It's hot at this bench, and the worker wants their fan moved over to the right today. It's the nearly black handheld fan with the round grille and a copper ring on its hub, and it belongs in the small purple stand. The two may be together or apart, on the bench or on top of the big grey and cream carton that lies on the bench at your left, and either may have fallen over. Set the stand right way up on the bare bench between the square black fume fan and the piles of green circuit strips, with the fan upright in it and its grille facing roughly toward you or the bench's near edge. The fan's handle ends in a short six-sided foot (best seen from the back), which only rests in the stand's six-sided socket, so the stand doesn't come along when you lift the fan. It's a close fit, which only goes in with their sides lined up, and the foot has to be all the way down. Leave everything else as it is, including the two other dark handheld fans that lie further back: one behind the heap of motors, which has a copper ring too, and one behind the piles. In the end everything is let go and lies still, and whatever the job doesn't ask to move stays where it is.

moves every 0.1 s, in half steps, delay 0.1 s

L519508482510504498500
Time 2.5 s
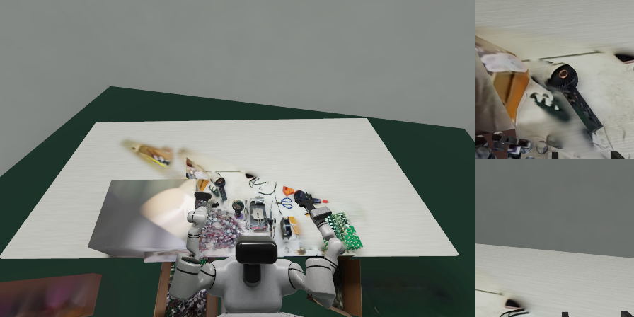C552 R591756379476527593597497526064e582748261 L452783382509580560599501484065e438747289

L539516461521508494500
L551528442524508489500e514518360
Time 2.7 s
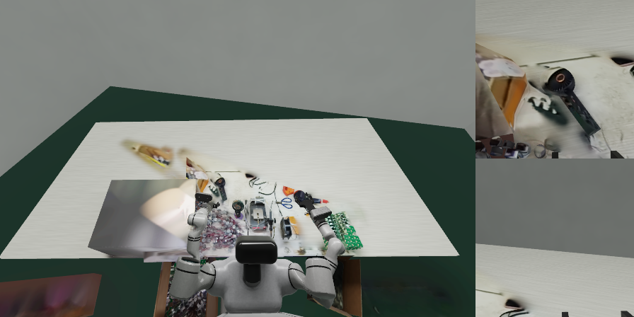C552 R591756379476527593597497526064e582748261 L455783380511576564598502481065e440748283

L549530441526508488500e502500353
L551532432529510490500
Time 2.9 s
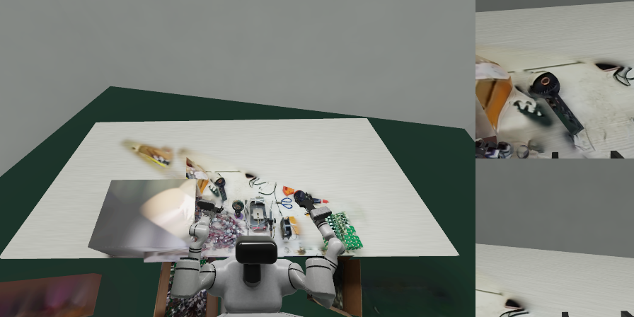C552 R591756379476527593597497526064e582748261 L461785375517568571597500477065e442750269

L552534426531508490500
L552534428530508488500e481454379
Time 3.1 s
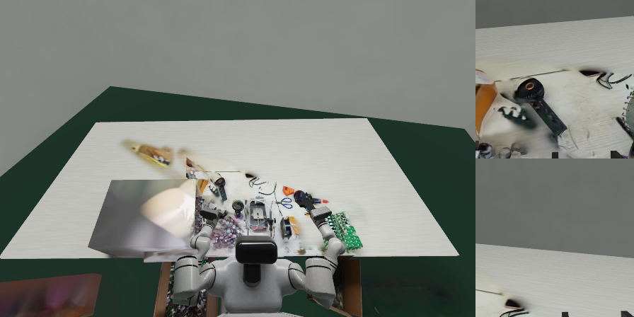C552 R591756379476527593597497526064e582748261 L468787369523559577596500472065e442747254

L547536429528508488500e457454419
L547534441527510492500
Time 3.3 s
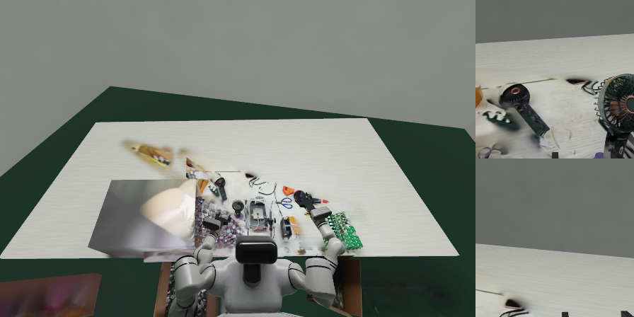C552 R591756379476527593597497526064e582748261 L474790362528549583595499469065e440743243

L546536454525508493500
L541532479522508496500
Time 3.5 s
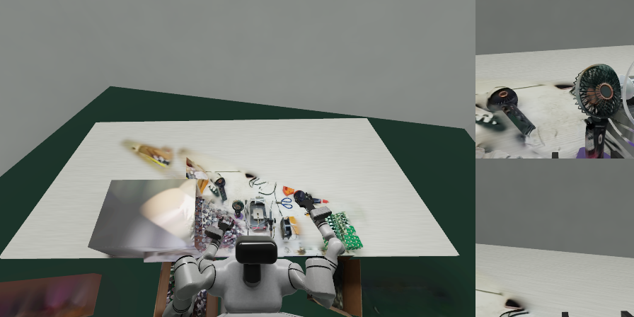C552 R591756379476527593597497526064e582748261 L479794356532540586594499465065e436741240

L534528497516506497500
L528522519509504496500
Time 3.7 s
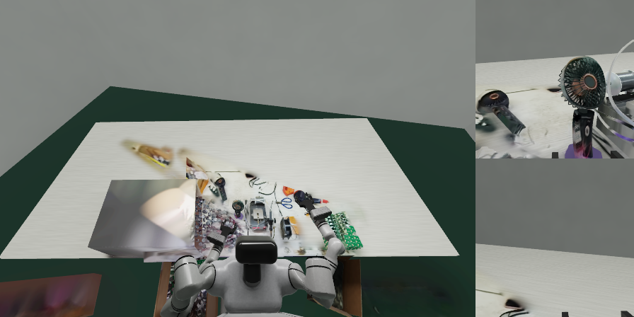C552 R591756379476527593597497526064e582748261 L483798354534534587593500463065e434742243

L526526529
L515512523
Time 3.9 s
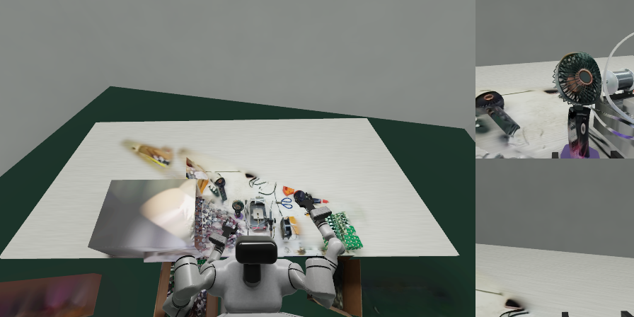C552 R591756379476527593597497526064e582748261 L485802356536532588593500462065e435743246

L506500511
L501498504
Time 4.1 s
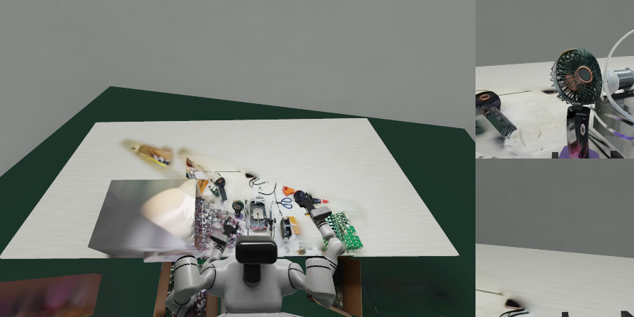C552 R591756379476527593597497526064e582748261 L487802358536532588592500462065e436745249

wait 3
L507506513502496500495
L514514526500494500495
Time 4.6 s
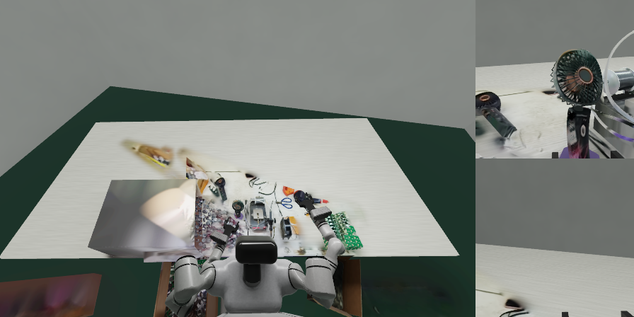C552 R591756379476527593597497526064e582748261 L487803358536531588593500462064e436745249

L522516536500492500500
L523518542502492500500
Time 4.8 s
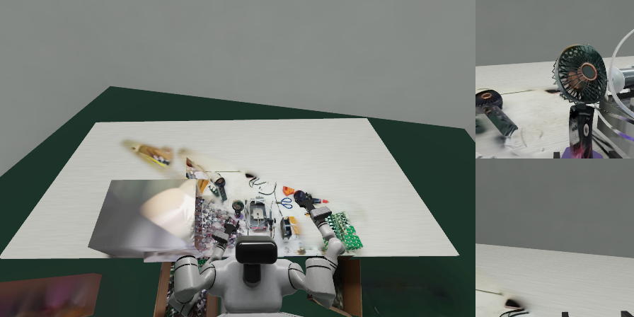C552 R591756379476527593597497526064e582748261 L488805361533531589594500465061e440747251

L527518541502492500500
L525512544
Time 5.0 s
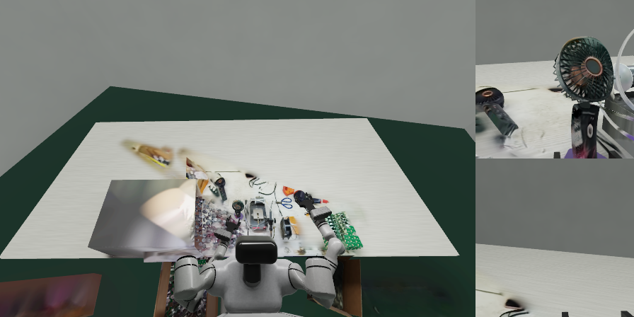C552 R591756379476527593597497526064e582748261 L489807365530531590595501468060e444748255

L520508539499496496500
L515508532
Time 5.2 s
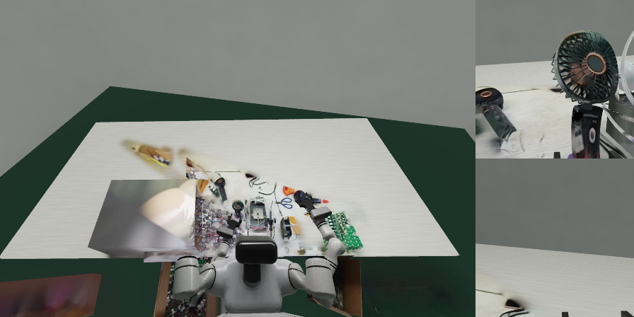C552 R591756379476527593597497526064e582748261 L491809369529531591595501470060e446749260

L514506526
L513504524
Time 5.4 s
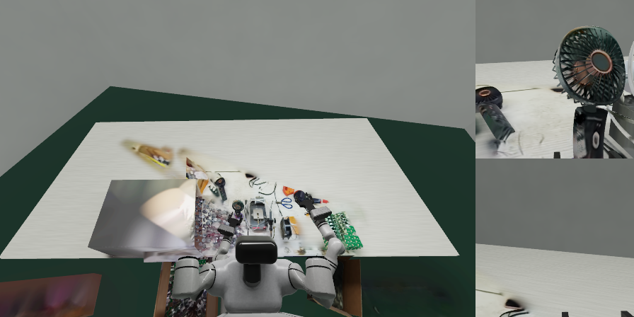C552 R591756379476527593597497526064e582748261 L492810372528532591596500470060e445750265

L509500514
L507500503
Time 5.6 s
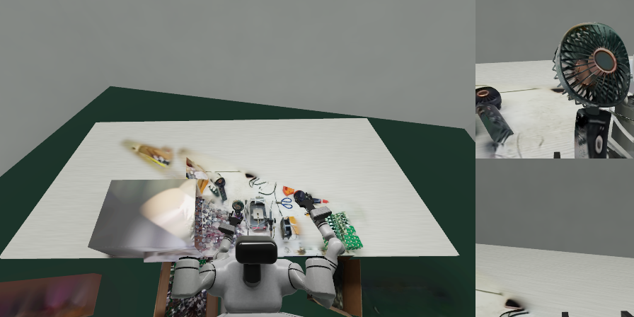C552 R591756379476527593597497526064e582748261 L493810374528531591596500470060e445750268

L502500498500502502460
L502500498500502500460
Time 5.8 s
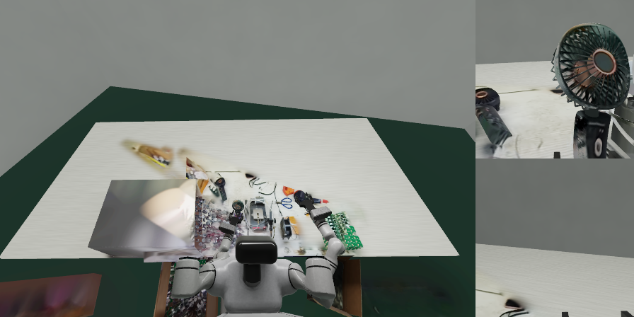C552 R591756379476527593597497526064e582748261 L494810375528531591595500470055e445750268

L502500500500500500460
L500502500500500502461
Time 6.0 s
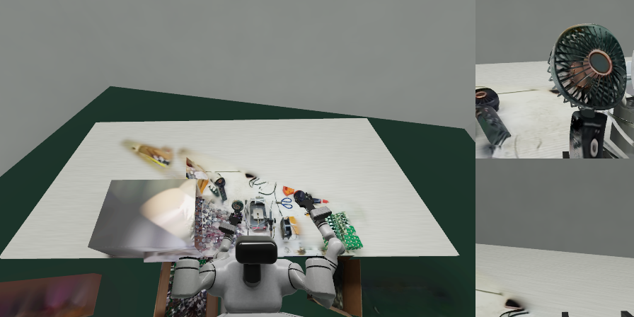C552 R591756379476527593597497526064e582748261 L494810375529531591595500470040e445750268

L500502500500500500461
L500502498500500500461
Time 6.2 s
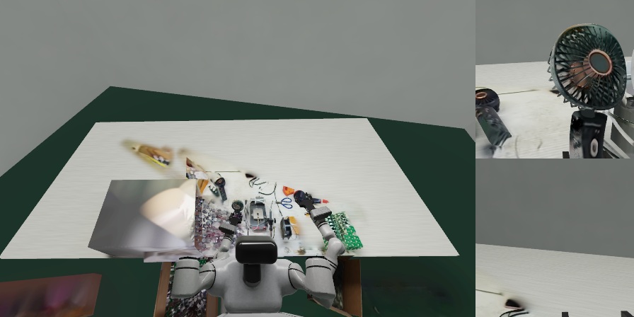C552 R591756379476527593597497526064e582748261 L494810375528531591595500470040e445750268

hold
hold
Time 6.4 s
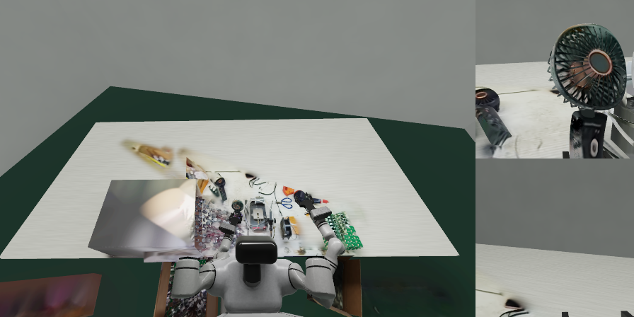C552 R591756379476527593597497526064e582748261 L494810375529531591595500470040e445750269

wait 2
R472496502491496496482 L491500508
R444494504480492494482 L483500518
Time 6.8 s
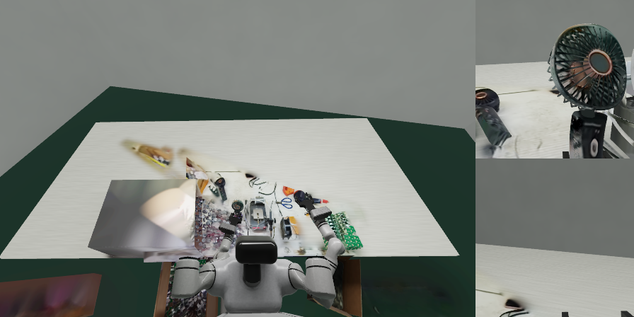C552 R591756379476529593597498526062e582748262 L494810375529531591595500470040e445750269

R424488506477488488487 L473500526
R426490505476488484500e553486538 L468500531
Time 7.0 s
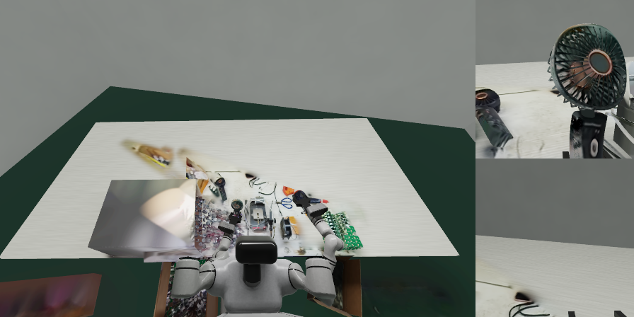C552 R584755380474536589596499529048e584748264 L492810376529531591595500470040e444750270

R418488507474488485500e562480561 L468498531
R422488506474488483500 L468498531e470492535
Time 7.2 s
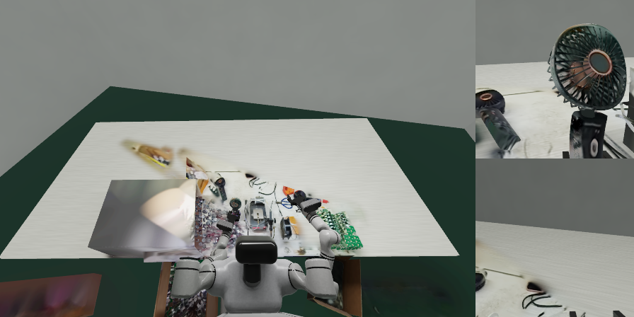C552 R575754380472546584595499532047e589747269 L489810379529531591595500470040e442750273

R420484508476486483500 L471498528e471492537
R422484508476486484500 L473498528
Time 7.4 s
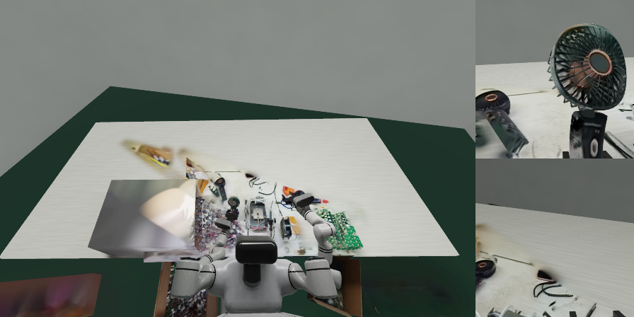C552 R567754380471555578593498536047e593744278 L487810382529531591595500470040e439749276

R418482509475486487500 L480494521
R500500500500500500500 L500500500
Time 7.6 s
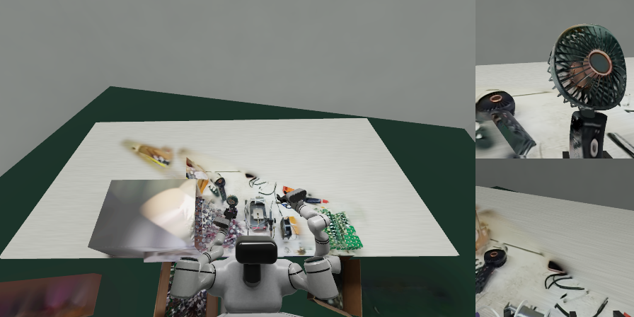C552 R559753381470564571591498540047e595741288 L485810383529531591595500470040e437749277

R500500500500500500500 L500500500
R503514493488506500500 L504506501
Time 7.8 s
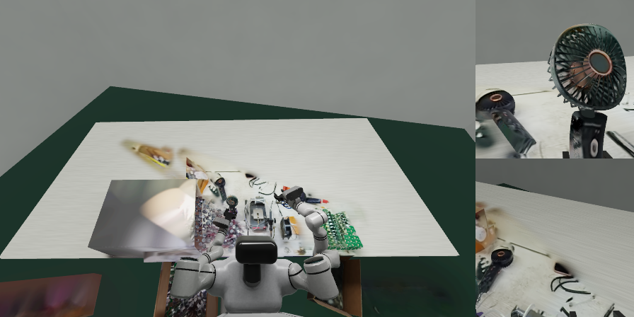C552 R558752381470564571591498541047e595740293 L484810383529531591595500470040e437749277

R478490502500494498500 L508504498
L507504496
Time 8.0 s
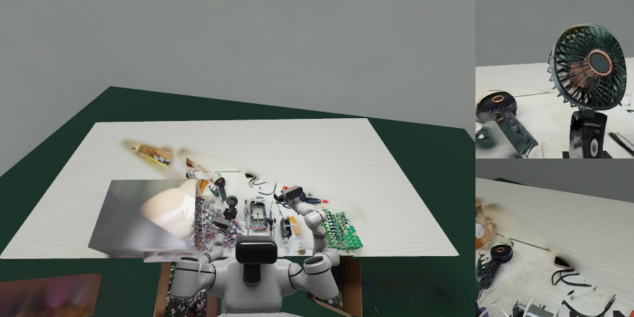C552 R557752381470566569591499541047e595739294 L484810383528530591596501470040e438749277

L505504497
L504504497
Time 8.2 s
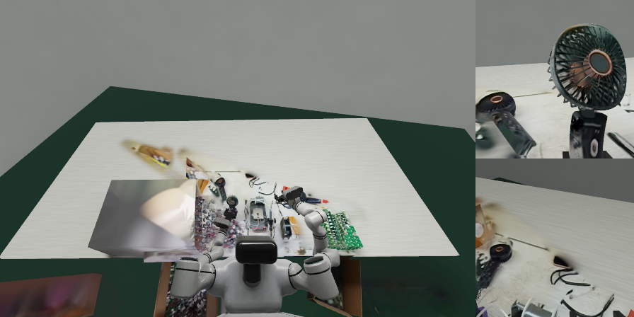C552 R557753381470566569591498541047e595739293 L485810383528530591595501470040e438749277

L504504497
R486498501496498499500 L504498497498502498490
R474496501493496497500 L504494497
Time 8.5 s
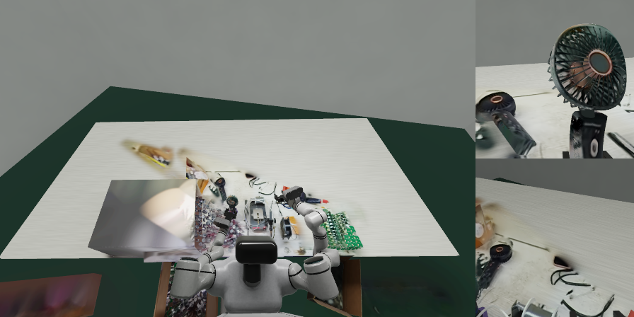C552 R557753381470566569591499541047e594739294 L485810383529530591595500470040e438749277

R464494505493496493500 L497492505
R464494505491496494500 L492492512
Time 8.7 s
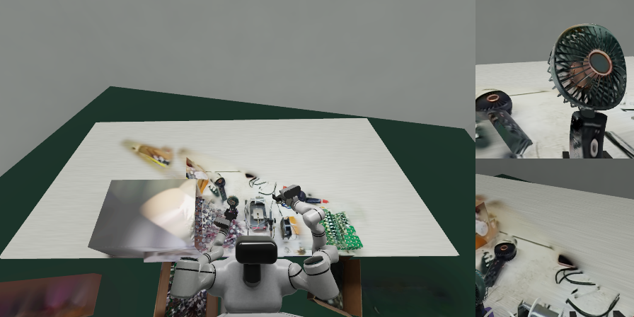C552 R553752381469568567590499543047e594738298 L486810382530532590595500469040e437749277

R460492504491494494500 L491492516
R462494504491494494500 L491490518
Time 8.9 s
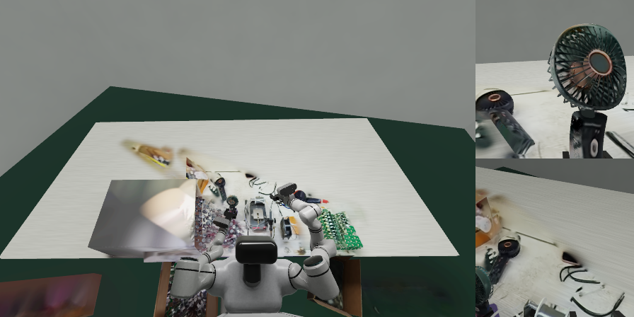C552 R549752381470571564590499544047e592735303 L485810383529532590595500469040e437749277

R462494504491494494500 L495482513e484494510
R466494505491496494500 L498478509e484496501
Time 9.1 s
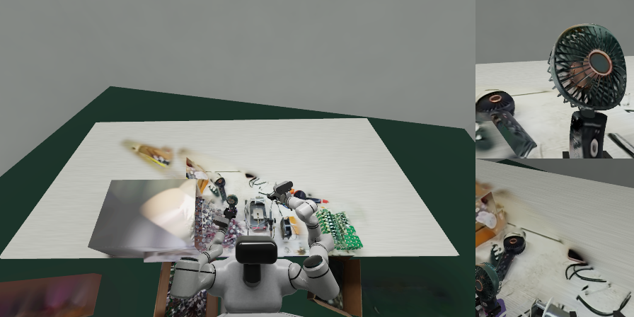C552 R545751381469574560589499546047e590733308 L484809384529532590595500469040e436748278

R464492505491496494500 L501464506
R462492504491494494500 L497454505
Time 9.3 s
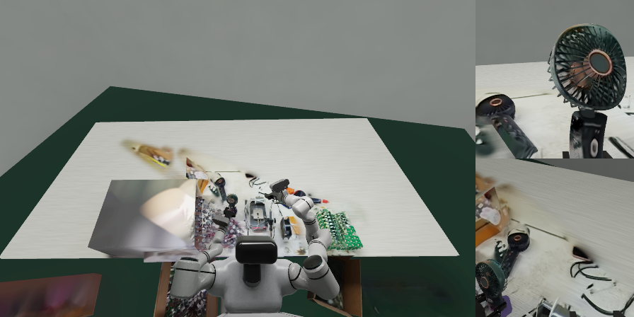C552 R542751382470576557588500547047e588730313 L485807385530532590595500469040e435748278

R460492504491494494500 L495444503
R460494504491496494500 L494438501
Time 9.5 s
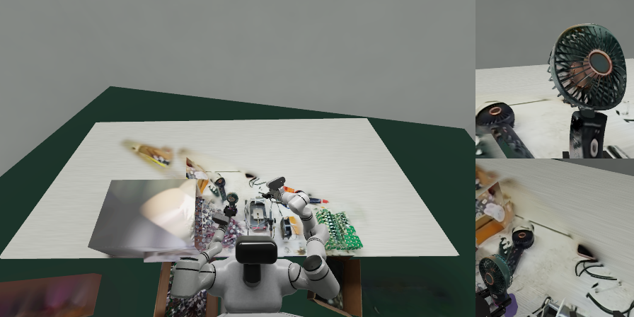C552 R538750382470579554587500549047e585727317 L485802385530532590595501468040e435748274

R464494503493496495500 L498460500
R468494503493496495500 L500486500499498494490
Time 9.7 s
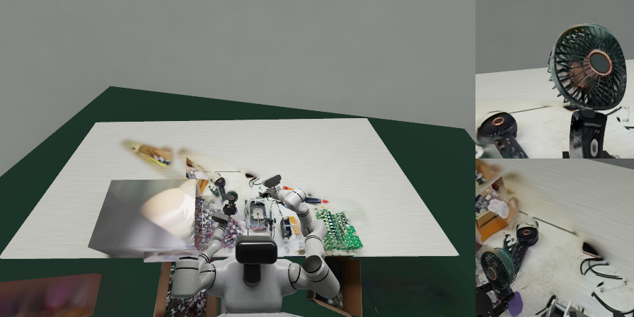C552 R534750382471581551587500550047e582724320 L484797385530532590595501468040e437749269

R482498500495498497500
R492498500e505490505 L497494505
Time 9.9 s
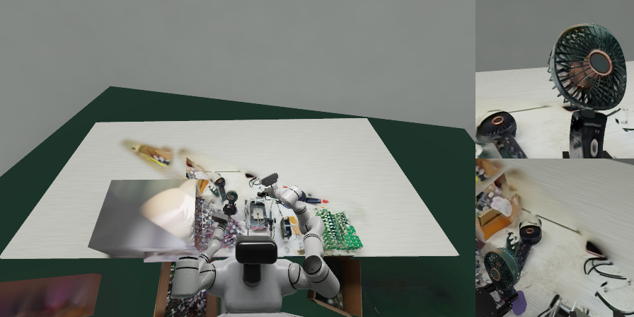C552 R531749383472583549586500551047e580722322 L484796385530532590595500468040e438749268

Re511494502 L497494505
R504500501 L497494505
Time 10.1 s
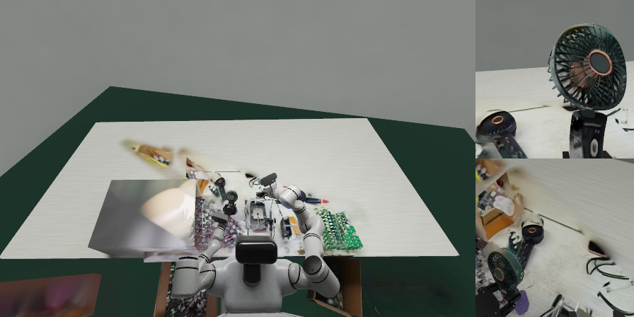C552 R530749382472583548586500551047e580721323 L484796385530532590595499469040e437749268

R504502501 L500496502
hold
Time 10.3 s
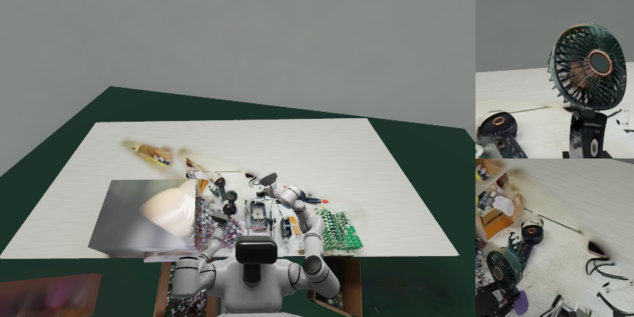C552 R530749382472583548586500551047e580721323 L484796385530532590595499469040e437749268

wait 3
R468502503 L478496502500490500490
R436504505 L457494507500482500490
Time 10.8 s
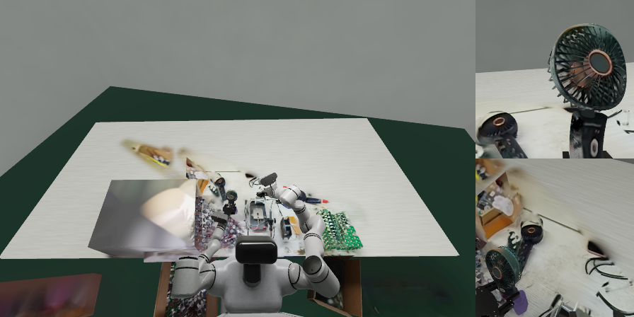C552 R530749383472583548586499551047e580720323 L483795385529531591595500470040e438749267

R403504506502500502500 L438494507499474496490
R395506505502504502500 L434494506500472498490
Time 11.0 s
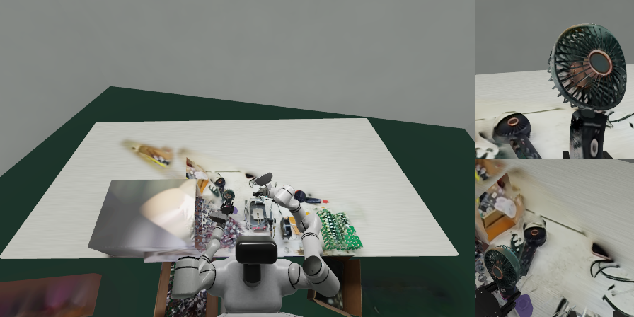C552 R523750383473583549587499550047e575720324 L478795386522531593597501477040e442750264

R386514503 L430492506498472498490
R384518503502500502500 L428492507497470496490
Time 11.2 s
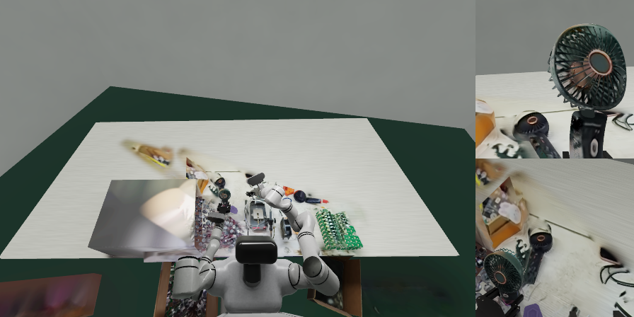C552 R513751384473583550588499548047e568719325 L471794387513531594599502486040e445750262

R392536502 L434494507499472494490
R400550500e451492498 L446496505500478498490
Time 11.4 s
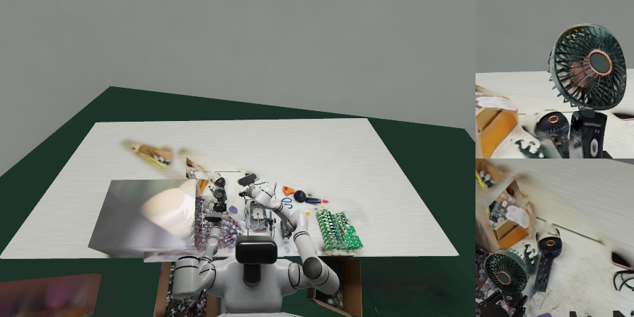C552 R502753385473582551588499547047e561718326 L463793388503532595600500497040e445750262

R422568496500500500500e468500494 L474496503500490500490
R438574498 L494498501
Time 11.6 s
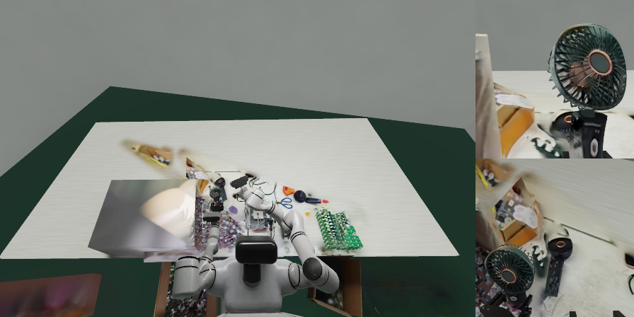C552 R493759385473582551588499547047e556718325 L458792388497532595600500503040e445750263

R458592496 Le466498515
R468604494 Le457496521
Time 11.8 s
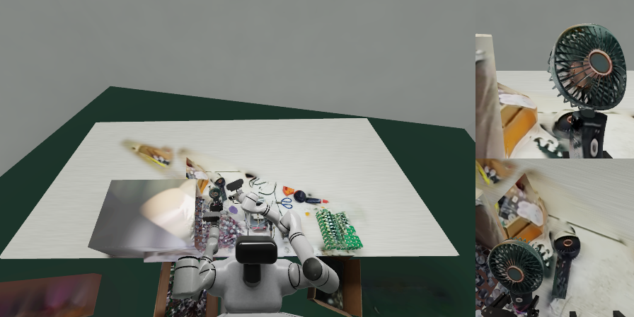C552 R488767386473582551588499547047e554720323 L458792388496532595600499504040e444750263

R482614493e503526483
R491614494e508520488
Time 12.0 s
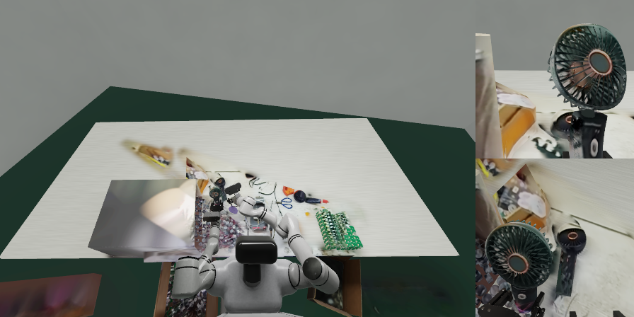C552 R485778385473582551588499547047e553724321 L458792389496532595600500504040e441750265

R500600498
R500590500 Le460494525
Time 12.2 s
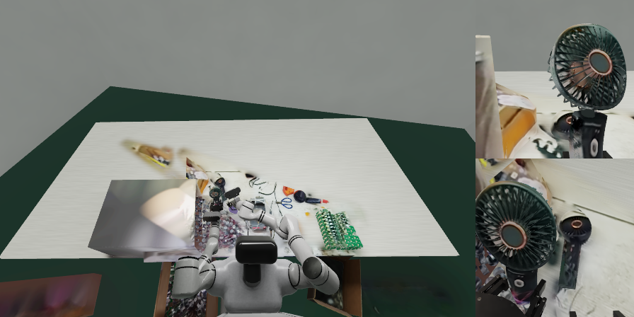C552 R485790385473582551588499547047e553726320 L458792389497531595600500504040e440749265

R495572495 Le453492530
R495558495e491500498 L495498503
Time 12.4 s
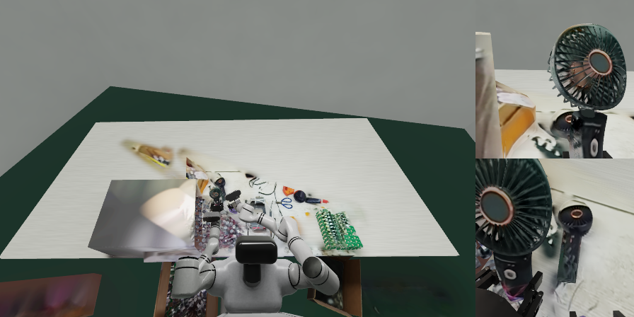C552 R485798386474582551588499547047e553728318 L459792388497532595600499504040e438749266

R493530495e497492507
R496506501
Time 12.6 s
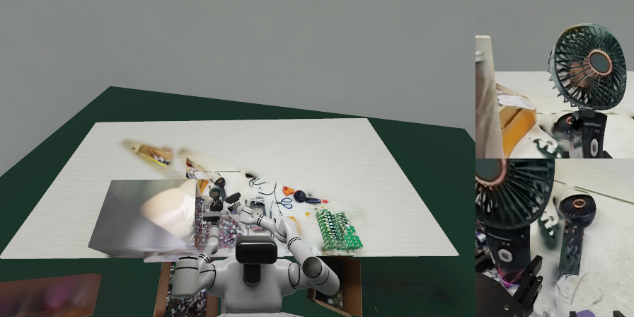C552 R485804385473582551588499547047e552728317 L458792389497531595600500503040e436749267

R498496502
hold
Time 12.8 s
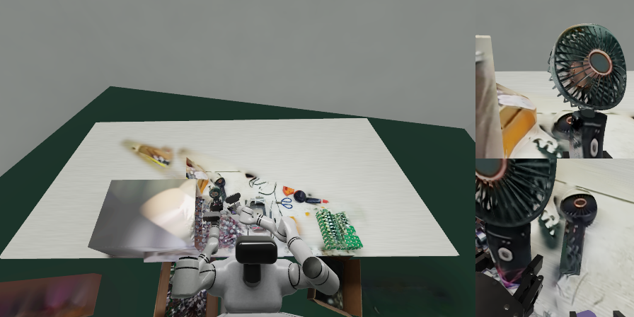C552 R485804385473582551588499547047e552727318 L458792389497531595600500504040e436749268

hold
hold
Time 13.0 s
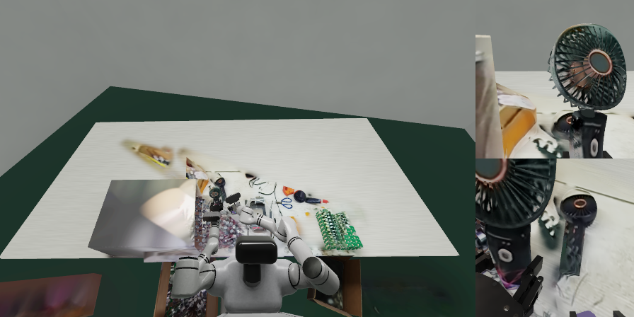C552 R485804385473582551588499548047e552727318 L458792389497532595600500504040e435749268

hold
hold
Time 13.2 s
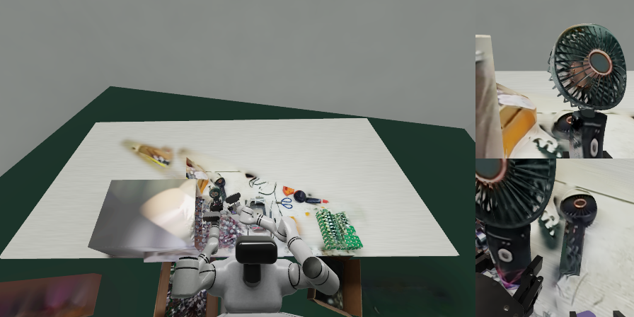C552 R485804385473582551588499548047e552727318 L458792389497532595600500504040e435748268

hold
R500506498
R498512498498500500500
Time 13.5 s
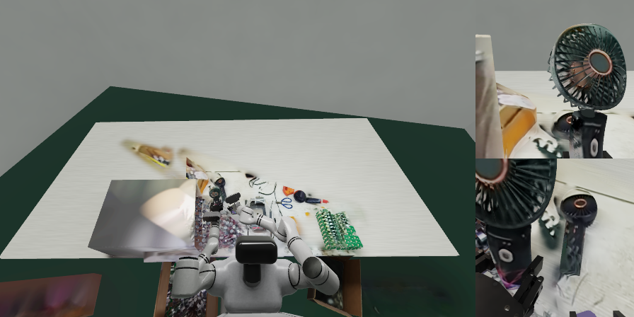C552 R485804385473582551588499547047e552727318 L458792389497532595600500504040e435748268

R498514498
R495512497e502488512
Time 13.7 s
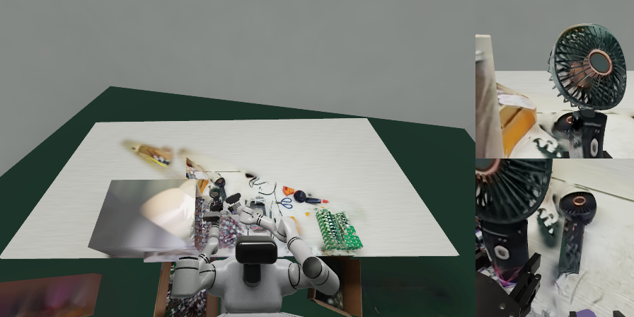C552 R485805385474582550588499547047e552727318 L458792389497532595600500504040e435748268

R493512497e503486514
R499506504
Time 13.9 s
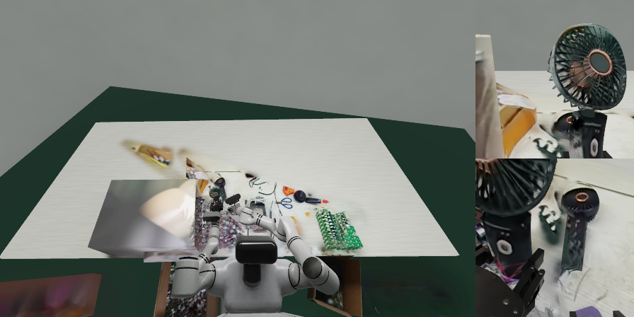C552 R484807384473582550588500547047e551726319 L458792389497532595600500504040e435748268

R501508504
R500514500
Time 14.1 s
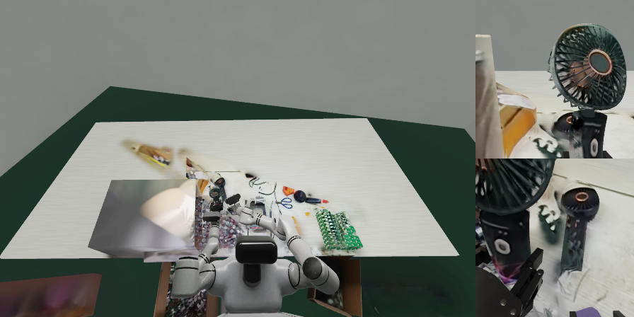C552 R484807385473582550588500547047e551725319 L458792389497532595600500504040e435748268

R497514496
R495512497e498488509
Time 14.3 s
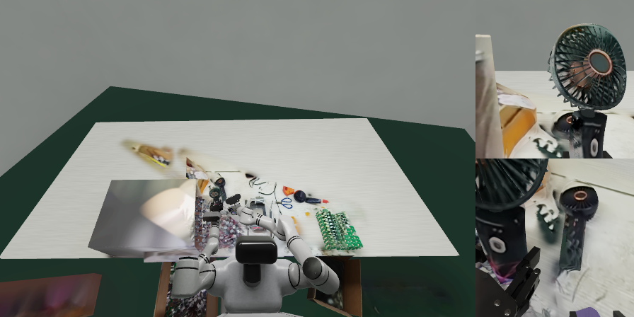C552 R485809385473582550588500547047e551725319 L458792389497532595600500504040e435748268

R498514498e498486511
R499508504
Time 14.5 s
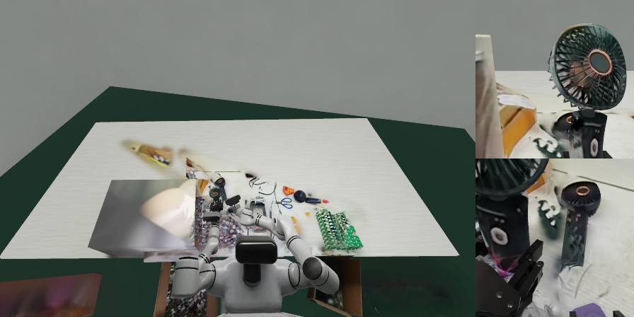C552 R484810384473582550588500547047e550725319 L458792389497532595600500504040e435748268

R500510502
R496512499
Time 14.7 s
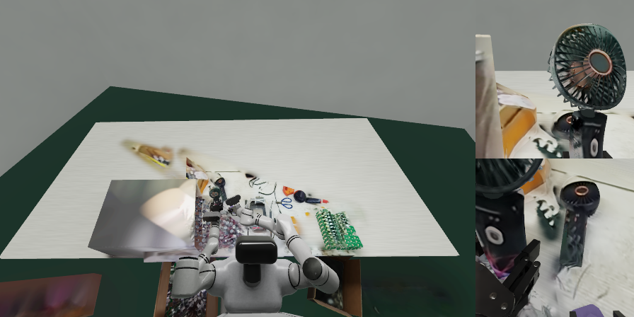C552 R485811385473582550588500547047e550724320 L458792389497532595600500504040e435748268

R495512497
R495508497
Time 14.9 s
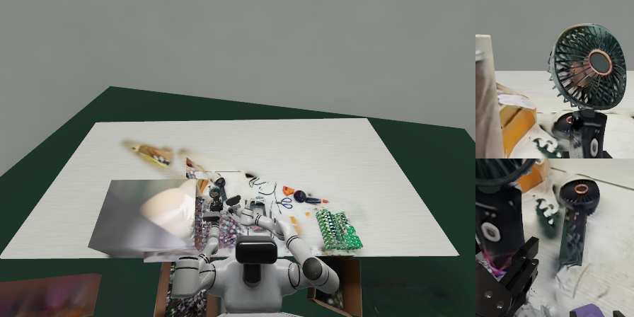C552 R485812385473582550588500547047e549724319 L458792389497532595600500504040e435748268

R495508497e497490507
R497508496e498488509
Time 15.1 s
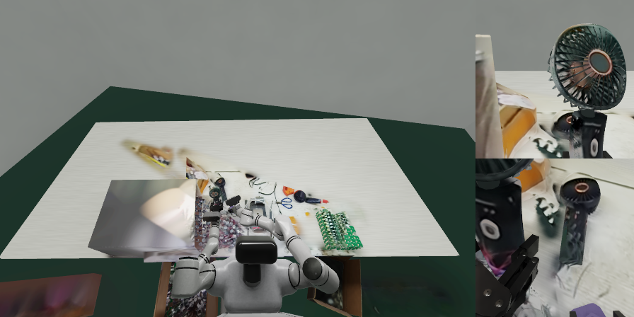C552 R485813385473582550588500547047e548724319 L458792389497532595600500504040e435748268

R496502503
R501504504
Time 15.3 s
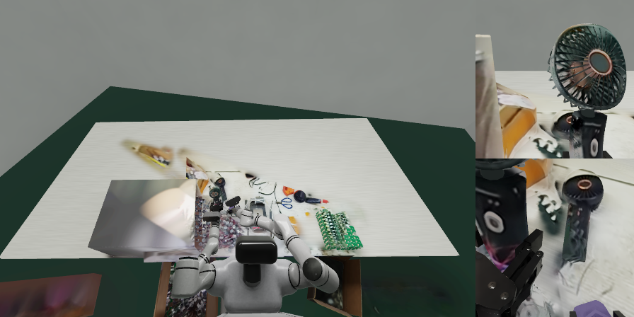C552 R484814384473582550588500547047e548723320 L458792389497532595600500504040e435748268

R498506500
R495508497
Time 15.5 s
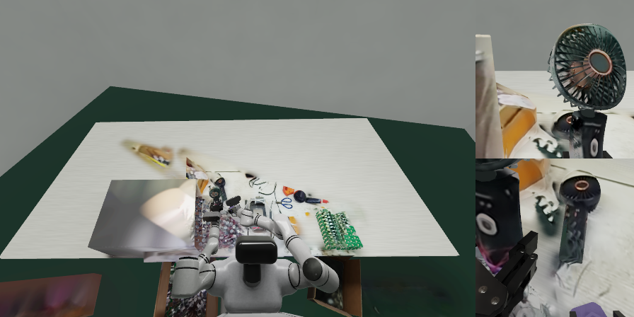C552 R485814385473582550588500547047e548723320 L458792389497532595600500504040e435748268

R495508497
R495506497
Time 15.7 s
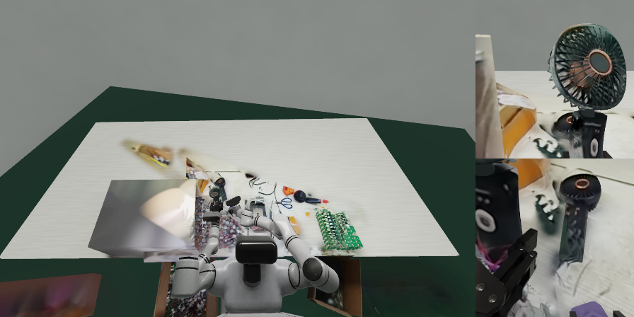C552 R485815385473582550588500547047e547723319 L458792389497532595600500504040e435748268

R495506497e497492505
R496506499e495490505
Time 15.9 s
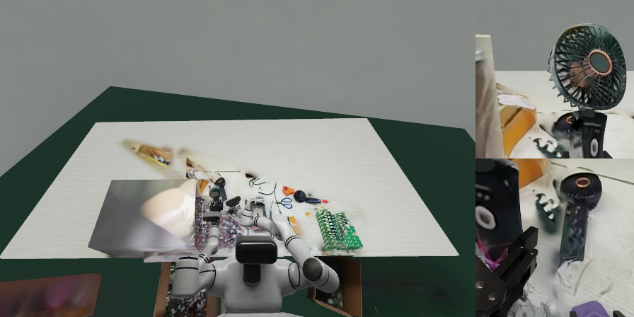C552 R485816385473582550588500547047e546723319 L458792389497532595600500504040e435748268

R500500500
R500500500
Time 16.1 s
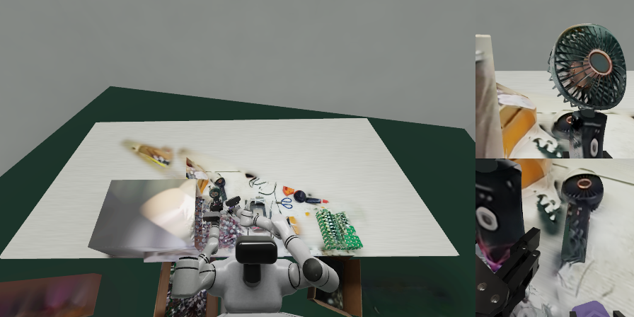C552 R484816385473582550588500548047e546722320 L458792389497532595600500504040e435748268

hold
hold
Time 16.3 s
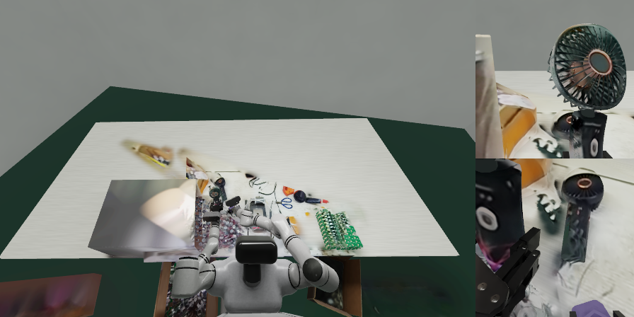C552 R484816385473582550588500548047e546722320 L458792389497532595600500504040e435748268

R497500496
R497496496
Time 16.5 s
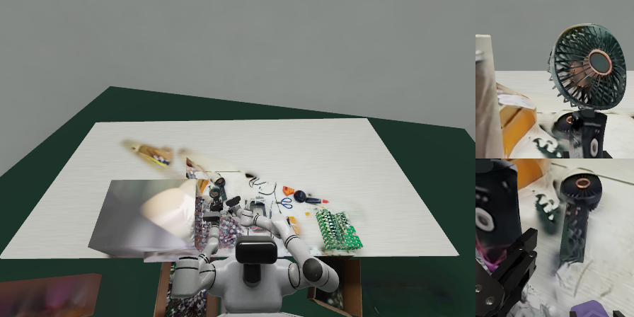C552 R485816386473582550588500547047e546722320 L458792389497532595600500504040e435748268

R498496498500500500460
R501498504502500500460
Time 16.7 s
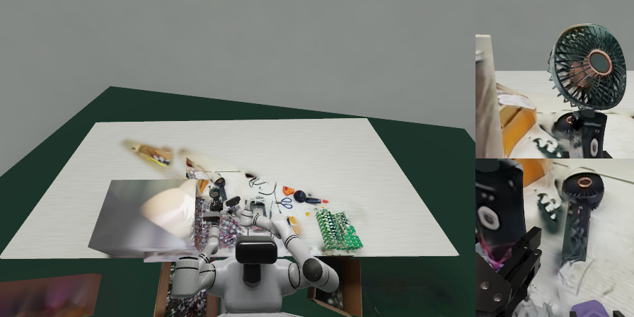C552 R484816385473582550588500548041e546722320 L458792389497532595600500504040e435748268

R503500505502500500465
R502500502500500500473
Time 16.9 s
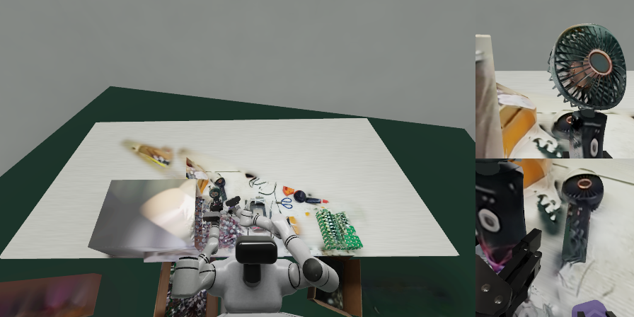C552 R484815385473582550588500547028e546722320 L458792389497532595600500504040e435748268

R500500500500500500473
R500500500500500500473
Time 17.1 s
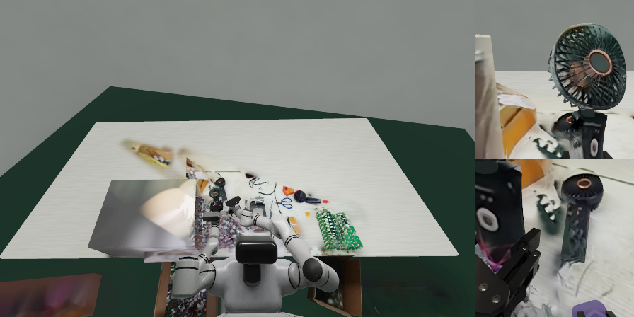C552 R484816385473582550588500548028e546722320 L458792389497532595600500504040e435748268

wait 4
R500478502
R500458502
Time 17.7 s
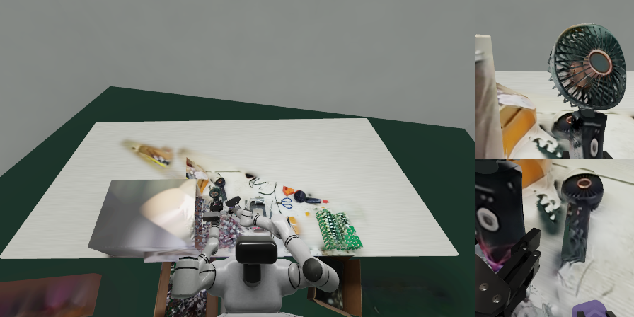C552 R484815385473582550588500547028e546721320 L458792389497532595600500504040e435748268

R504432507
R506418511
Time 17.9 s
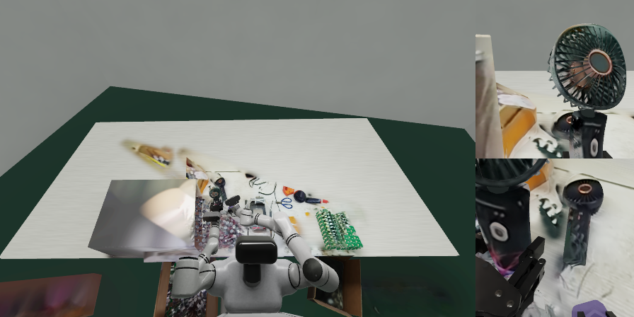C552 R484810384473582550588500548028e549719323 L458792389497532595600500504040e435748268

R505400515
R507392515
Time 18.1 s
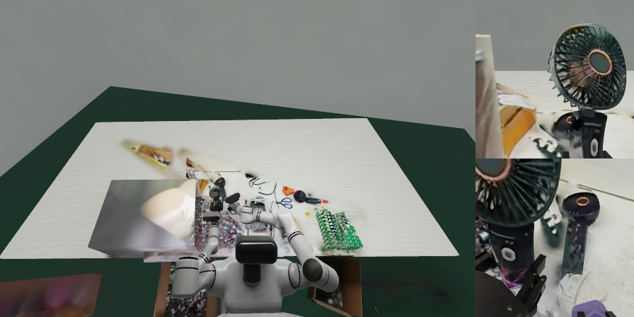C552 R484802385473582550588500548028e552715326 L458792389497532595600500504040e435748268

R510390518505498503490
R514394520507496505490
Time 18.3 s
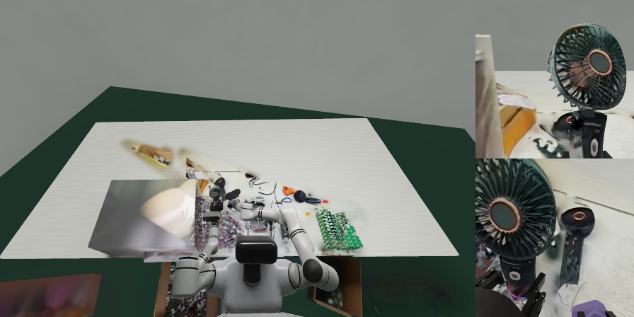C552 R484791386472582550588500548028e556710329 L458792389497532595600500504040e435748268

R527402523510492508490
R532408524515486513490
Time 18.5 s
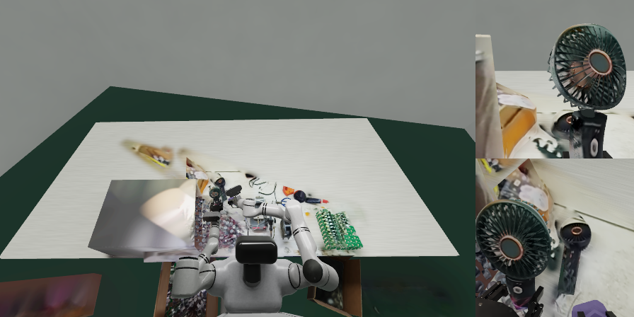C552 R485781387469580551586501551028e561705331 L458792389497532595600500504040e435748268

R547422529518482517490
R553428530520480518490
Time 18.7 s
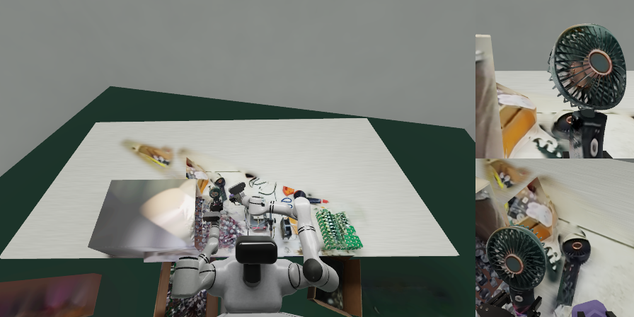C552 R488772389462575553583502556028e570702332 L458792389497532595600500504040e435748268

R565440527518490517490
R568448521513496514490e594504468
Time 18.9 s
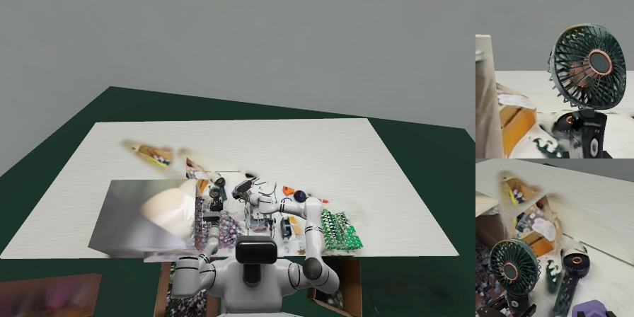C552 R493765391453569555578503562028e581701331 L458792389497532595600500504040e435748268

R582458514506506509490e585504466
R596466509500516508490
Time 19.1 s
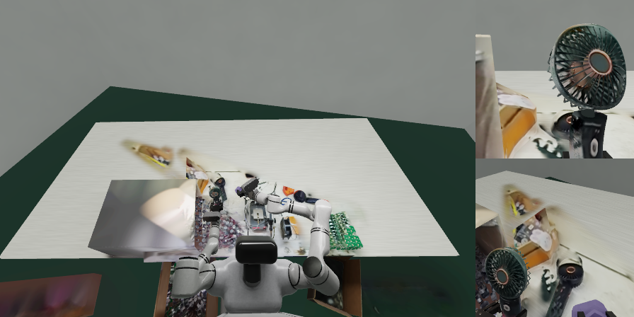C552 R500760393450565558578504563028e590701328 L458792389497532595600500504040e435748268

R611476504495526503490
R620480500492532502490
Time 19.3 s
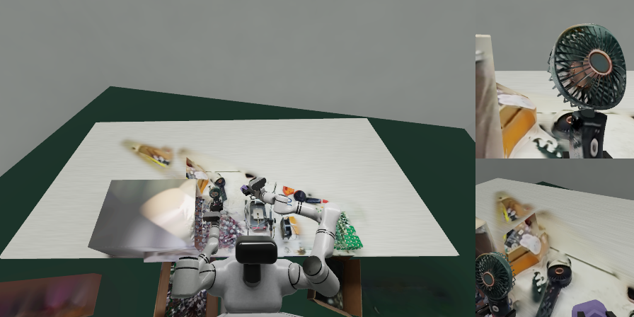C552 R509757394452564560582507557028e598700324 L458792389497532595600500504040e435748268

R624482497490534500490
R626482496489536498490
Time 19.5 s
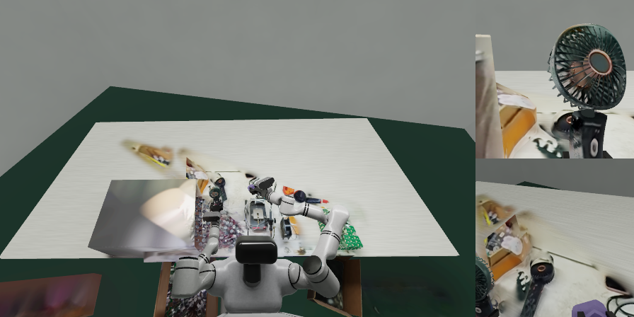C552 R521755393459566563588509547028e604698321 L458792389497532595600500504040e435748268

R624480497489536498490e544488464
R622482495489536498490e539490463
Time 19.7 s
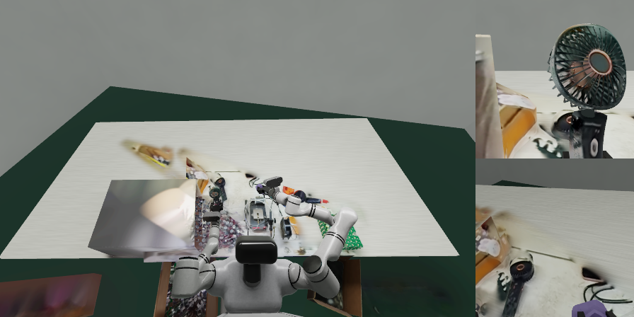C552 R533753393467568565593511535028e608696317 L458792389497532595600500504040e435748268

R623488491487536499490
R621484491487534499490
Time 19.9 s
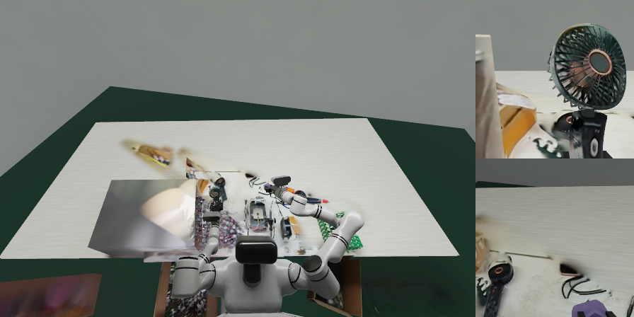C552 R546752392476571566597512523028e612695314 L458792389497532595600500504040e435748268

R616486490490532500490
R613494485490530500490e531486461
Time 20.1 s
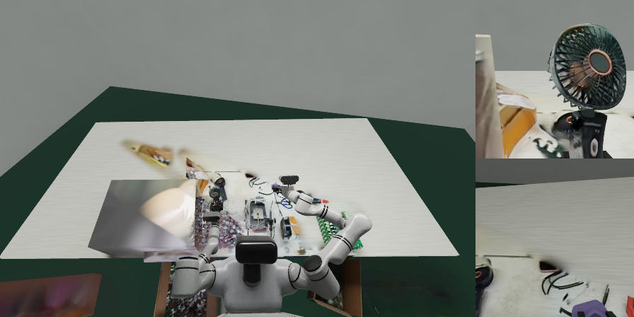C552 R557750392484574566599512511028e616691310 L458792389497532595600500504040e435748268

R602514469491522498490e533500452
R589530457491516496490
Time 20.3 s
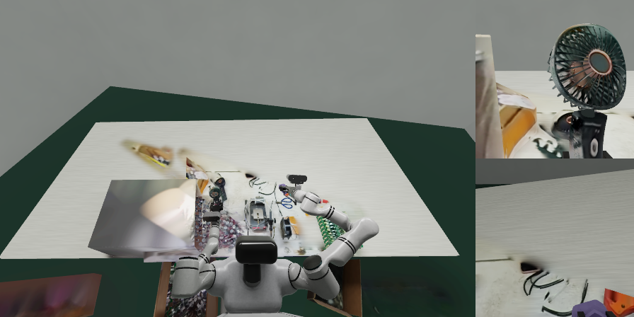C552 R568750390490576565599512501028e619690306 L458792389497532595600500504040e435748268

R573550440493506495490
R563558432497498495490
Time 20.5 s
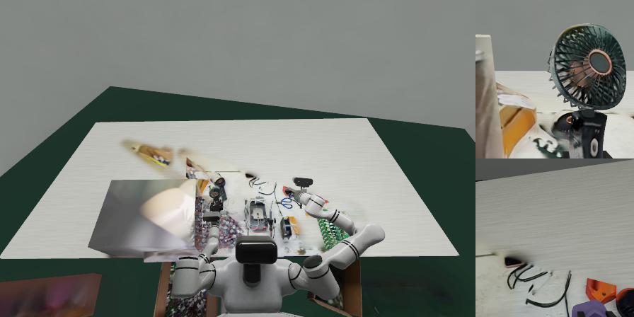C552 R576753385494578563599511497028e622690300 L458792389497532595600500504040e435748268

R560572422497496495490
R560572422497496495490
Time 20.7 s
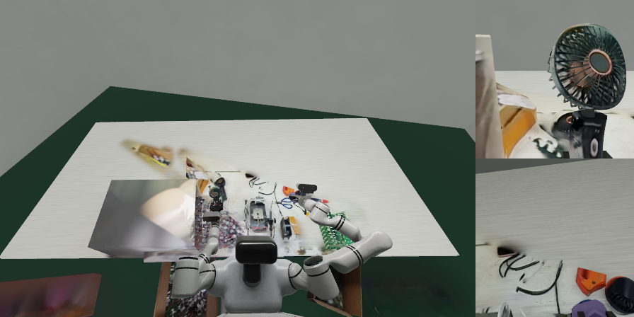C552 R582760378494578562600509498028e626691292 L458792389497532595600500504040e435748268

R557574421495494495490
R557574421495494495490e511522404
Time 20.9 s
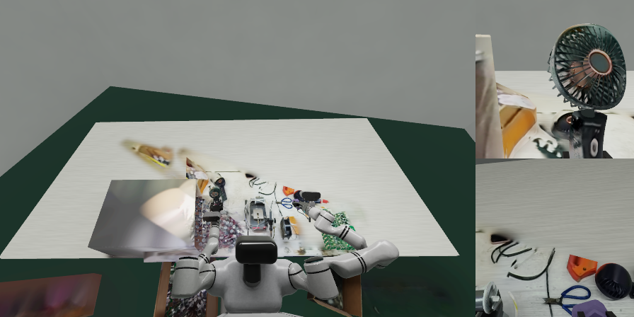C552 R587767370494579561600507500028e628693283 L458792389497532595600500504040e435748268

R554572424495496495490e503524407
R548570425495498497490
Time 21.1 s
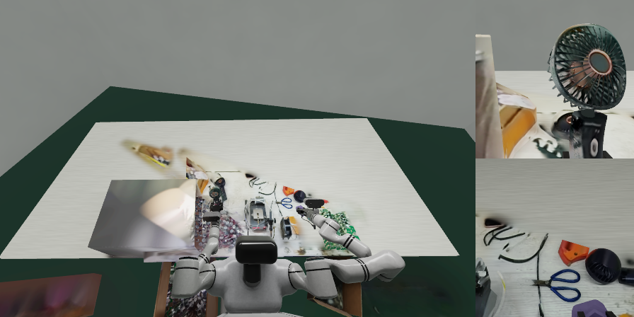C552 R593774363495580560600504503028e629694274 L458792389497532595600500504040e435748268

R548570427497496496490
R552574424497496496490
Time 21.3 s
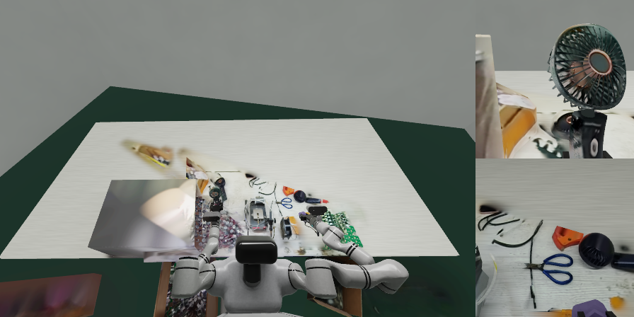C552 R598781356495581559600502505028e629696266 L458792389497532595600500504040e435748268

R542576436497496496490
R532576448498496498490
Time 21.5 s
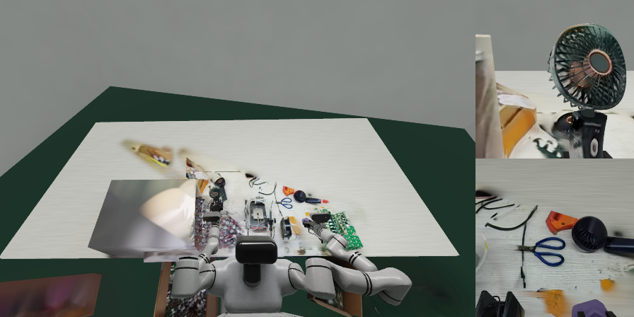C552 R603788349495581558600501507028e628697259 L458792389497532595600500504040e435748268

R516576468
R510578480
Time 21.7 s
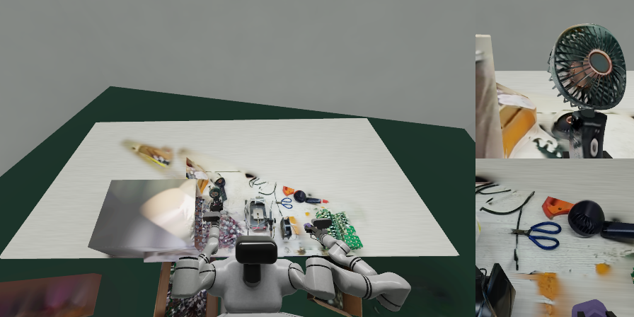C552 R607796344495582557600500508028e627700256 L458792389497532595600500504040e435748268

R499570494
R496564499
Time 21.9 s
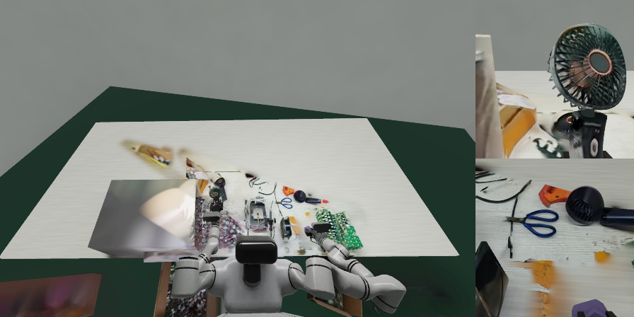C552 R608804342496582557600500508028e626704255 L458792389497532595600500504040e435748268

R491548506e482550502
R491540504e484542501
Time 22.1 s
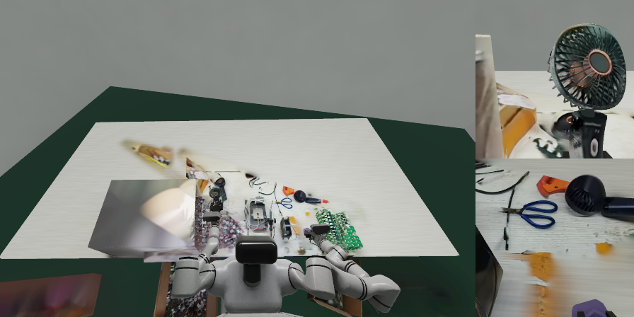C552 R608810342495582557600499509028e624709255 L458792389497532595600500504040e435748268

R493526504
R494518501
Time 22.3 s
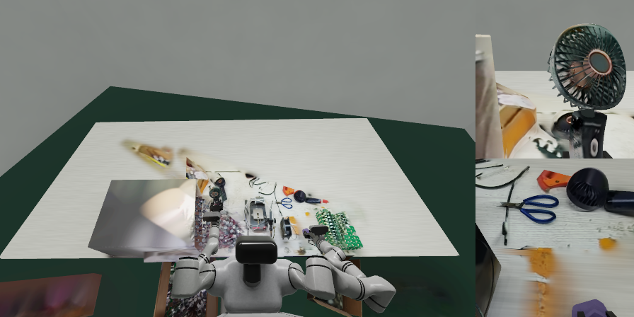C552 R608814342495582557600500508028e623713255 L458792389497532595600500504040e435748268

R495508503
R496504503
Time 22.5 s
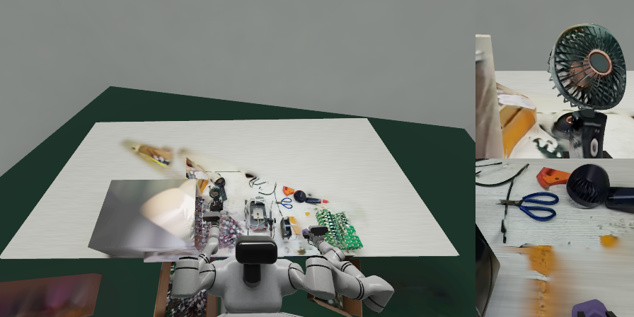C552 R608815342495582557600500508028e622714255 L458792389497532595600500504040e435748268

hold
hold
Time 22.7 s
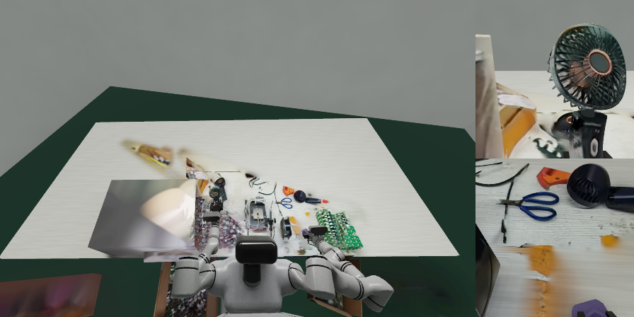C552 R608815342495582558600500508028e622714256 L458792389497532595600500504040e435748268

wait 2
R498500498498500498521 L512476481498506498490
R498500498498500498521 L523450465493514497490
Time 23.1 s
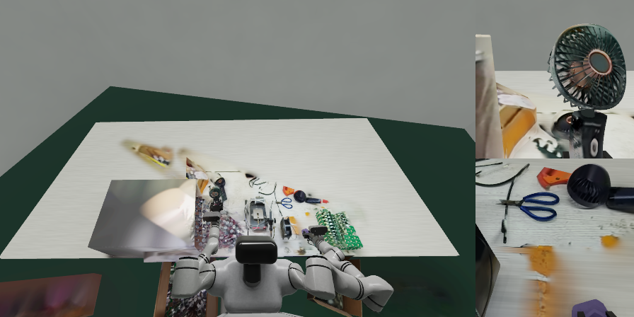C552 R608815342495582557600500508029e622714256 L459791388497532595600500503040e434748267

R498496500500500500518 L536436458489518494490
R501492504502500500505 L540436457487520495490
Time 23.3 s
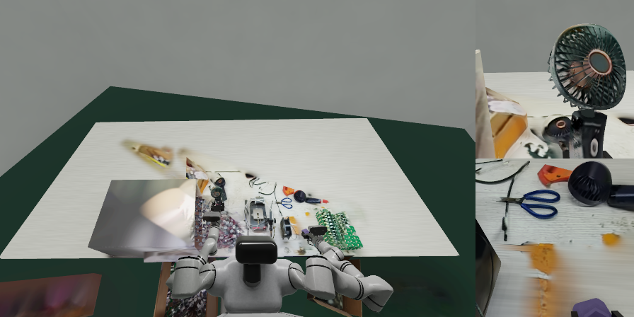C552 R607815342495582557600500508045e622714256 L462785384503534594600500497040e430747265

R502478502 L561432469487524495490e421464551
R504466499 L572430481485526497490e435464581
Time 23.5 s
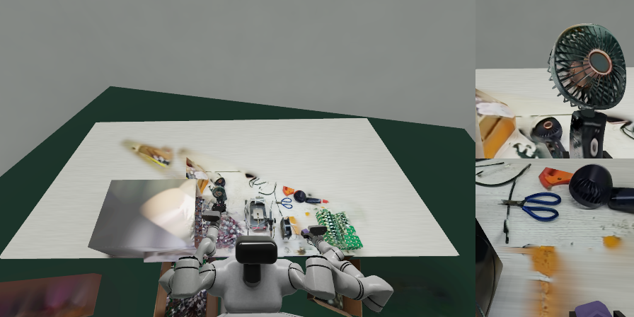C552 R607814343495582557600500509047e622714255 L467778380511539592599497489040e422743267

R504444499500500498516 L587428494487528497490
R505428497498500498516 L597430503487526495490
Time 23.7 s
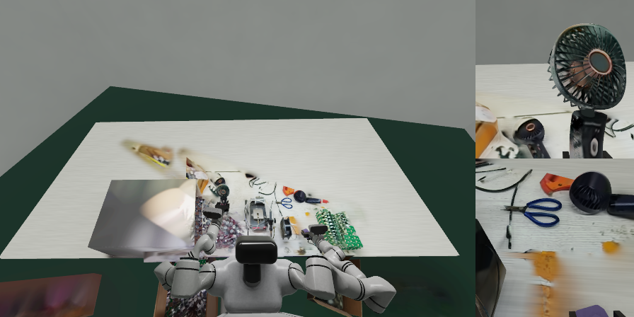C552 R606810343495582558600500509050e623711255 L475772379520544588598495480040e417740276

R505420503499494494511 L600430508487526497490
R507420505500488488500 L606426509489528496490
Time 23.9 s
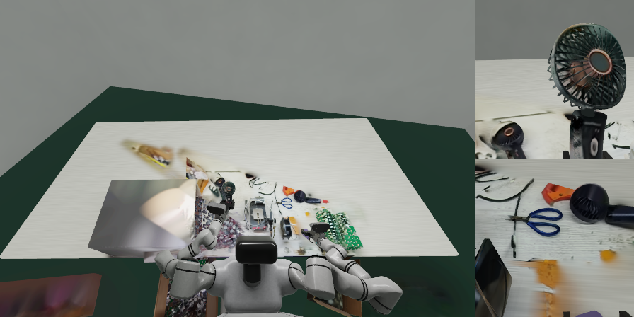C552 R606803343494582558600500509062e625705254 L484765379528548583596492472040e416737287

R500420510500476482500 L604426507489528496490
R499422515499468476500 L603430505489528496490
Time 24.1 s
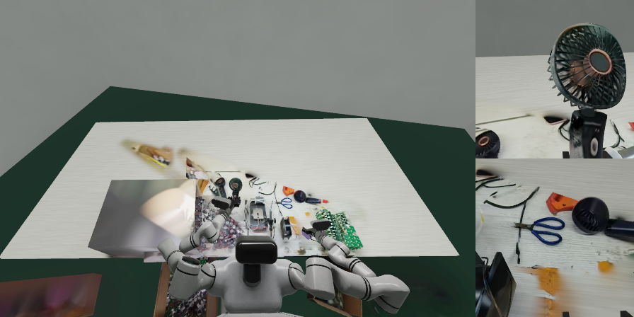C552 R606795344494582557599496515063e627698256 L495759379536552578593489464040e418732299

R495428526500458469500 L598442502489526496490
R494434528501452465500e507428545 L594454499489526496490e531432579
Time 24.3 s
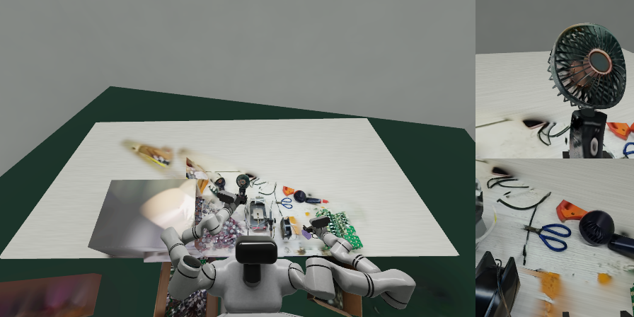C552 R605787346494582557595488528063e629690259 L505752380544554572589486456040e421727310

R492436530501450463500e501430545 L596466492487528497490e530436567
R490436531501450463500 L598472492487528497490
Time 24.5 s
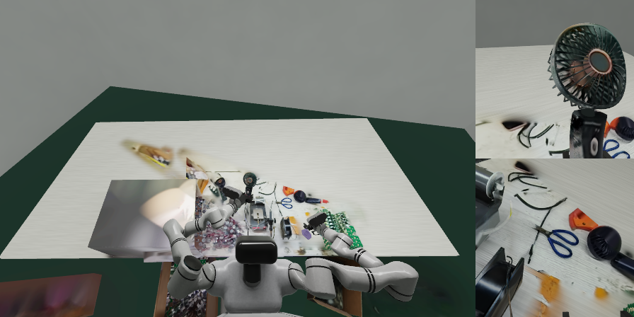C552 R604781349494583556586476544063e629683264 L514749379551557564584483449040e424721317

R490438531501452465500 L603482487487528495490
R492440530501454467500 L605488482486530493490
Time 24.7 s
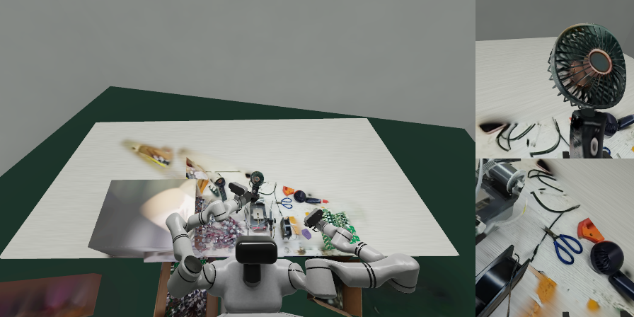C552 R602775352494583555574466559063e629676269 L523748378557560556579480442040e428716322

R490438531501452467500 L606492478484530493490
R488434533503450465500 L604492479484528493490
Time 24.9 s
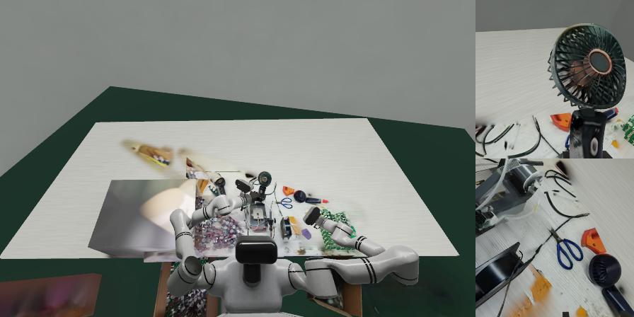C552 R601769354494584554558458570063e627668273 L533747377563562547572476435040e433713326

R489432535503452465500 L604492479484528493490e561464528
R486434531503452465500 L599492477484528491490e568468523
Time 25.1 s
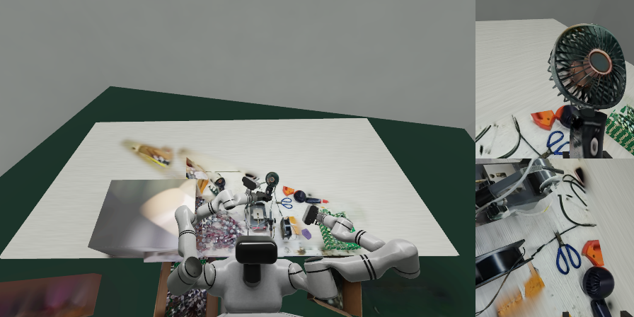C552 R600763358495584554538452579063e624662276 L543747375568563537565471429040e439710329

R481436526503454467500 L588490480486524493490
R476440521502456469500 L579492479487520495490
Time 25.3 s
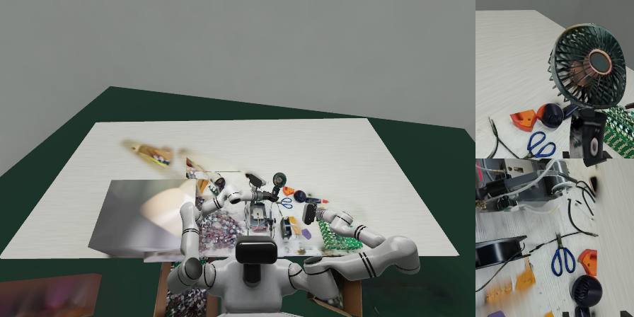C552 R598757361495584554517447583063e622657278 L552747374572564527557466425040e445706331

R467440517501456467500 L550492486491512496490
R457436517501454467500 L520496490495504497490
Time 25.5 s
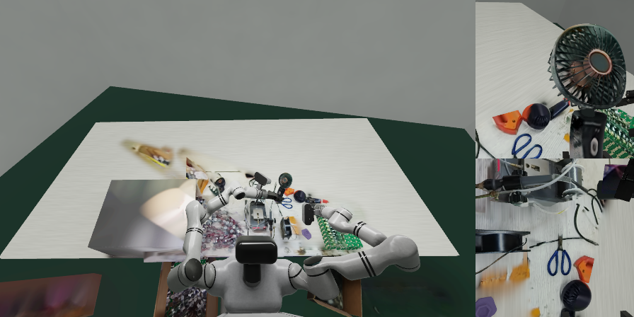C552 R595751363496584554497446584063e620654279 L558747372575564520552463423040e451705332

R447436511501450465500 L504498499
R447438509501450465500
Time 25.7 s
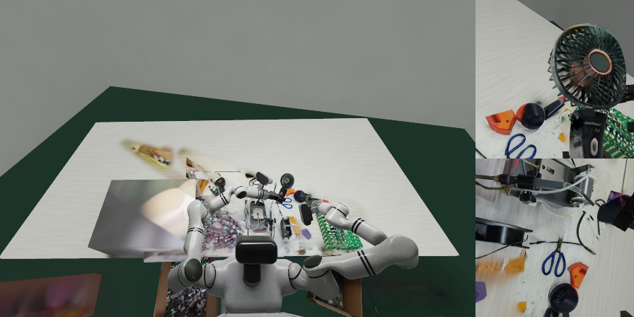C552 R590745365497584554475447581063e619653280 L560747372575563518551462423040e452705332

R445438509501450465500e498508531
R443438510501450465500e498512541 L504498499
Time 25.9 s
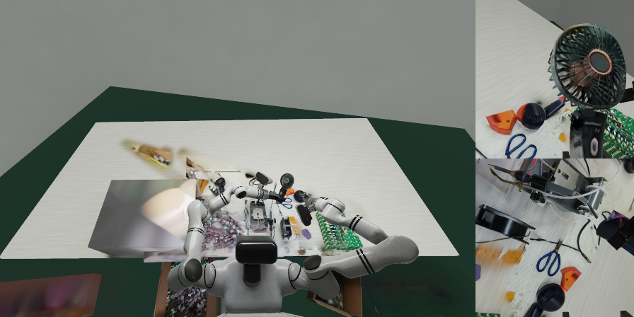C552 R585738366498584554454451574063e619653283 L559747372575563518551462423040e452705332

R444444507499452467500 L502498500
R446446507500454469500
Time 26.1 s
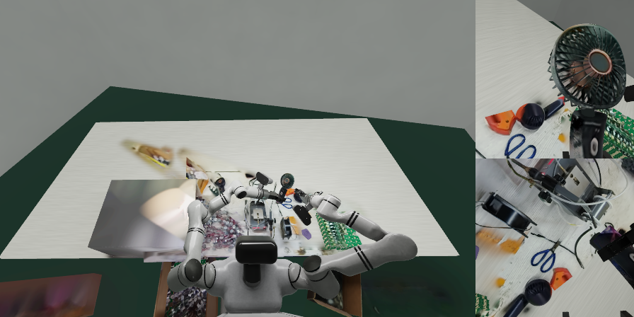C552 R580732367499584554436458564063e618654287 L560746372575563518551462423040e452705332

R445442509502452469500
R442438508501450467500
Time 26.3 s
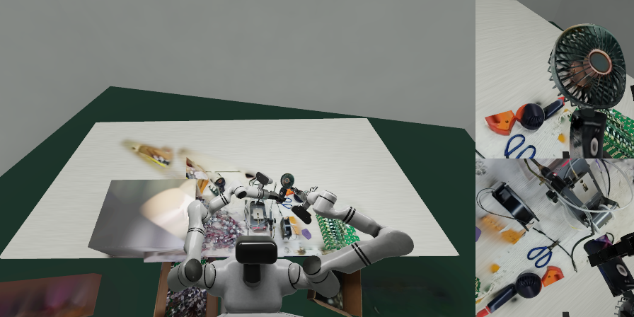C552 R575726368499584554422466552063e617654292 L560746372575563518551462423040e452705332

R445446509501454467500
R449456511502456469500
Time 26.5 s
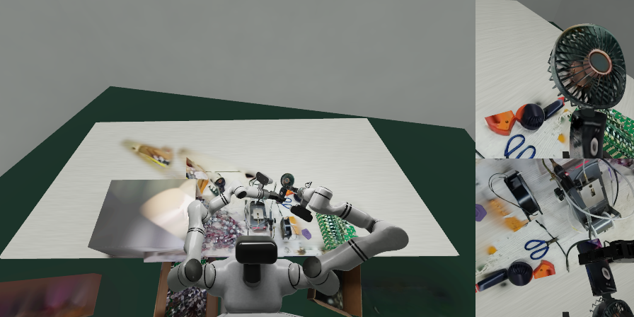C552 R569720369499584554411475537063e614654297 L560746372575563518551462423040e452705332

R462480514501466477500
R475496515501478484500
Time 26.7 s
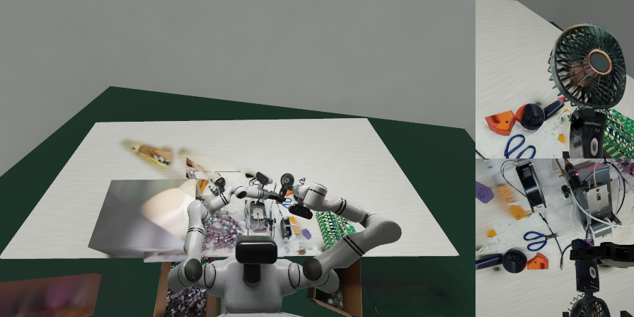C552 R564716371499584555404484523063e611654302 L560746372575563518551461423040e452705332

R487518515500488488500
R491530516499492494500
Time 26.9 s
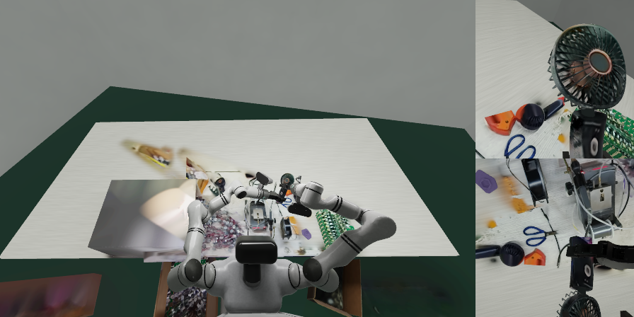C552 R562717373500584555402489517063e609654305 L560746372575563518551461423040e452705332

R500522508
R504510501
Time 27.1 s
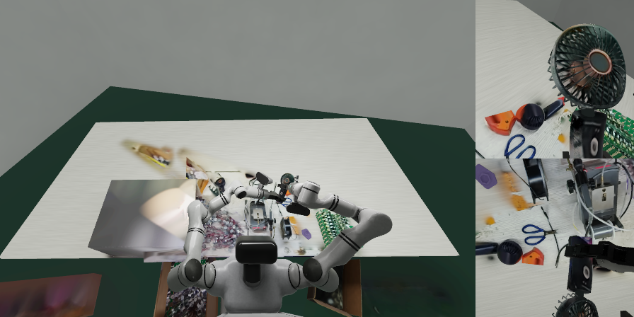C552 R561719374499584555402490514063e608656307 L560746372575563518551461423040e452705332

R504502499e501508506
hold
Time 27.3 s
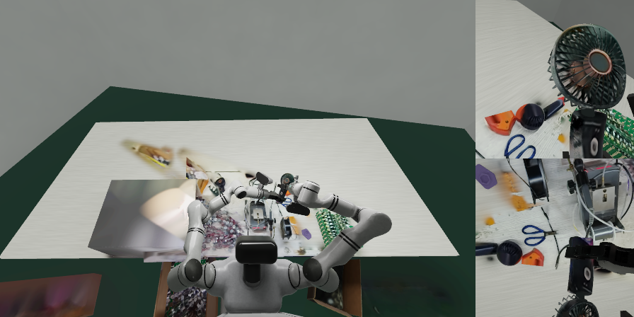C552 R561720374499584554402490514063e608656307 L560746372575563518551461423040e452705332

R504502497
R504500497
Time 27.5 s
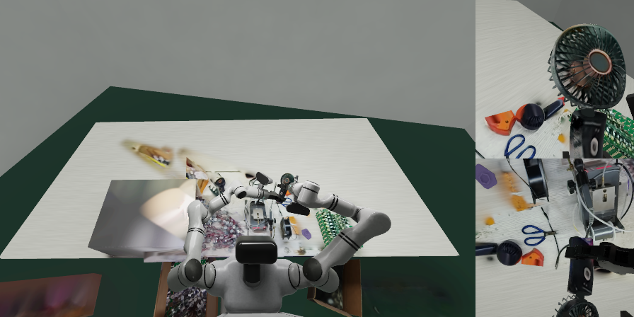C552 R561720374499584554402490514063e609657308 L560746372575563518551461423040e452705332

R504500499
hold
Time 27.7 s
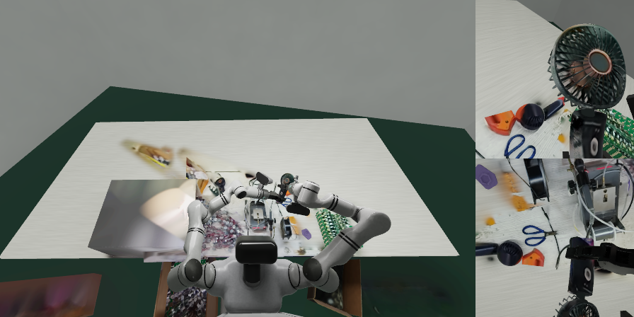C552 R561720374500584554402490514063e609657308 L560746372575563518551461423040e452705332

hold
hold
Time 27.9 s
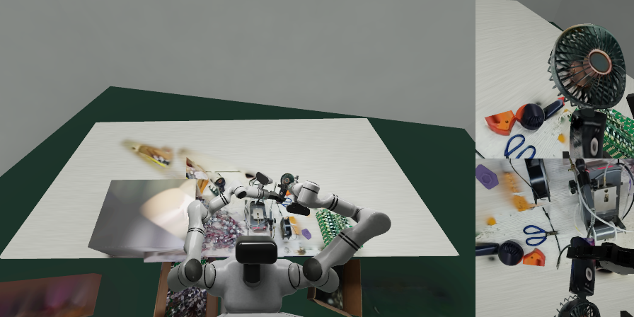C552 R561720374500584554402490515063e609657308 L560746372575563518551461423040e452705332

hold
hold
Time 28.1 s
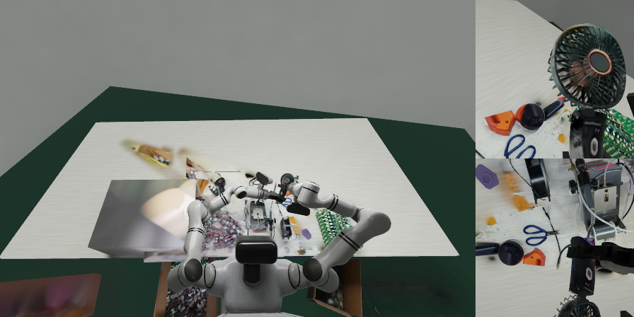C552 R561720374500584554402490515063e609657308 L560746372575563518551461423040e452705332

R500526498500500502500
R500554498499498504500
R500566500499498504500
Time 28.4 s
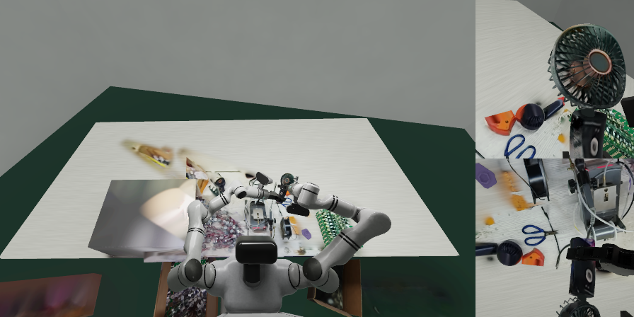C552 R561723374499584555402489514063e610658308 L560746372575563518551461423040e452705332

R501562506499500504500
R499550513
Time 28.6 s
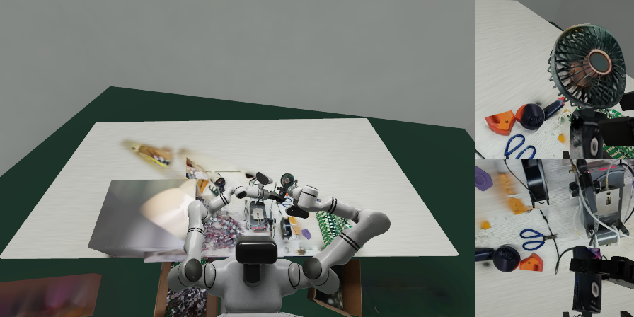C552 R561729375497584555402488514063e611661308 L560746372575563518551461423040e452705332

R500542518
R498536521
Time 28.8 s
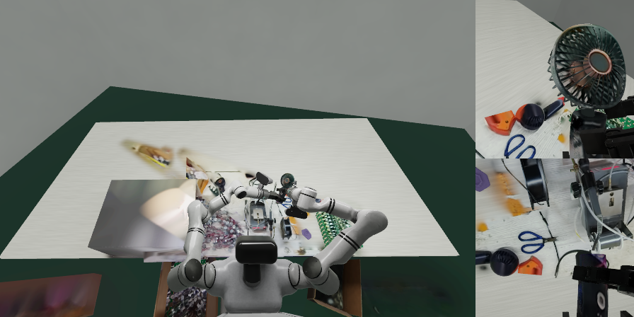C552 R561734376497584554402488513063e611664309 L560746372575563518551461423040e452705332

R498534519
R498520511
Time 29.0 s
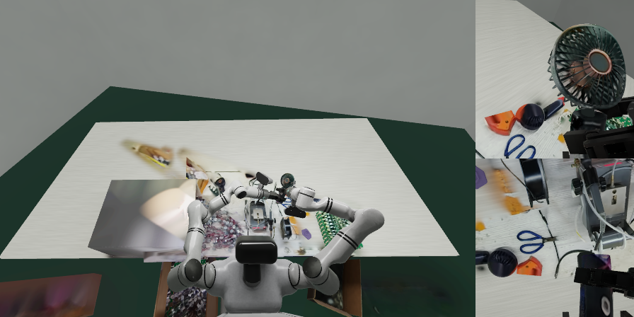C552 R561737378497584554402488513063e611666311 L560746372575563518551461423040e452705332

R498508502
R500502500500500502460
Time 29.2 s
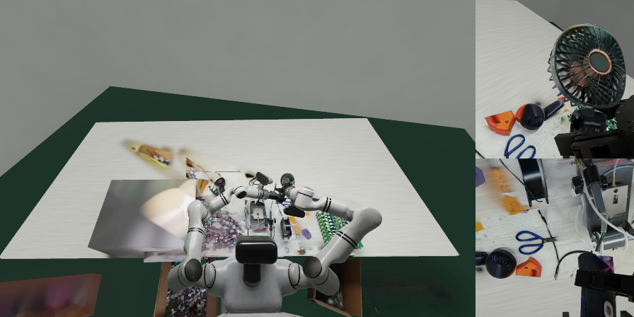C552 R561739379497584554402487513063e611667311 L560746372575563518551461423040e452705332

R500502500500500502460
R502500500500500500460
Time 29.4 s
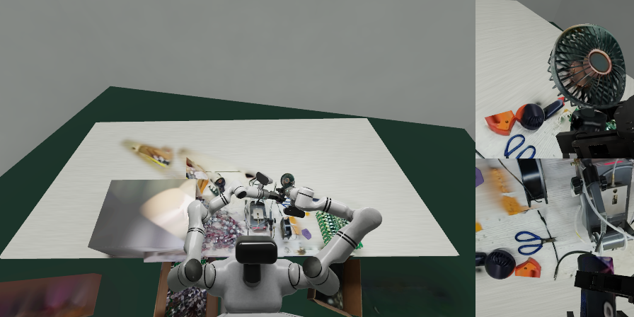C552 R561739379496584554402487513047e611667311 L560746372575563518551461423040e452705332

R500498502500500500460
R500498502500500500460
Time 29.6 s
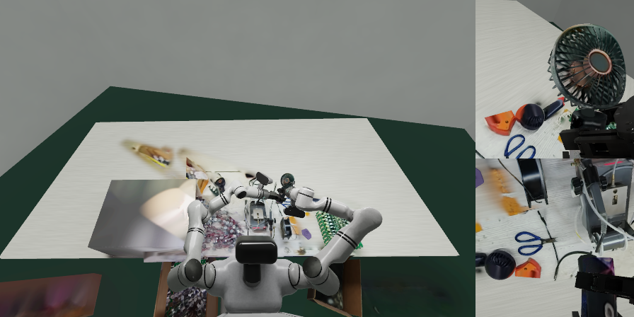C552 R561739379496584554402487513041e611667311 L560746372575563518551461423040e452705332

R500500500500500500460
hold
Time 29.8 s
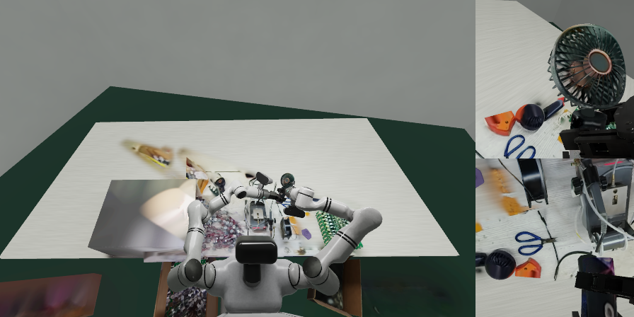C552 R561739379496584554402487513041e611667311 L560746372576563518551461423040e452705332

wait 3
L500500500500500500525
L500500500500500500525
L500500500500500500522
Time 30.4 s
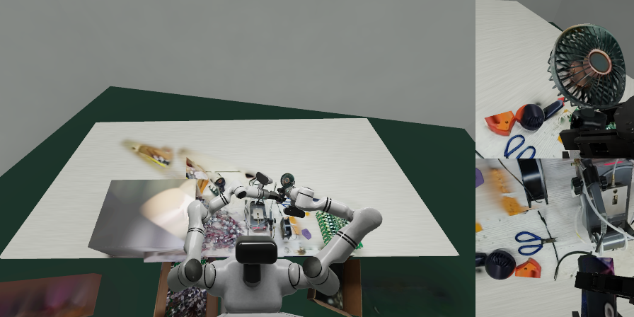C552 R561739379496584554402487513041e611667311 L560746372576563518551461423049e452705332

L500500500500500500506
hold
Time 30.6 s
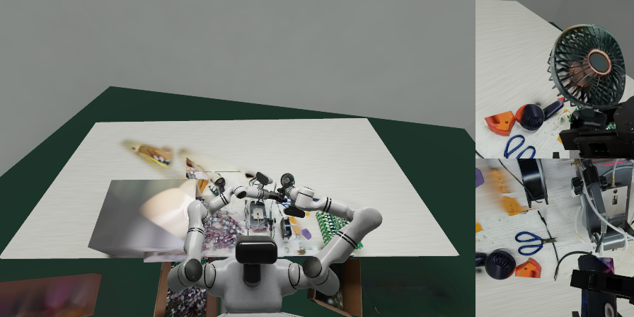C552 R561739379496584554402487513041e611667311 L560746372576563518551461423063e452705332

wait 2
R502500502 L498498498
R507502503 L496498499
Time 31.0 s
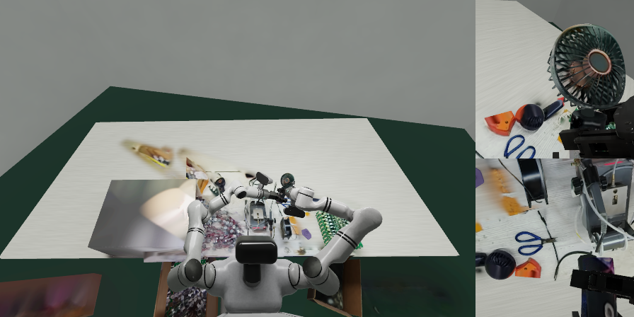C552 R561739379496584554402487513041e611667311 L560746371576563518551461423063e452705332

R521510504 L485490499
R534516505502500500490 L475482497
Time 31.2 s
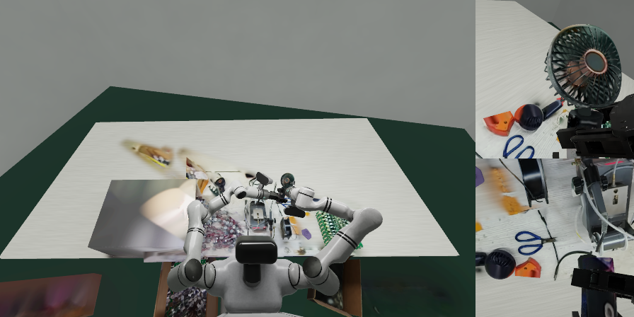C552 R561740379496584554402487513041e612667311 L560746371576563518550461423063e452705332

R550526496504498501490 L464472495
R558534484506496501490 L456468495
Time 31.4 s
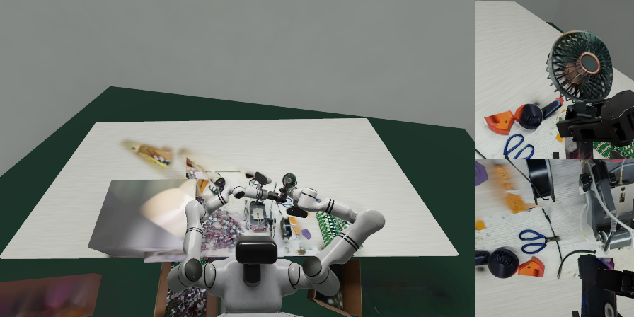C552 R565742380495583555402487512041e614668308 L557743370576563518550461423063e449704332

R572546465511494502490 L450464496
R576552454515490503490 L446462495
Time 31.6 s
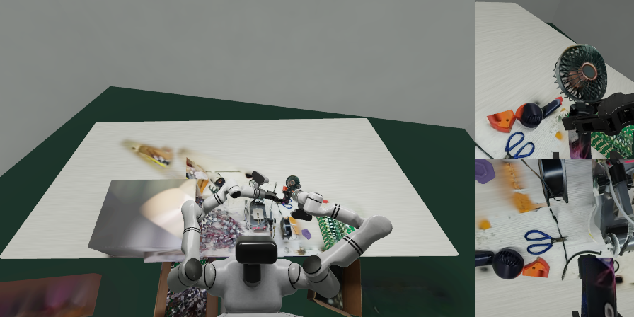C552 R570745378493581558401485509041e619669301 L553740369576563518550461423063e445703332

R587562439515492501490 L448462494
R587562435515492501490 L450464494
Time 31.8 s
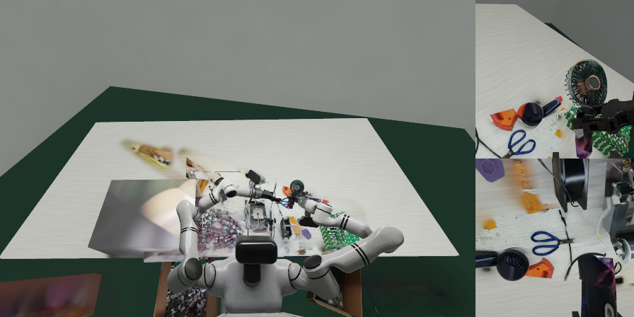C552 R578750373490578562401484504041e624669290 L548735368576563518550461423063e441701332

R580564432515490501490 L469480498
R578562435513490501490e515540383 L486496503
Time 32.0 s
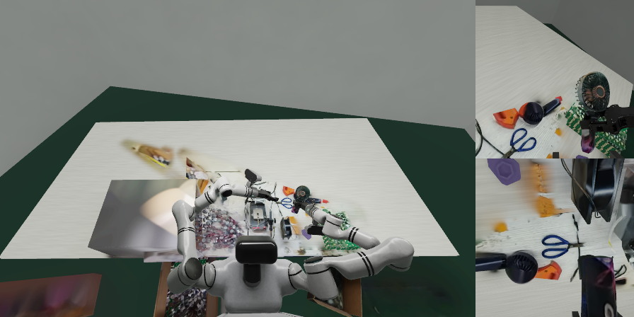C552 R586756367487573567401483499041e627670278 L544732367576563518550461423063e437700331

R578566433513492503490
R580568430513494505490
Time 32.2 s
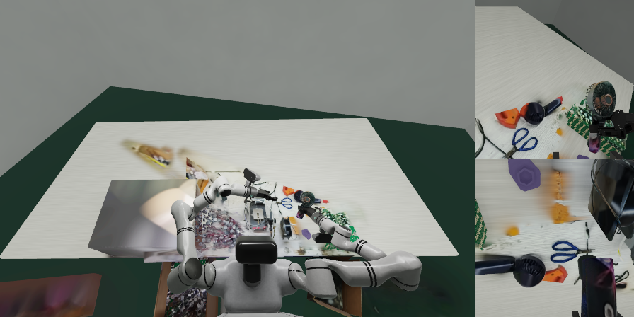C552 R593762362483570570402484493041e628674266 L543732367576563518551461423063e436699331

R565566438511494506490
R549560451511494506490
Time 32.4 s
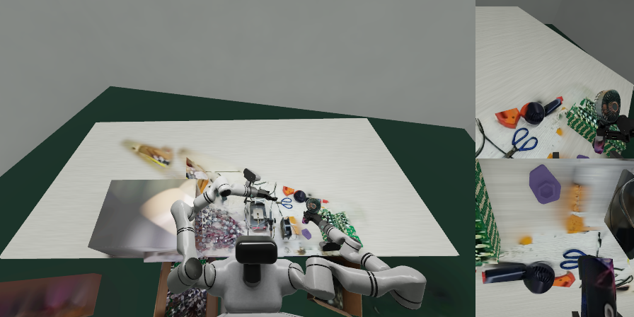C552 R601768355481566572402483489041e628679257 L543732367576563518551461423063e436700331

R532560469509496504490
R524566477505498503490
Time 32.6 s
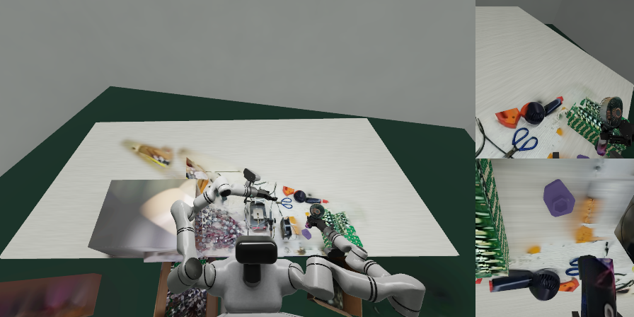C552 R606774351478563574402483486041e627684253 L543732367576563518551461423063e436700331

R508560490
R500556500
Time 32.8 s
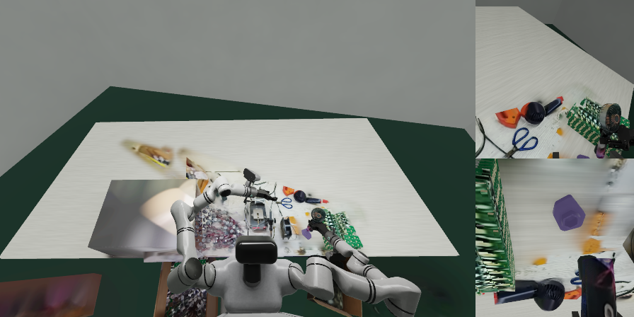C552 R608781348478563575403483485041e627690252 L543732367576563518551461423063e436700331

R493550504
R495548503
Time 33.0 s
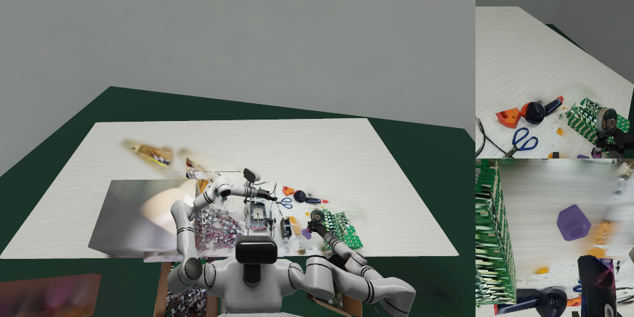C552 R609787348477562575403483485041e627695252 L543732367576563518551461423063e436700331

R495526503
R496506503e502504510
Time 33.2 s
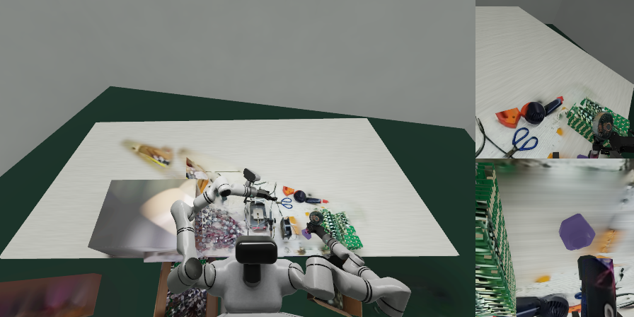C552 R608791348477562575403482485041e626699252 L543732367576563518551461423063e436700331

Re504496507
hold
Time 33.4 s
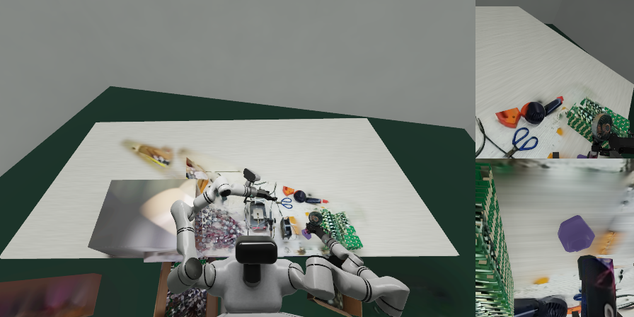C552 R608792348477562575403482485041e626699253 L543732367576563518551461423063e436700331

hold
hold
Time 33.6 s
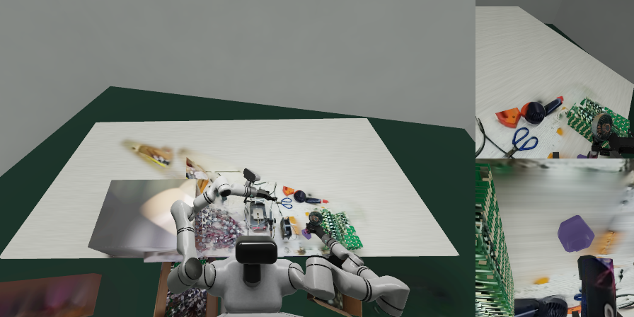C552 R608792348477562575403482485041e627699253 L543732367576563518551461423063e436700331

R502504502
R502508500500498502490
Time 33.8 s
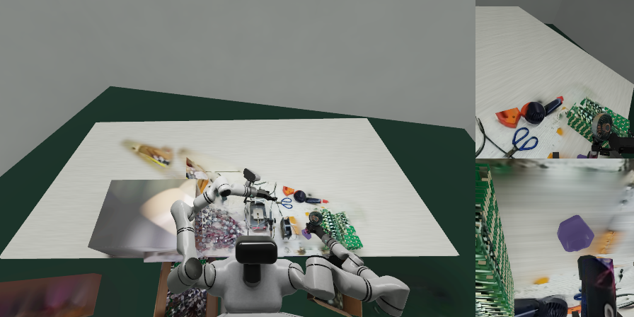C552 R608792348477562575403482485041e627699253 L543732367576563518551461423063e436700331

R500512498499496504490
R498512498
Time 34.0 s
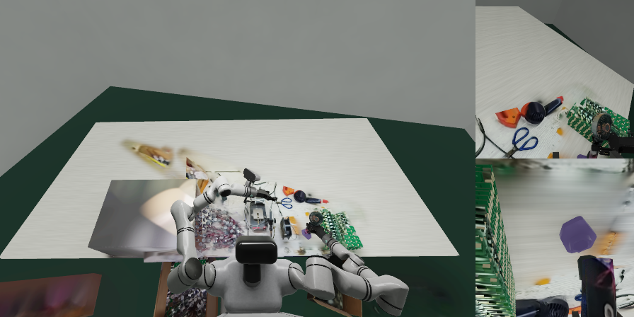C552 R608793348476562575403481485041e627699254 L543732367576563518551461423063e436700331

R498510500500498502490
R498512498499498504490
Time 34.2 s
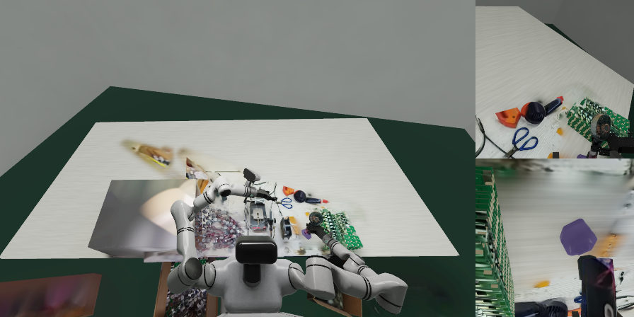C552 R609793348475562574403480484041e627700256 L543732367576563518551461423063e436700331

R498512498e504502522
R498510500500496502490
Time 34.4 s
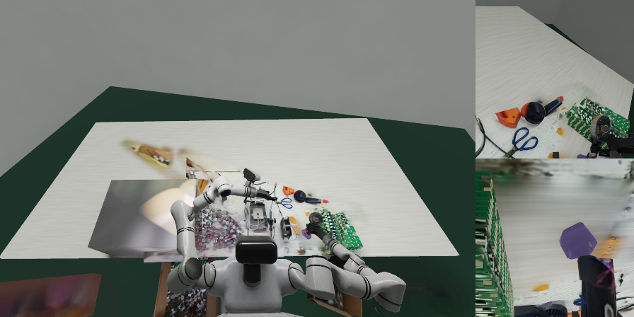C552 R608795348473562574404479483041e627700257 L543732367576563518551461423063e436700331

R500510502
R502514502
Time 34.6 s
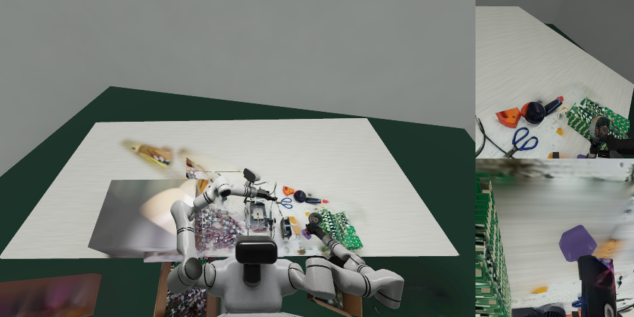C552 R609796348472562574404479482041e627701258 L543732367576563518551461423063e436700331

R496510501
R499506504
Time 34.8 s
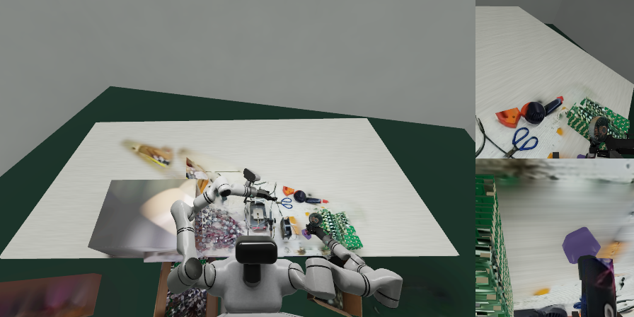C552 R609797348472562574404479482041e627701259 L543732367576563518551461423063e436700331

R502504508
R502504510
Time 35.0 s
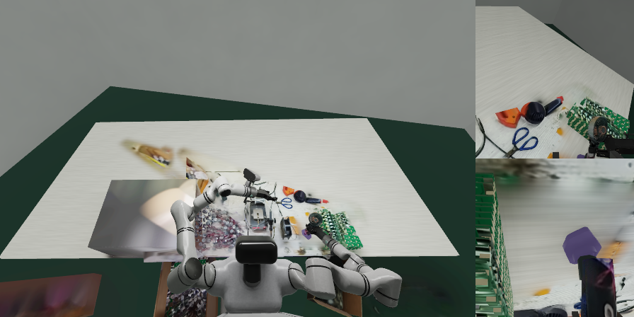C552 R609797348472562574404478482041e627702260 L543732367576563518551461423063e436700331

R502504508
R498502502504500499490
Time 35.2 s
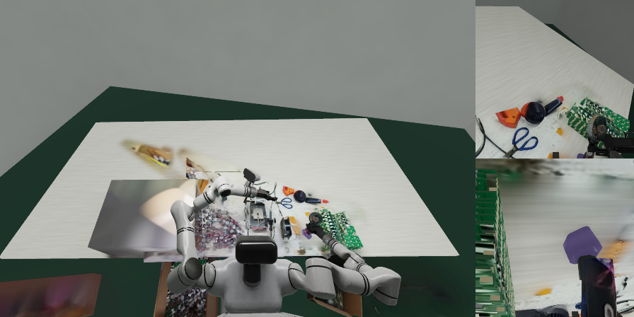C552 R610798349472562574404478482041e627702260 L543732367576563518551461423063e436700331

R498502498506500499490
R495502495508500498490
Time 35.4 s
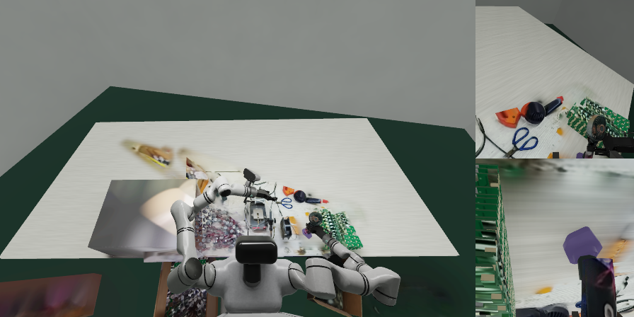C552 R610798350472561575404479481041e627703260 L543732367576563518551461423063e436700331

R497500495509500496490
R496502493507502496490
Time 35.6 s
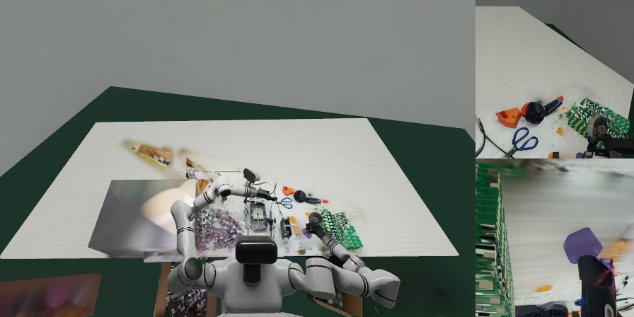C552 R609798349473559576404482480041e626705258 L543732367576563518551461423063e436700331

R496502493507502496490
R494500493508500498490
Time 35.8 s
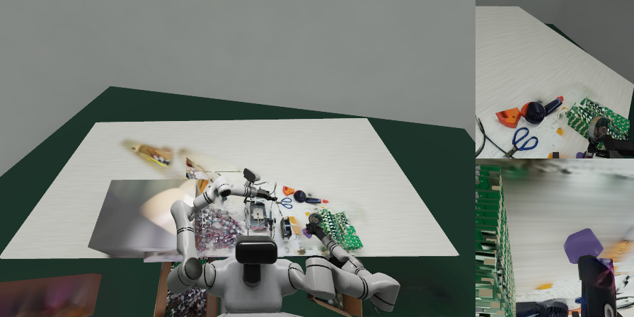C552 R609798349474557578403484480041e625707256 L543732367576563518551461423063e436700331

R494500493510500498490
R497502495509500496490
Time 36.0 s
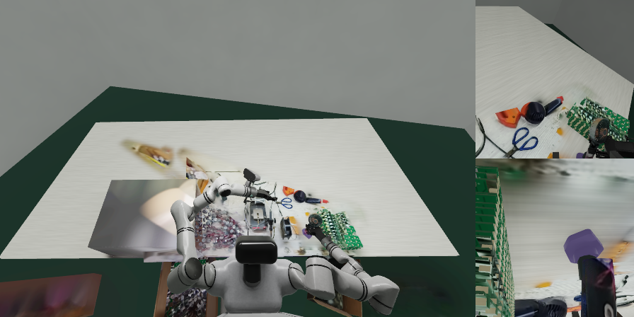C552 R609797348475555580403486479041e624708254 L543732367576563518551461423063e436700331

R494502493507502496490
R495500495507502496490
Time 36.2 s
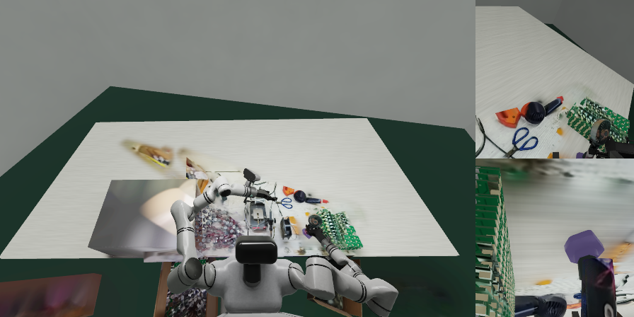C552 R609797348476552582403488479041e623710252 L543732367576563518551461423063e436700331

R495500495510500498490
R495502495510500498490
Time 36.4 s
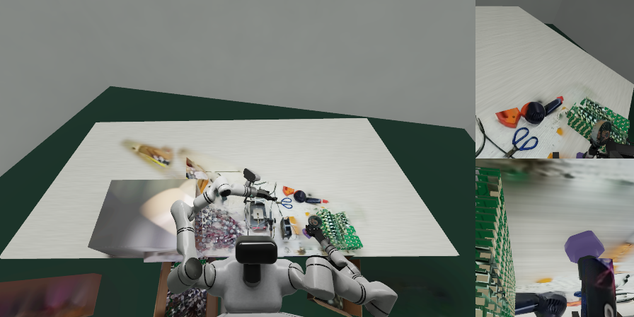C552 R608797347477550583403490479041e621712250 L543732367576563518551461423063e436700331

R497502495509500496490
R495500495507500496490
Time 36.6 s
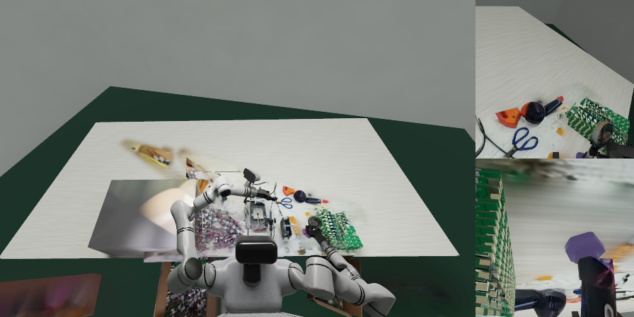C552 R608797347477548585403492478041e620714249 L543732367576563518551461423063e436700331

R495500495508502498490
R495500495510502498490
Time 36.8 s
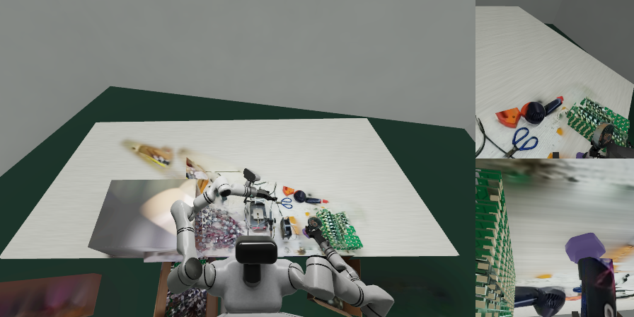C552 R608797346478546586403494478041e619715248 L543732367576563518551461423063e436700331

R494502493509500496490e491514498
R497504496e497508505
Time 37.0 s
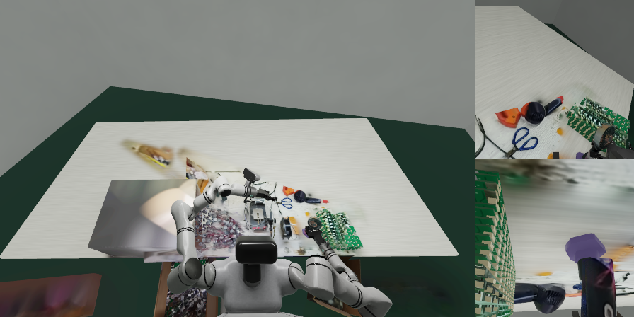C552 R608797346479543588403497478041e617717247 L543732367576563518551461423063e436700331

R500506500
R498508502
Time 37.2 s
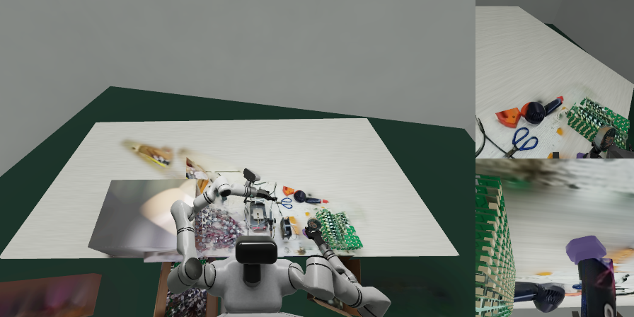C552 R608798345479542588403498478041e617718247 L543732367576563518551461423063e436700331

R496510501
R496510501
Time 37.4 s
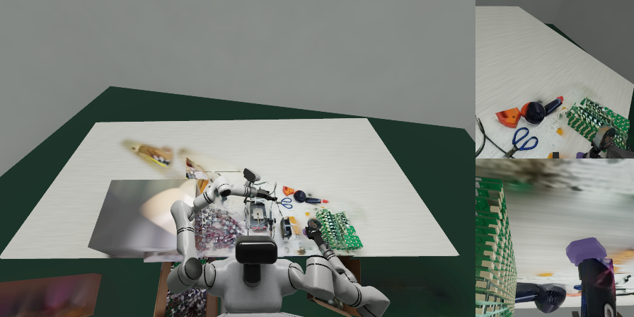C552 R608799345479542588402498478041e617718247 L543732367576563518551461423063e436700331

R496510501
R496508501
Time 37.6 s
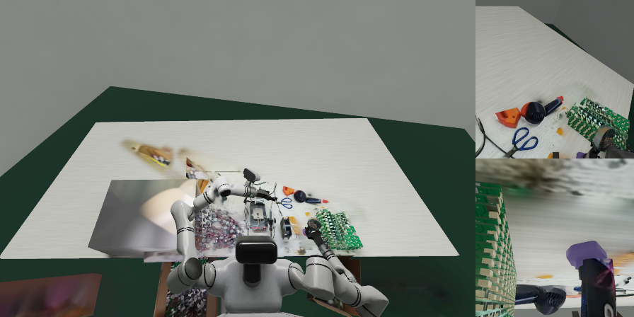C552 R608800345479542588402498478041e617719248 L543732367576563518551461423063e436700331

R496508501
R496506499
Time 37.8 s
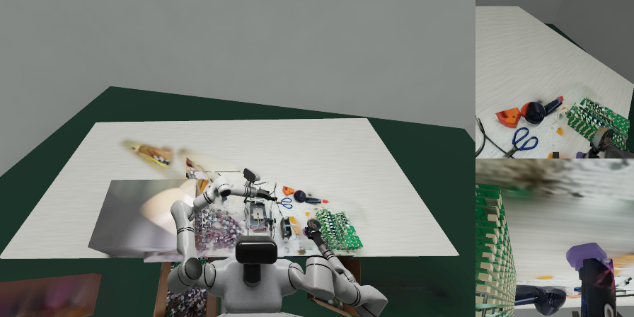C552 R608800346479542588402498478041e616720248 L543732367576563518551461423063e436700331

R496506499
R497506496
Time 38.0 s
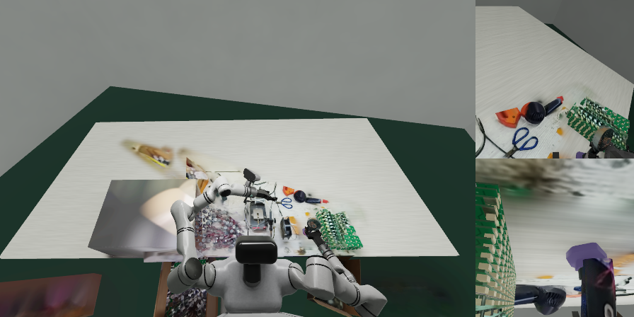C552 R608800346479541589402498478041e616720249 L543732367576563518551461423063e436700331

R497506496
R497506496
R497506496
R498506498
R498504498
R500504498
R499504496
R499504496
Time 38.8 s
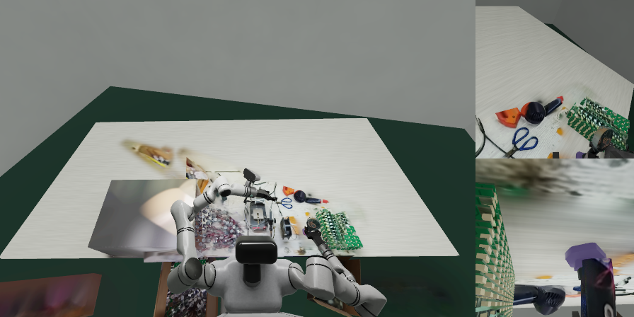C552 R607800346479541589403497478040e616720249 L543732367576563518551461423063e436700331

R500504498
R500504498498500500525
R500504498498500500525
R502502498500500500522
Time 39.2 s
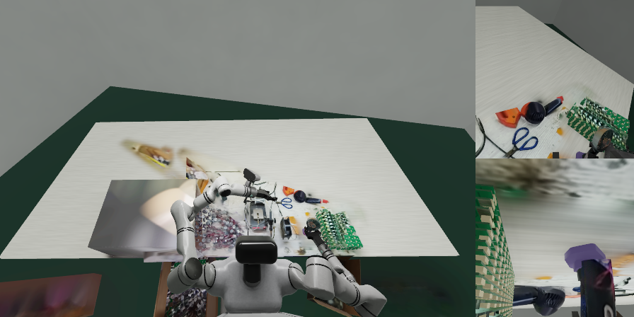C552 R607801345479542588403497478049e616720249 L543732367576563518551461423063e436700331

R503492504502502502506
R503496504
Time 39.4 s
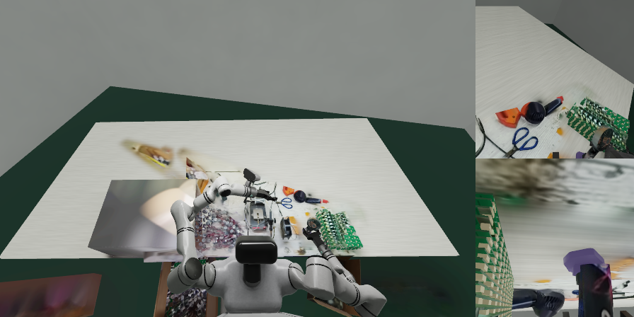C552 R607801345479542588403497478063e616720249 L543732367576563518551461423063e436700331

R500496502
hold
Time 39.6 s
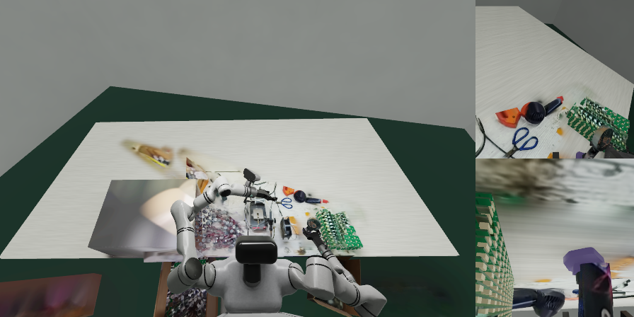C552 R607801345479542588402497478063e616720248 L543732367576563518551461423063e436700331

R502496500
R501496496
R504490481
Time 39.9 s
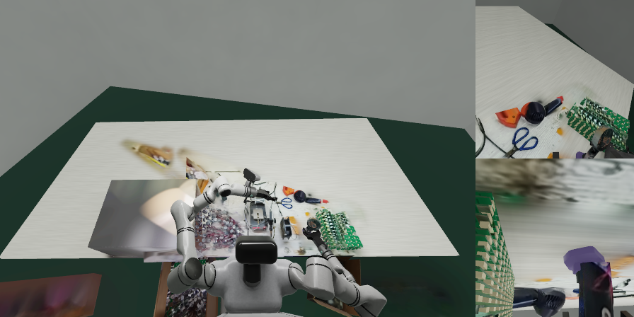C552 R607801345479542588402496478063e616720248 L543732367576563518551461423063e436700331

R510484467
R516472448
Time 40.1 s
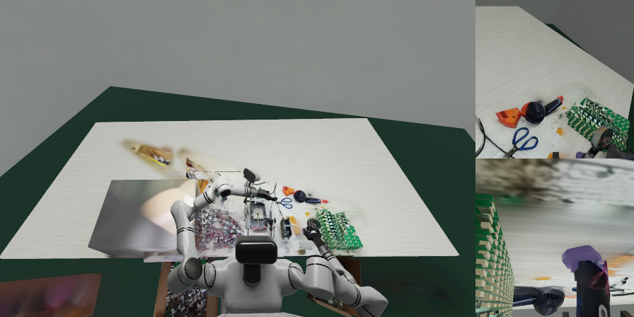C552 R607800343479542588402496479063e616719246 L543732367576563518551461423063e436700331

R517460435
R520454430
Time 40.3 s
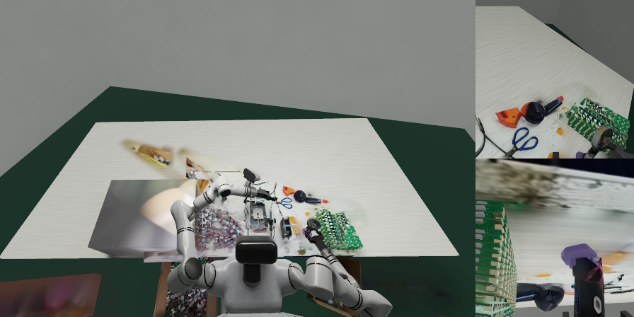C552 R609796338479541589402496479063e616715243 L543732367576563518551461423063e436700331

R519450435
R512468461
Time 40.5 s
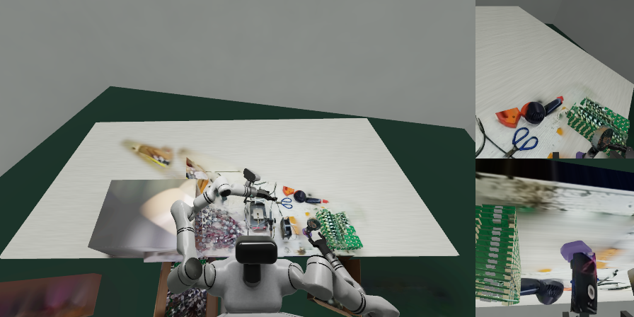C552 R610791331479542588402496479063e617710239 L543732367576563518551461423063e436700331

R505490485
hold
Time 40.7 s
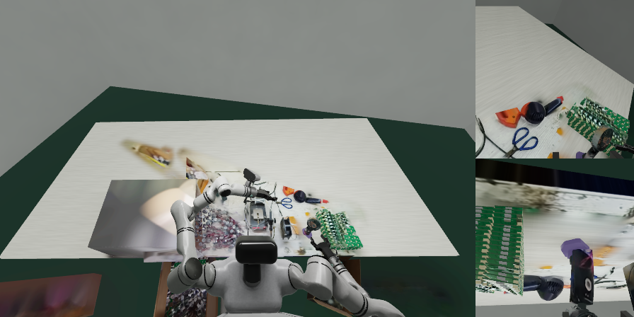C552 R611789328479542588402497479063e617706237 L543732367576563518551461423063e436700331

hold
hold
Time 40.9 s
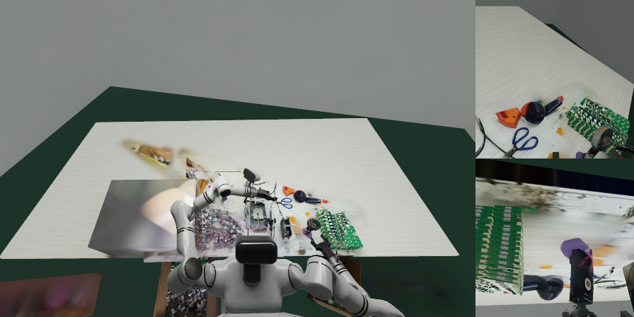C552 R611789328479542588402496479063e617706237 L543732367576563518551461423063e436700331

hold
hold
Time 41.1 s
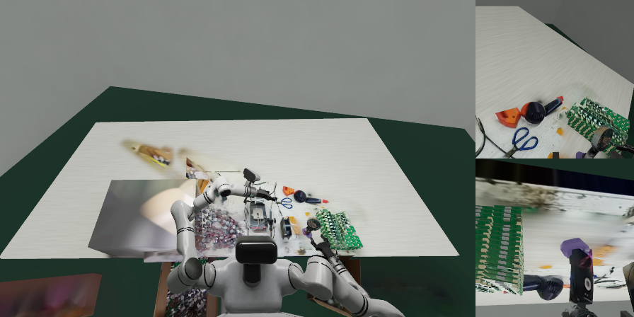C552 R611789328479542588402496479063e617706237 L543732367576563518551461423063e436700331

hold
hold
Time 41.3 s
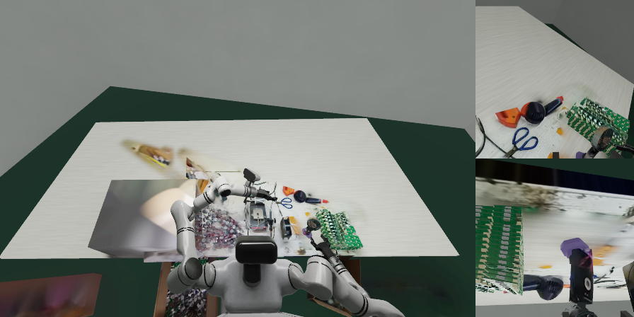C552 R611789328479542588402496479063e617706237 L543732367576563518551461423063e436700331

hold
hold
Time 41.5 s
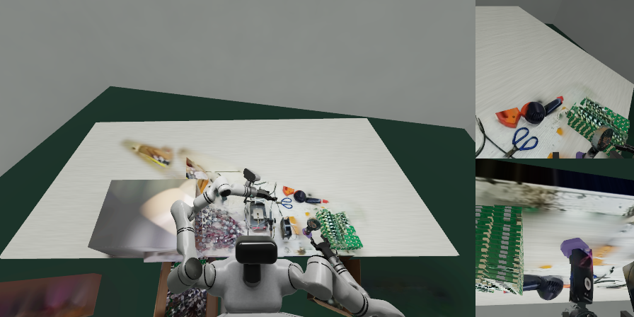C552 R611789328479542588402496479063e617706237 L543732367576563518551461423063e436700331

hold
hold
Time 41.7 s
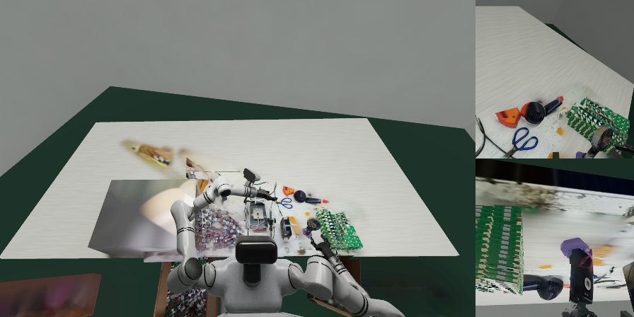C552 R611789328479542588402496479063e617706237 L543732367576563518551461423063e436700331

hold
hold
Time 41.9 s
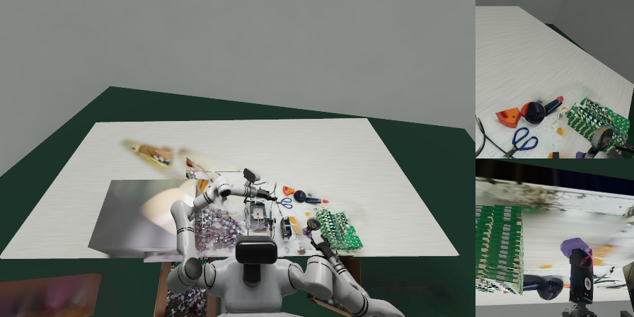C552 R611789328479542588402496479063e617706237 L543732367576563518551461423063e436700331

done
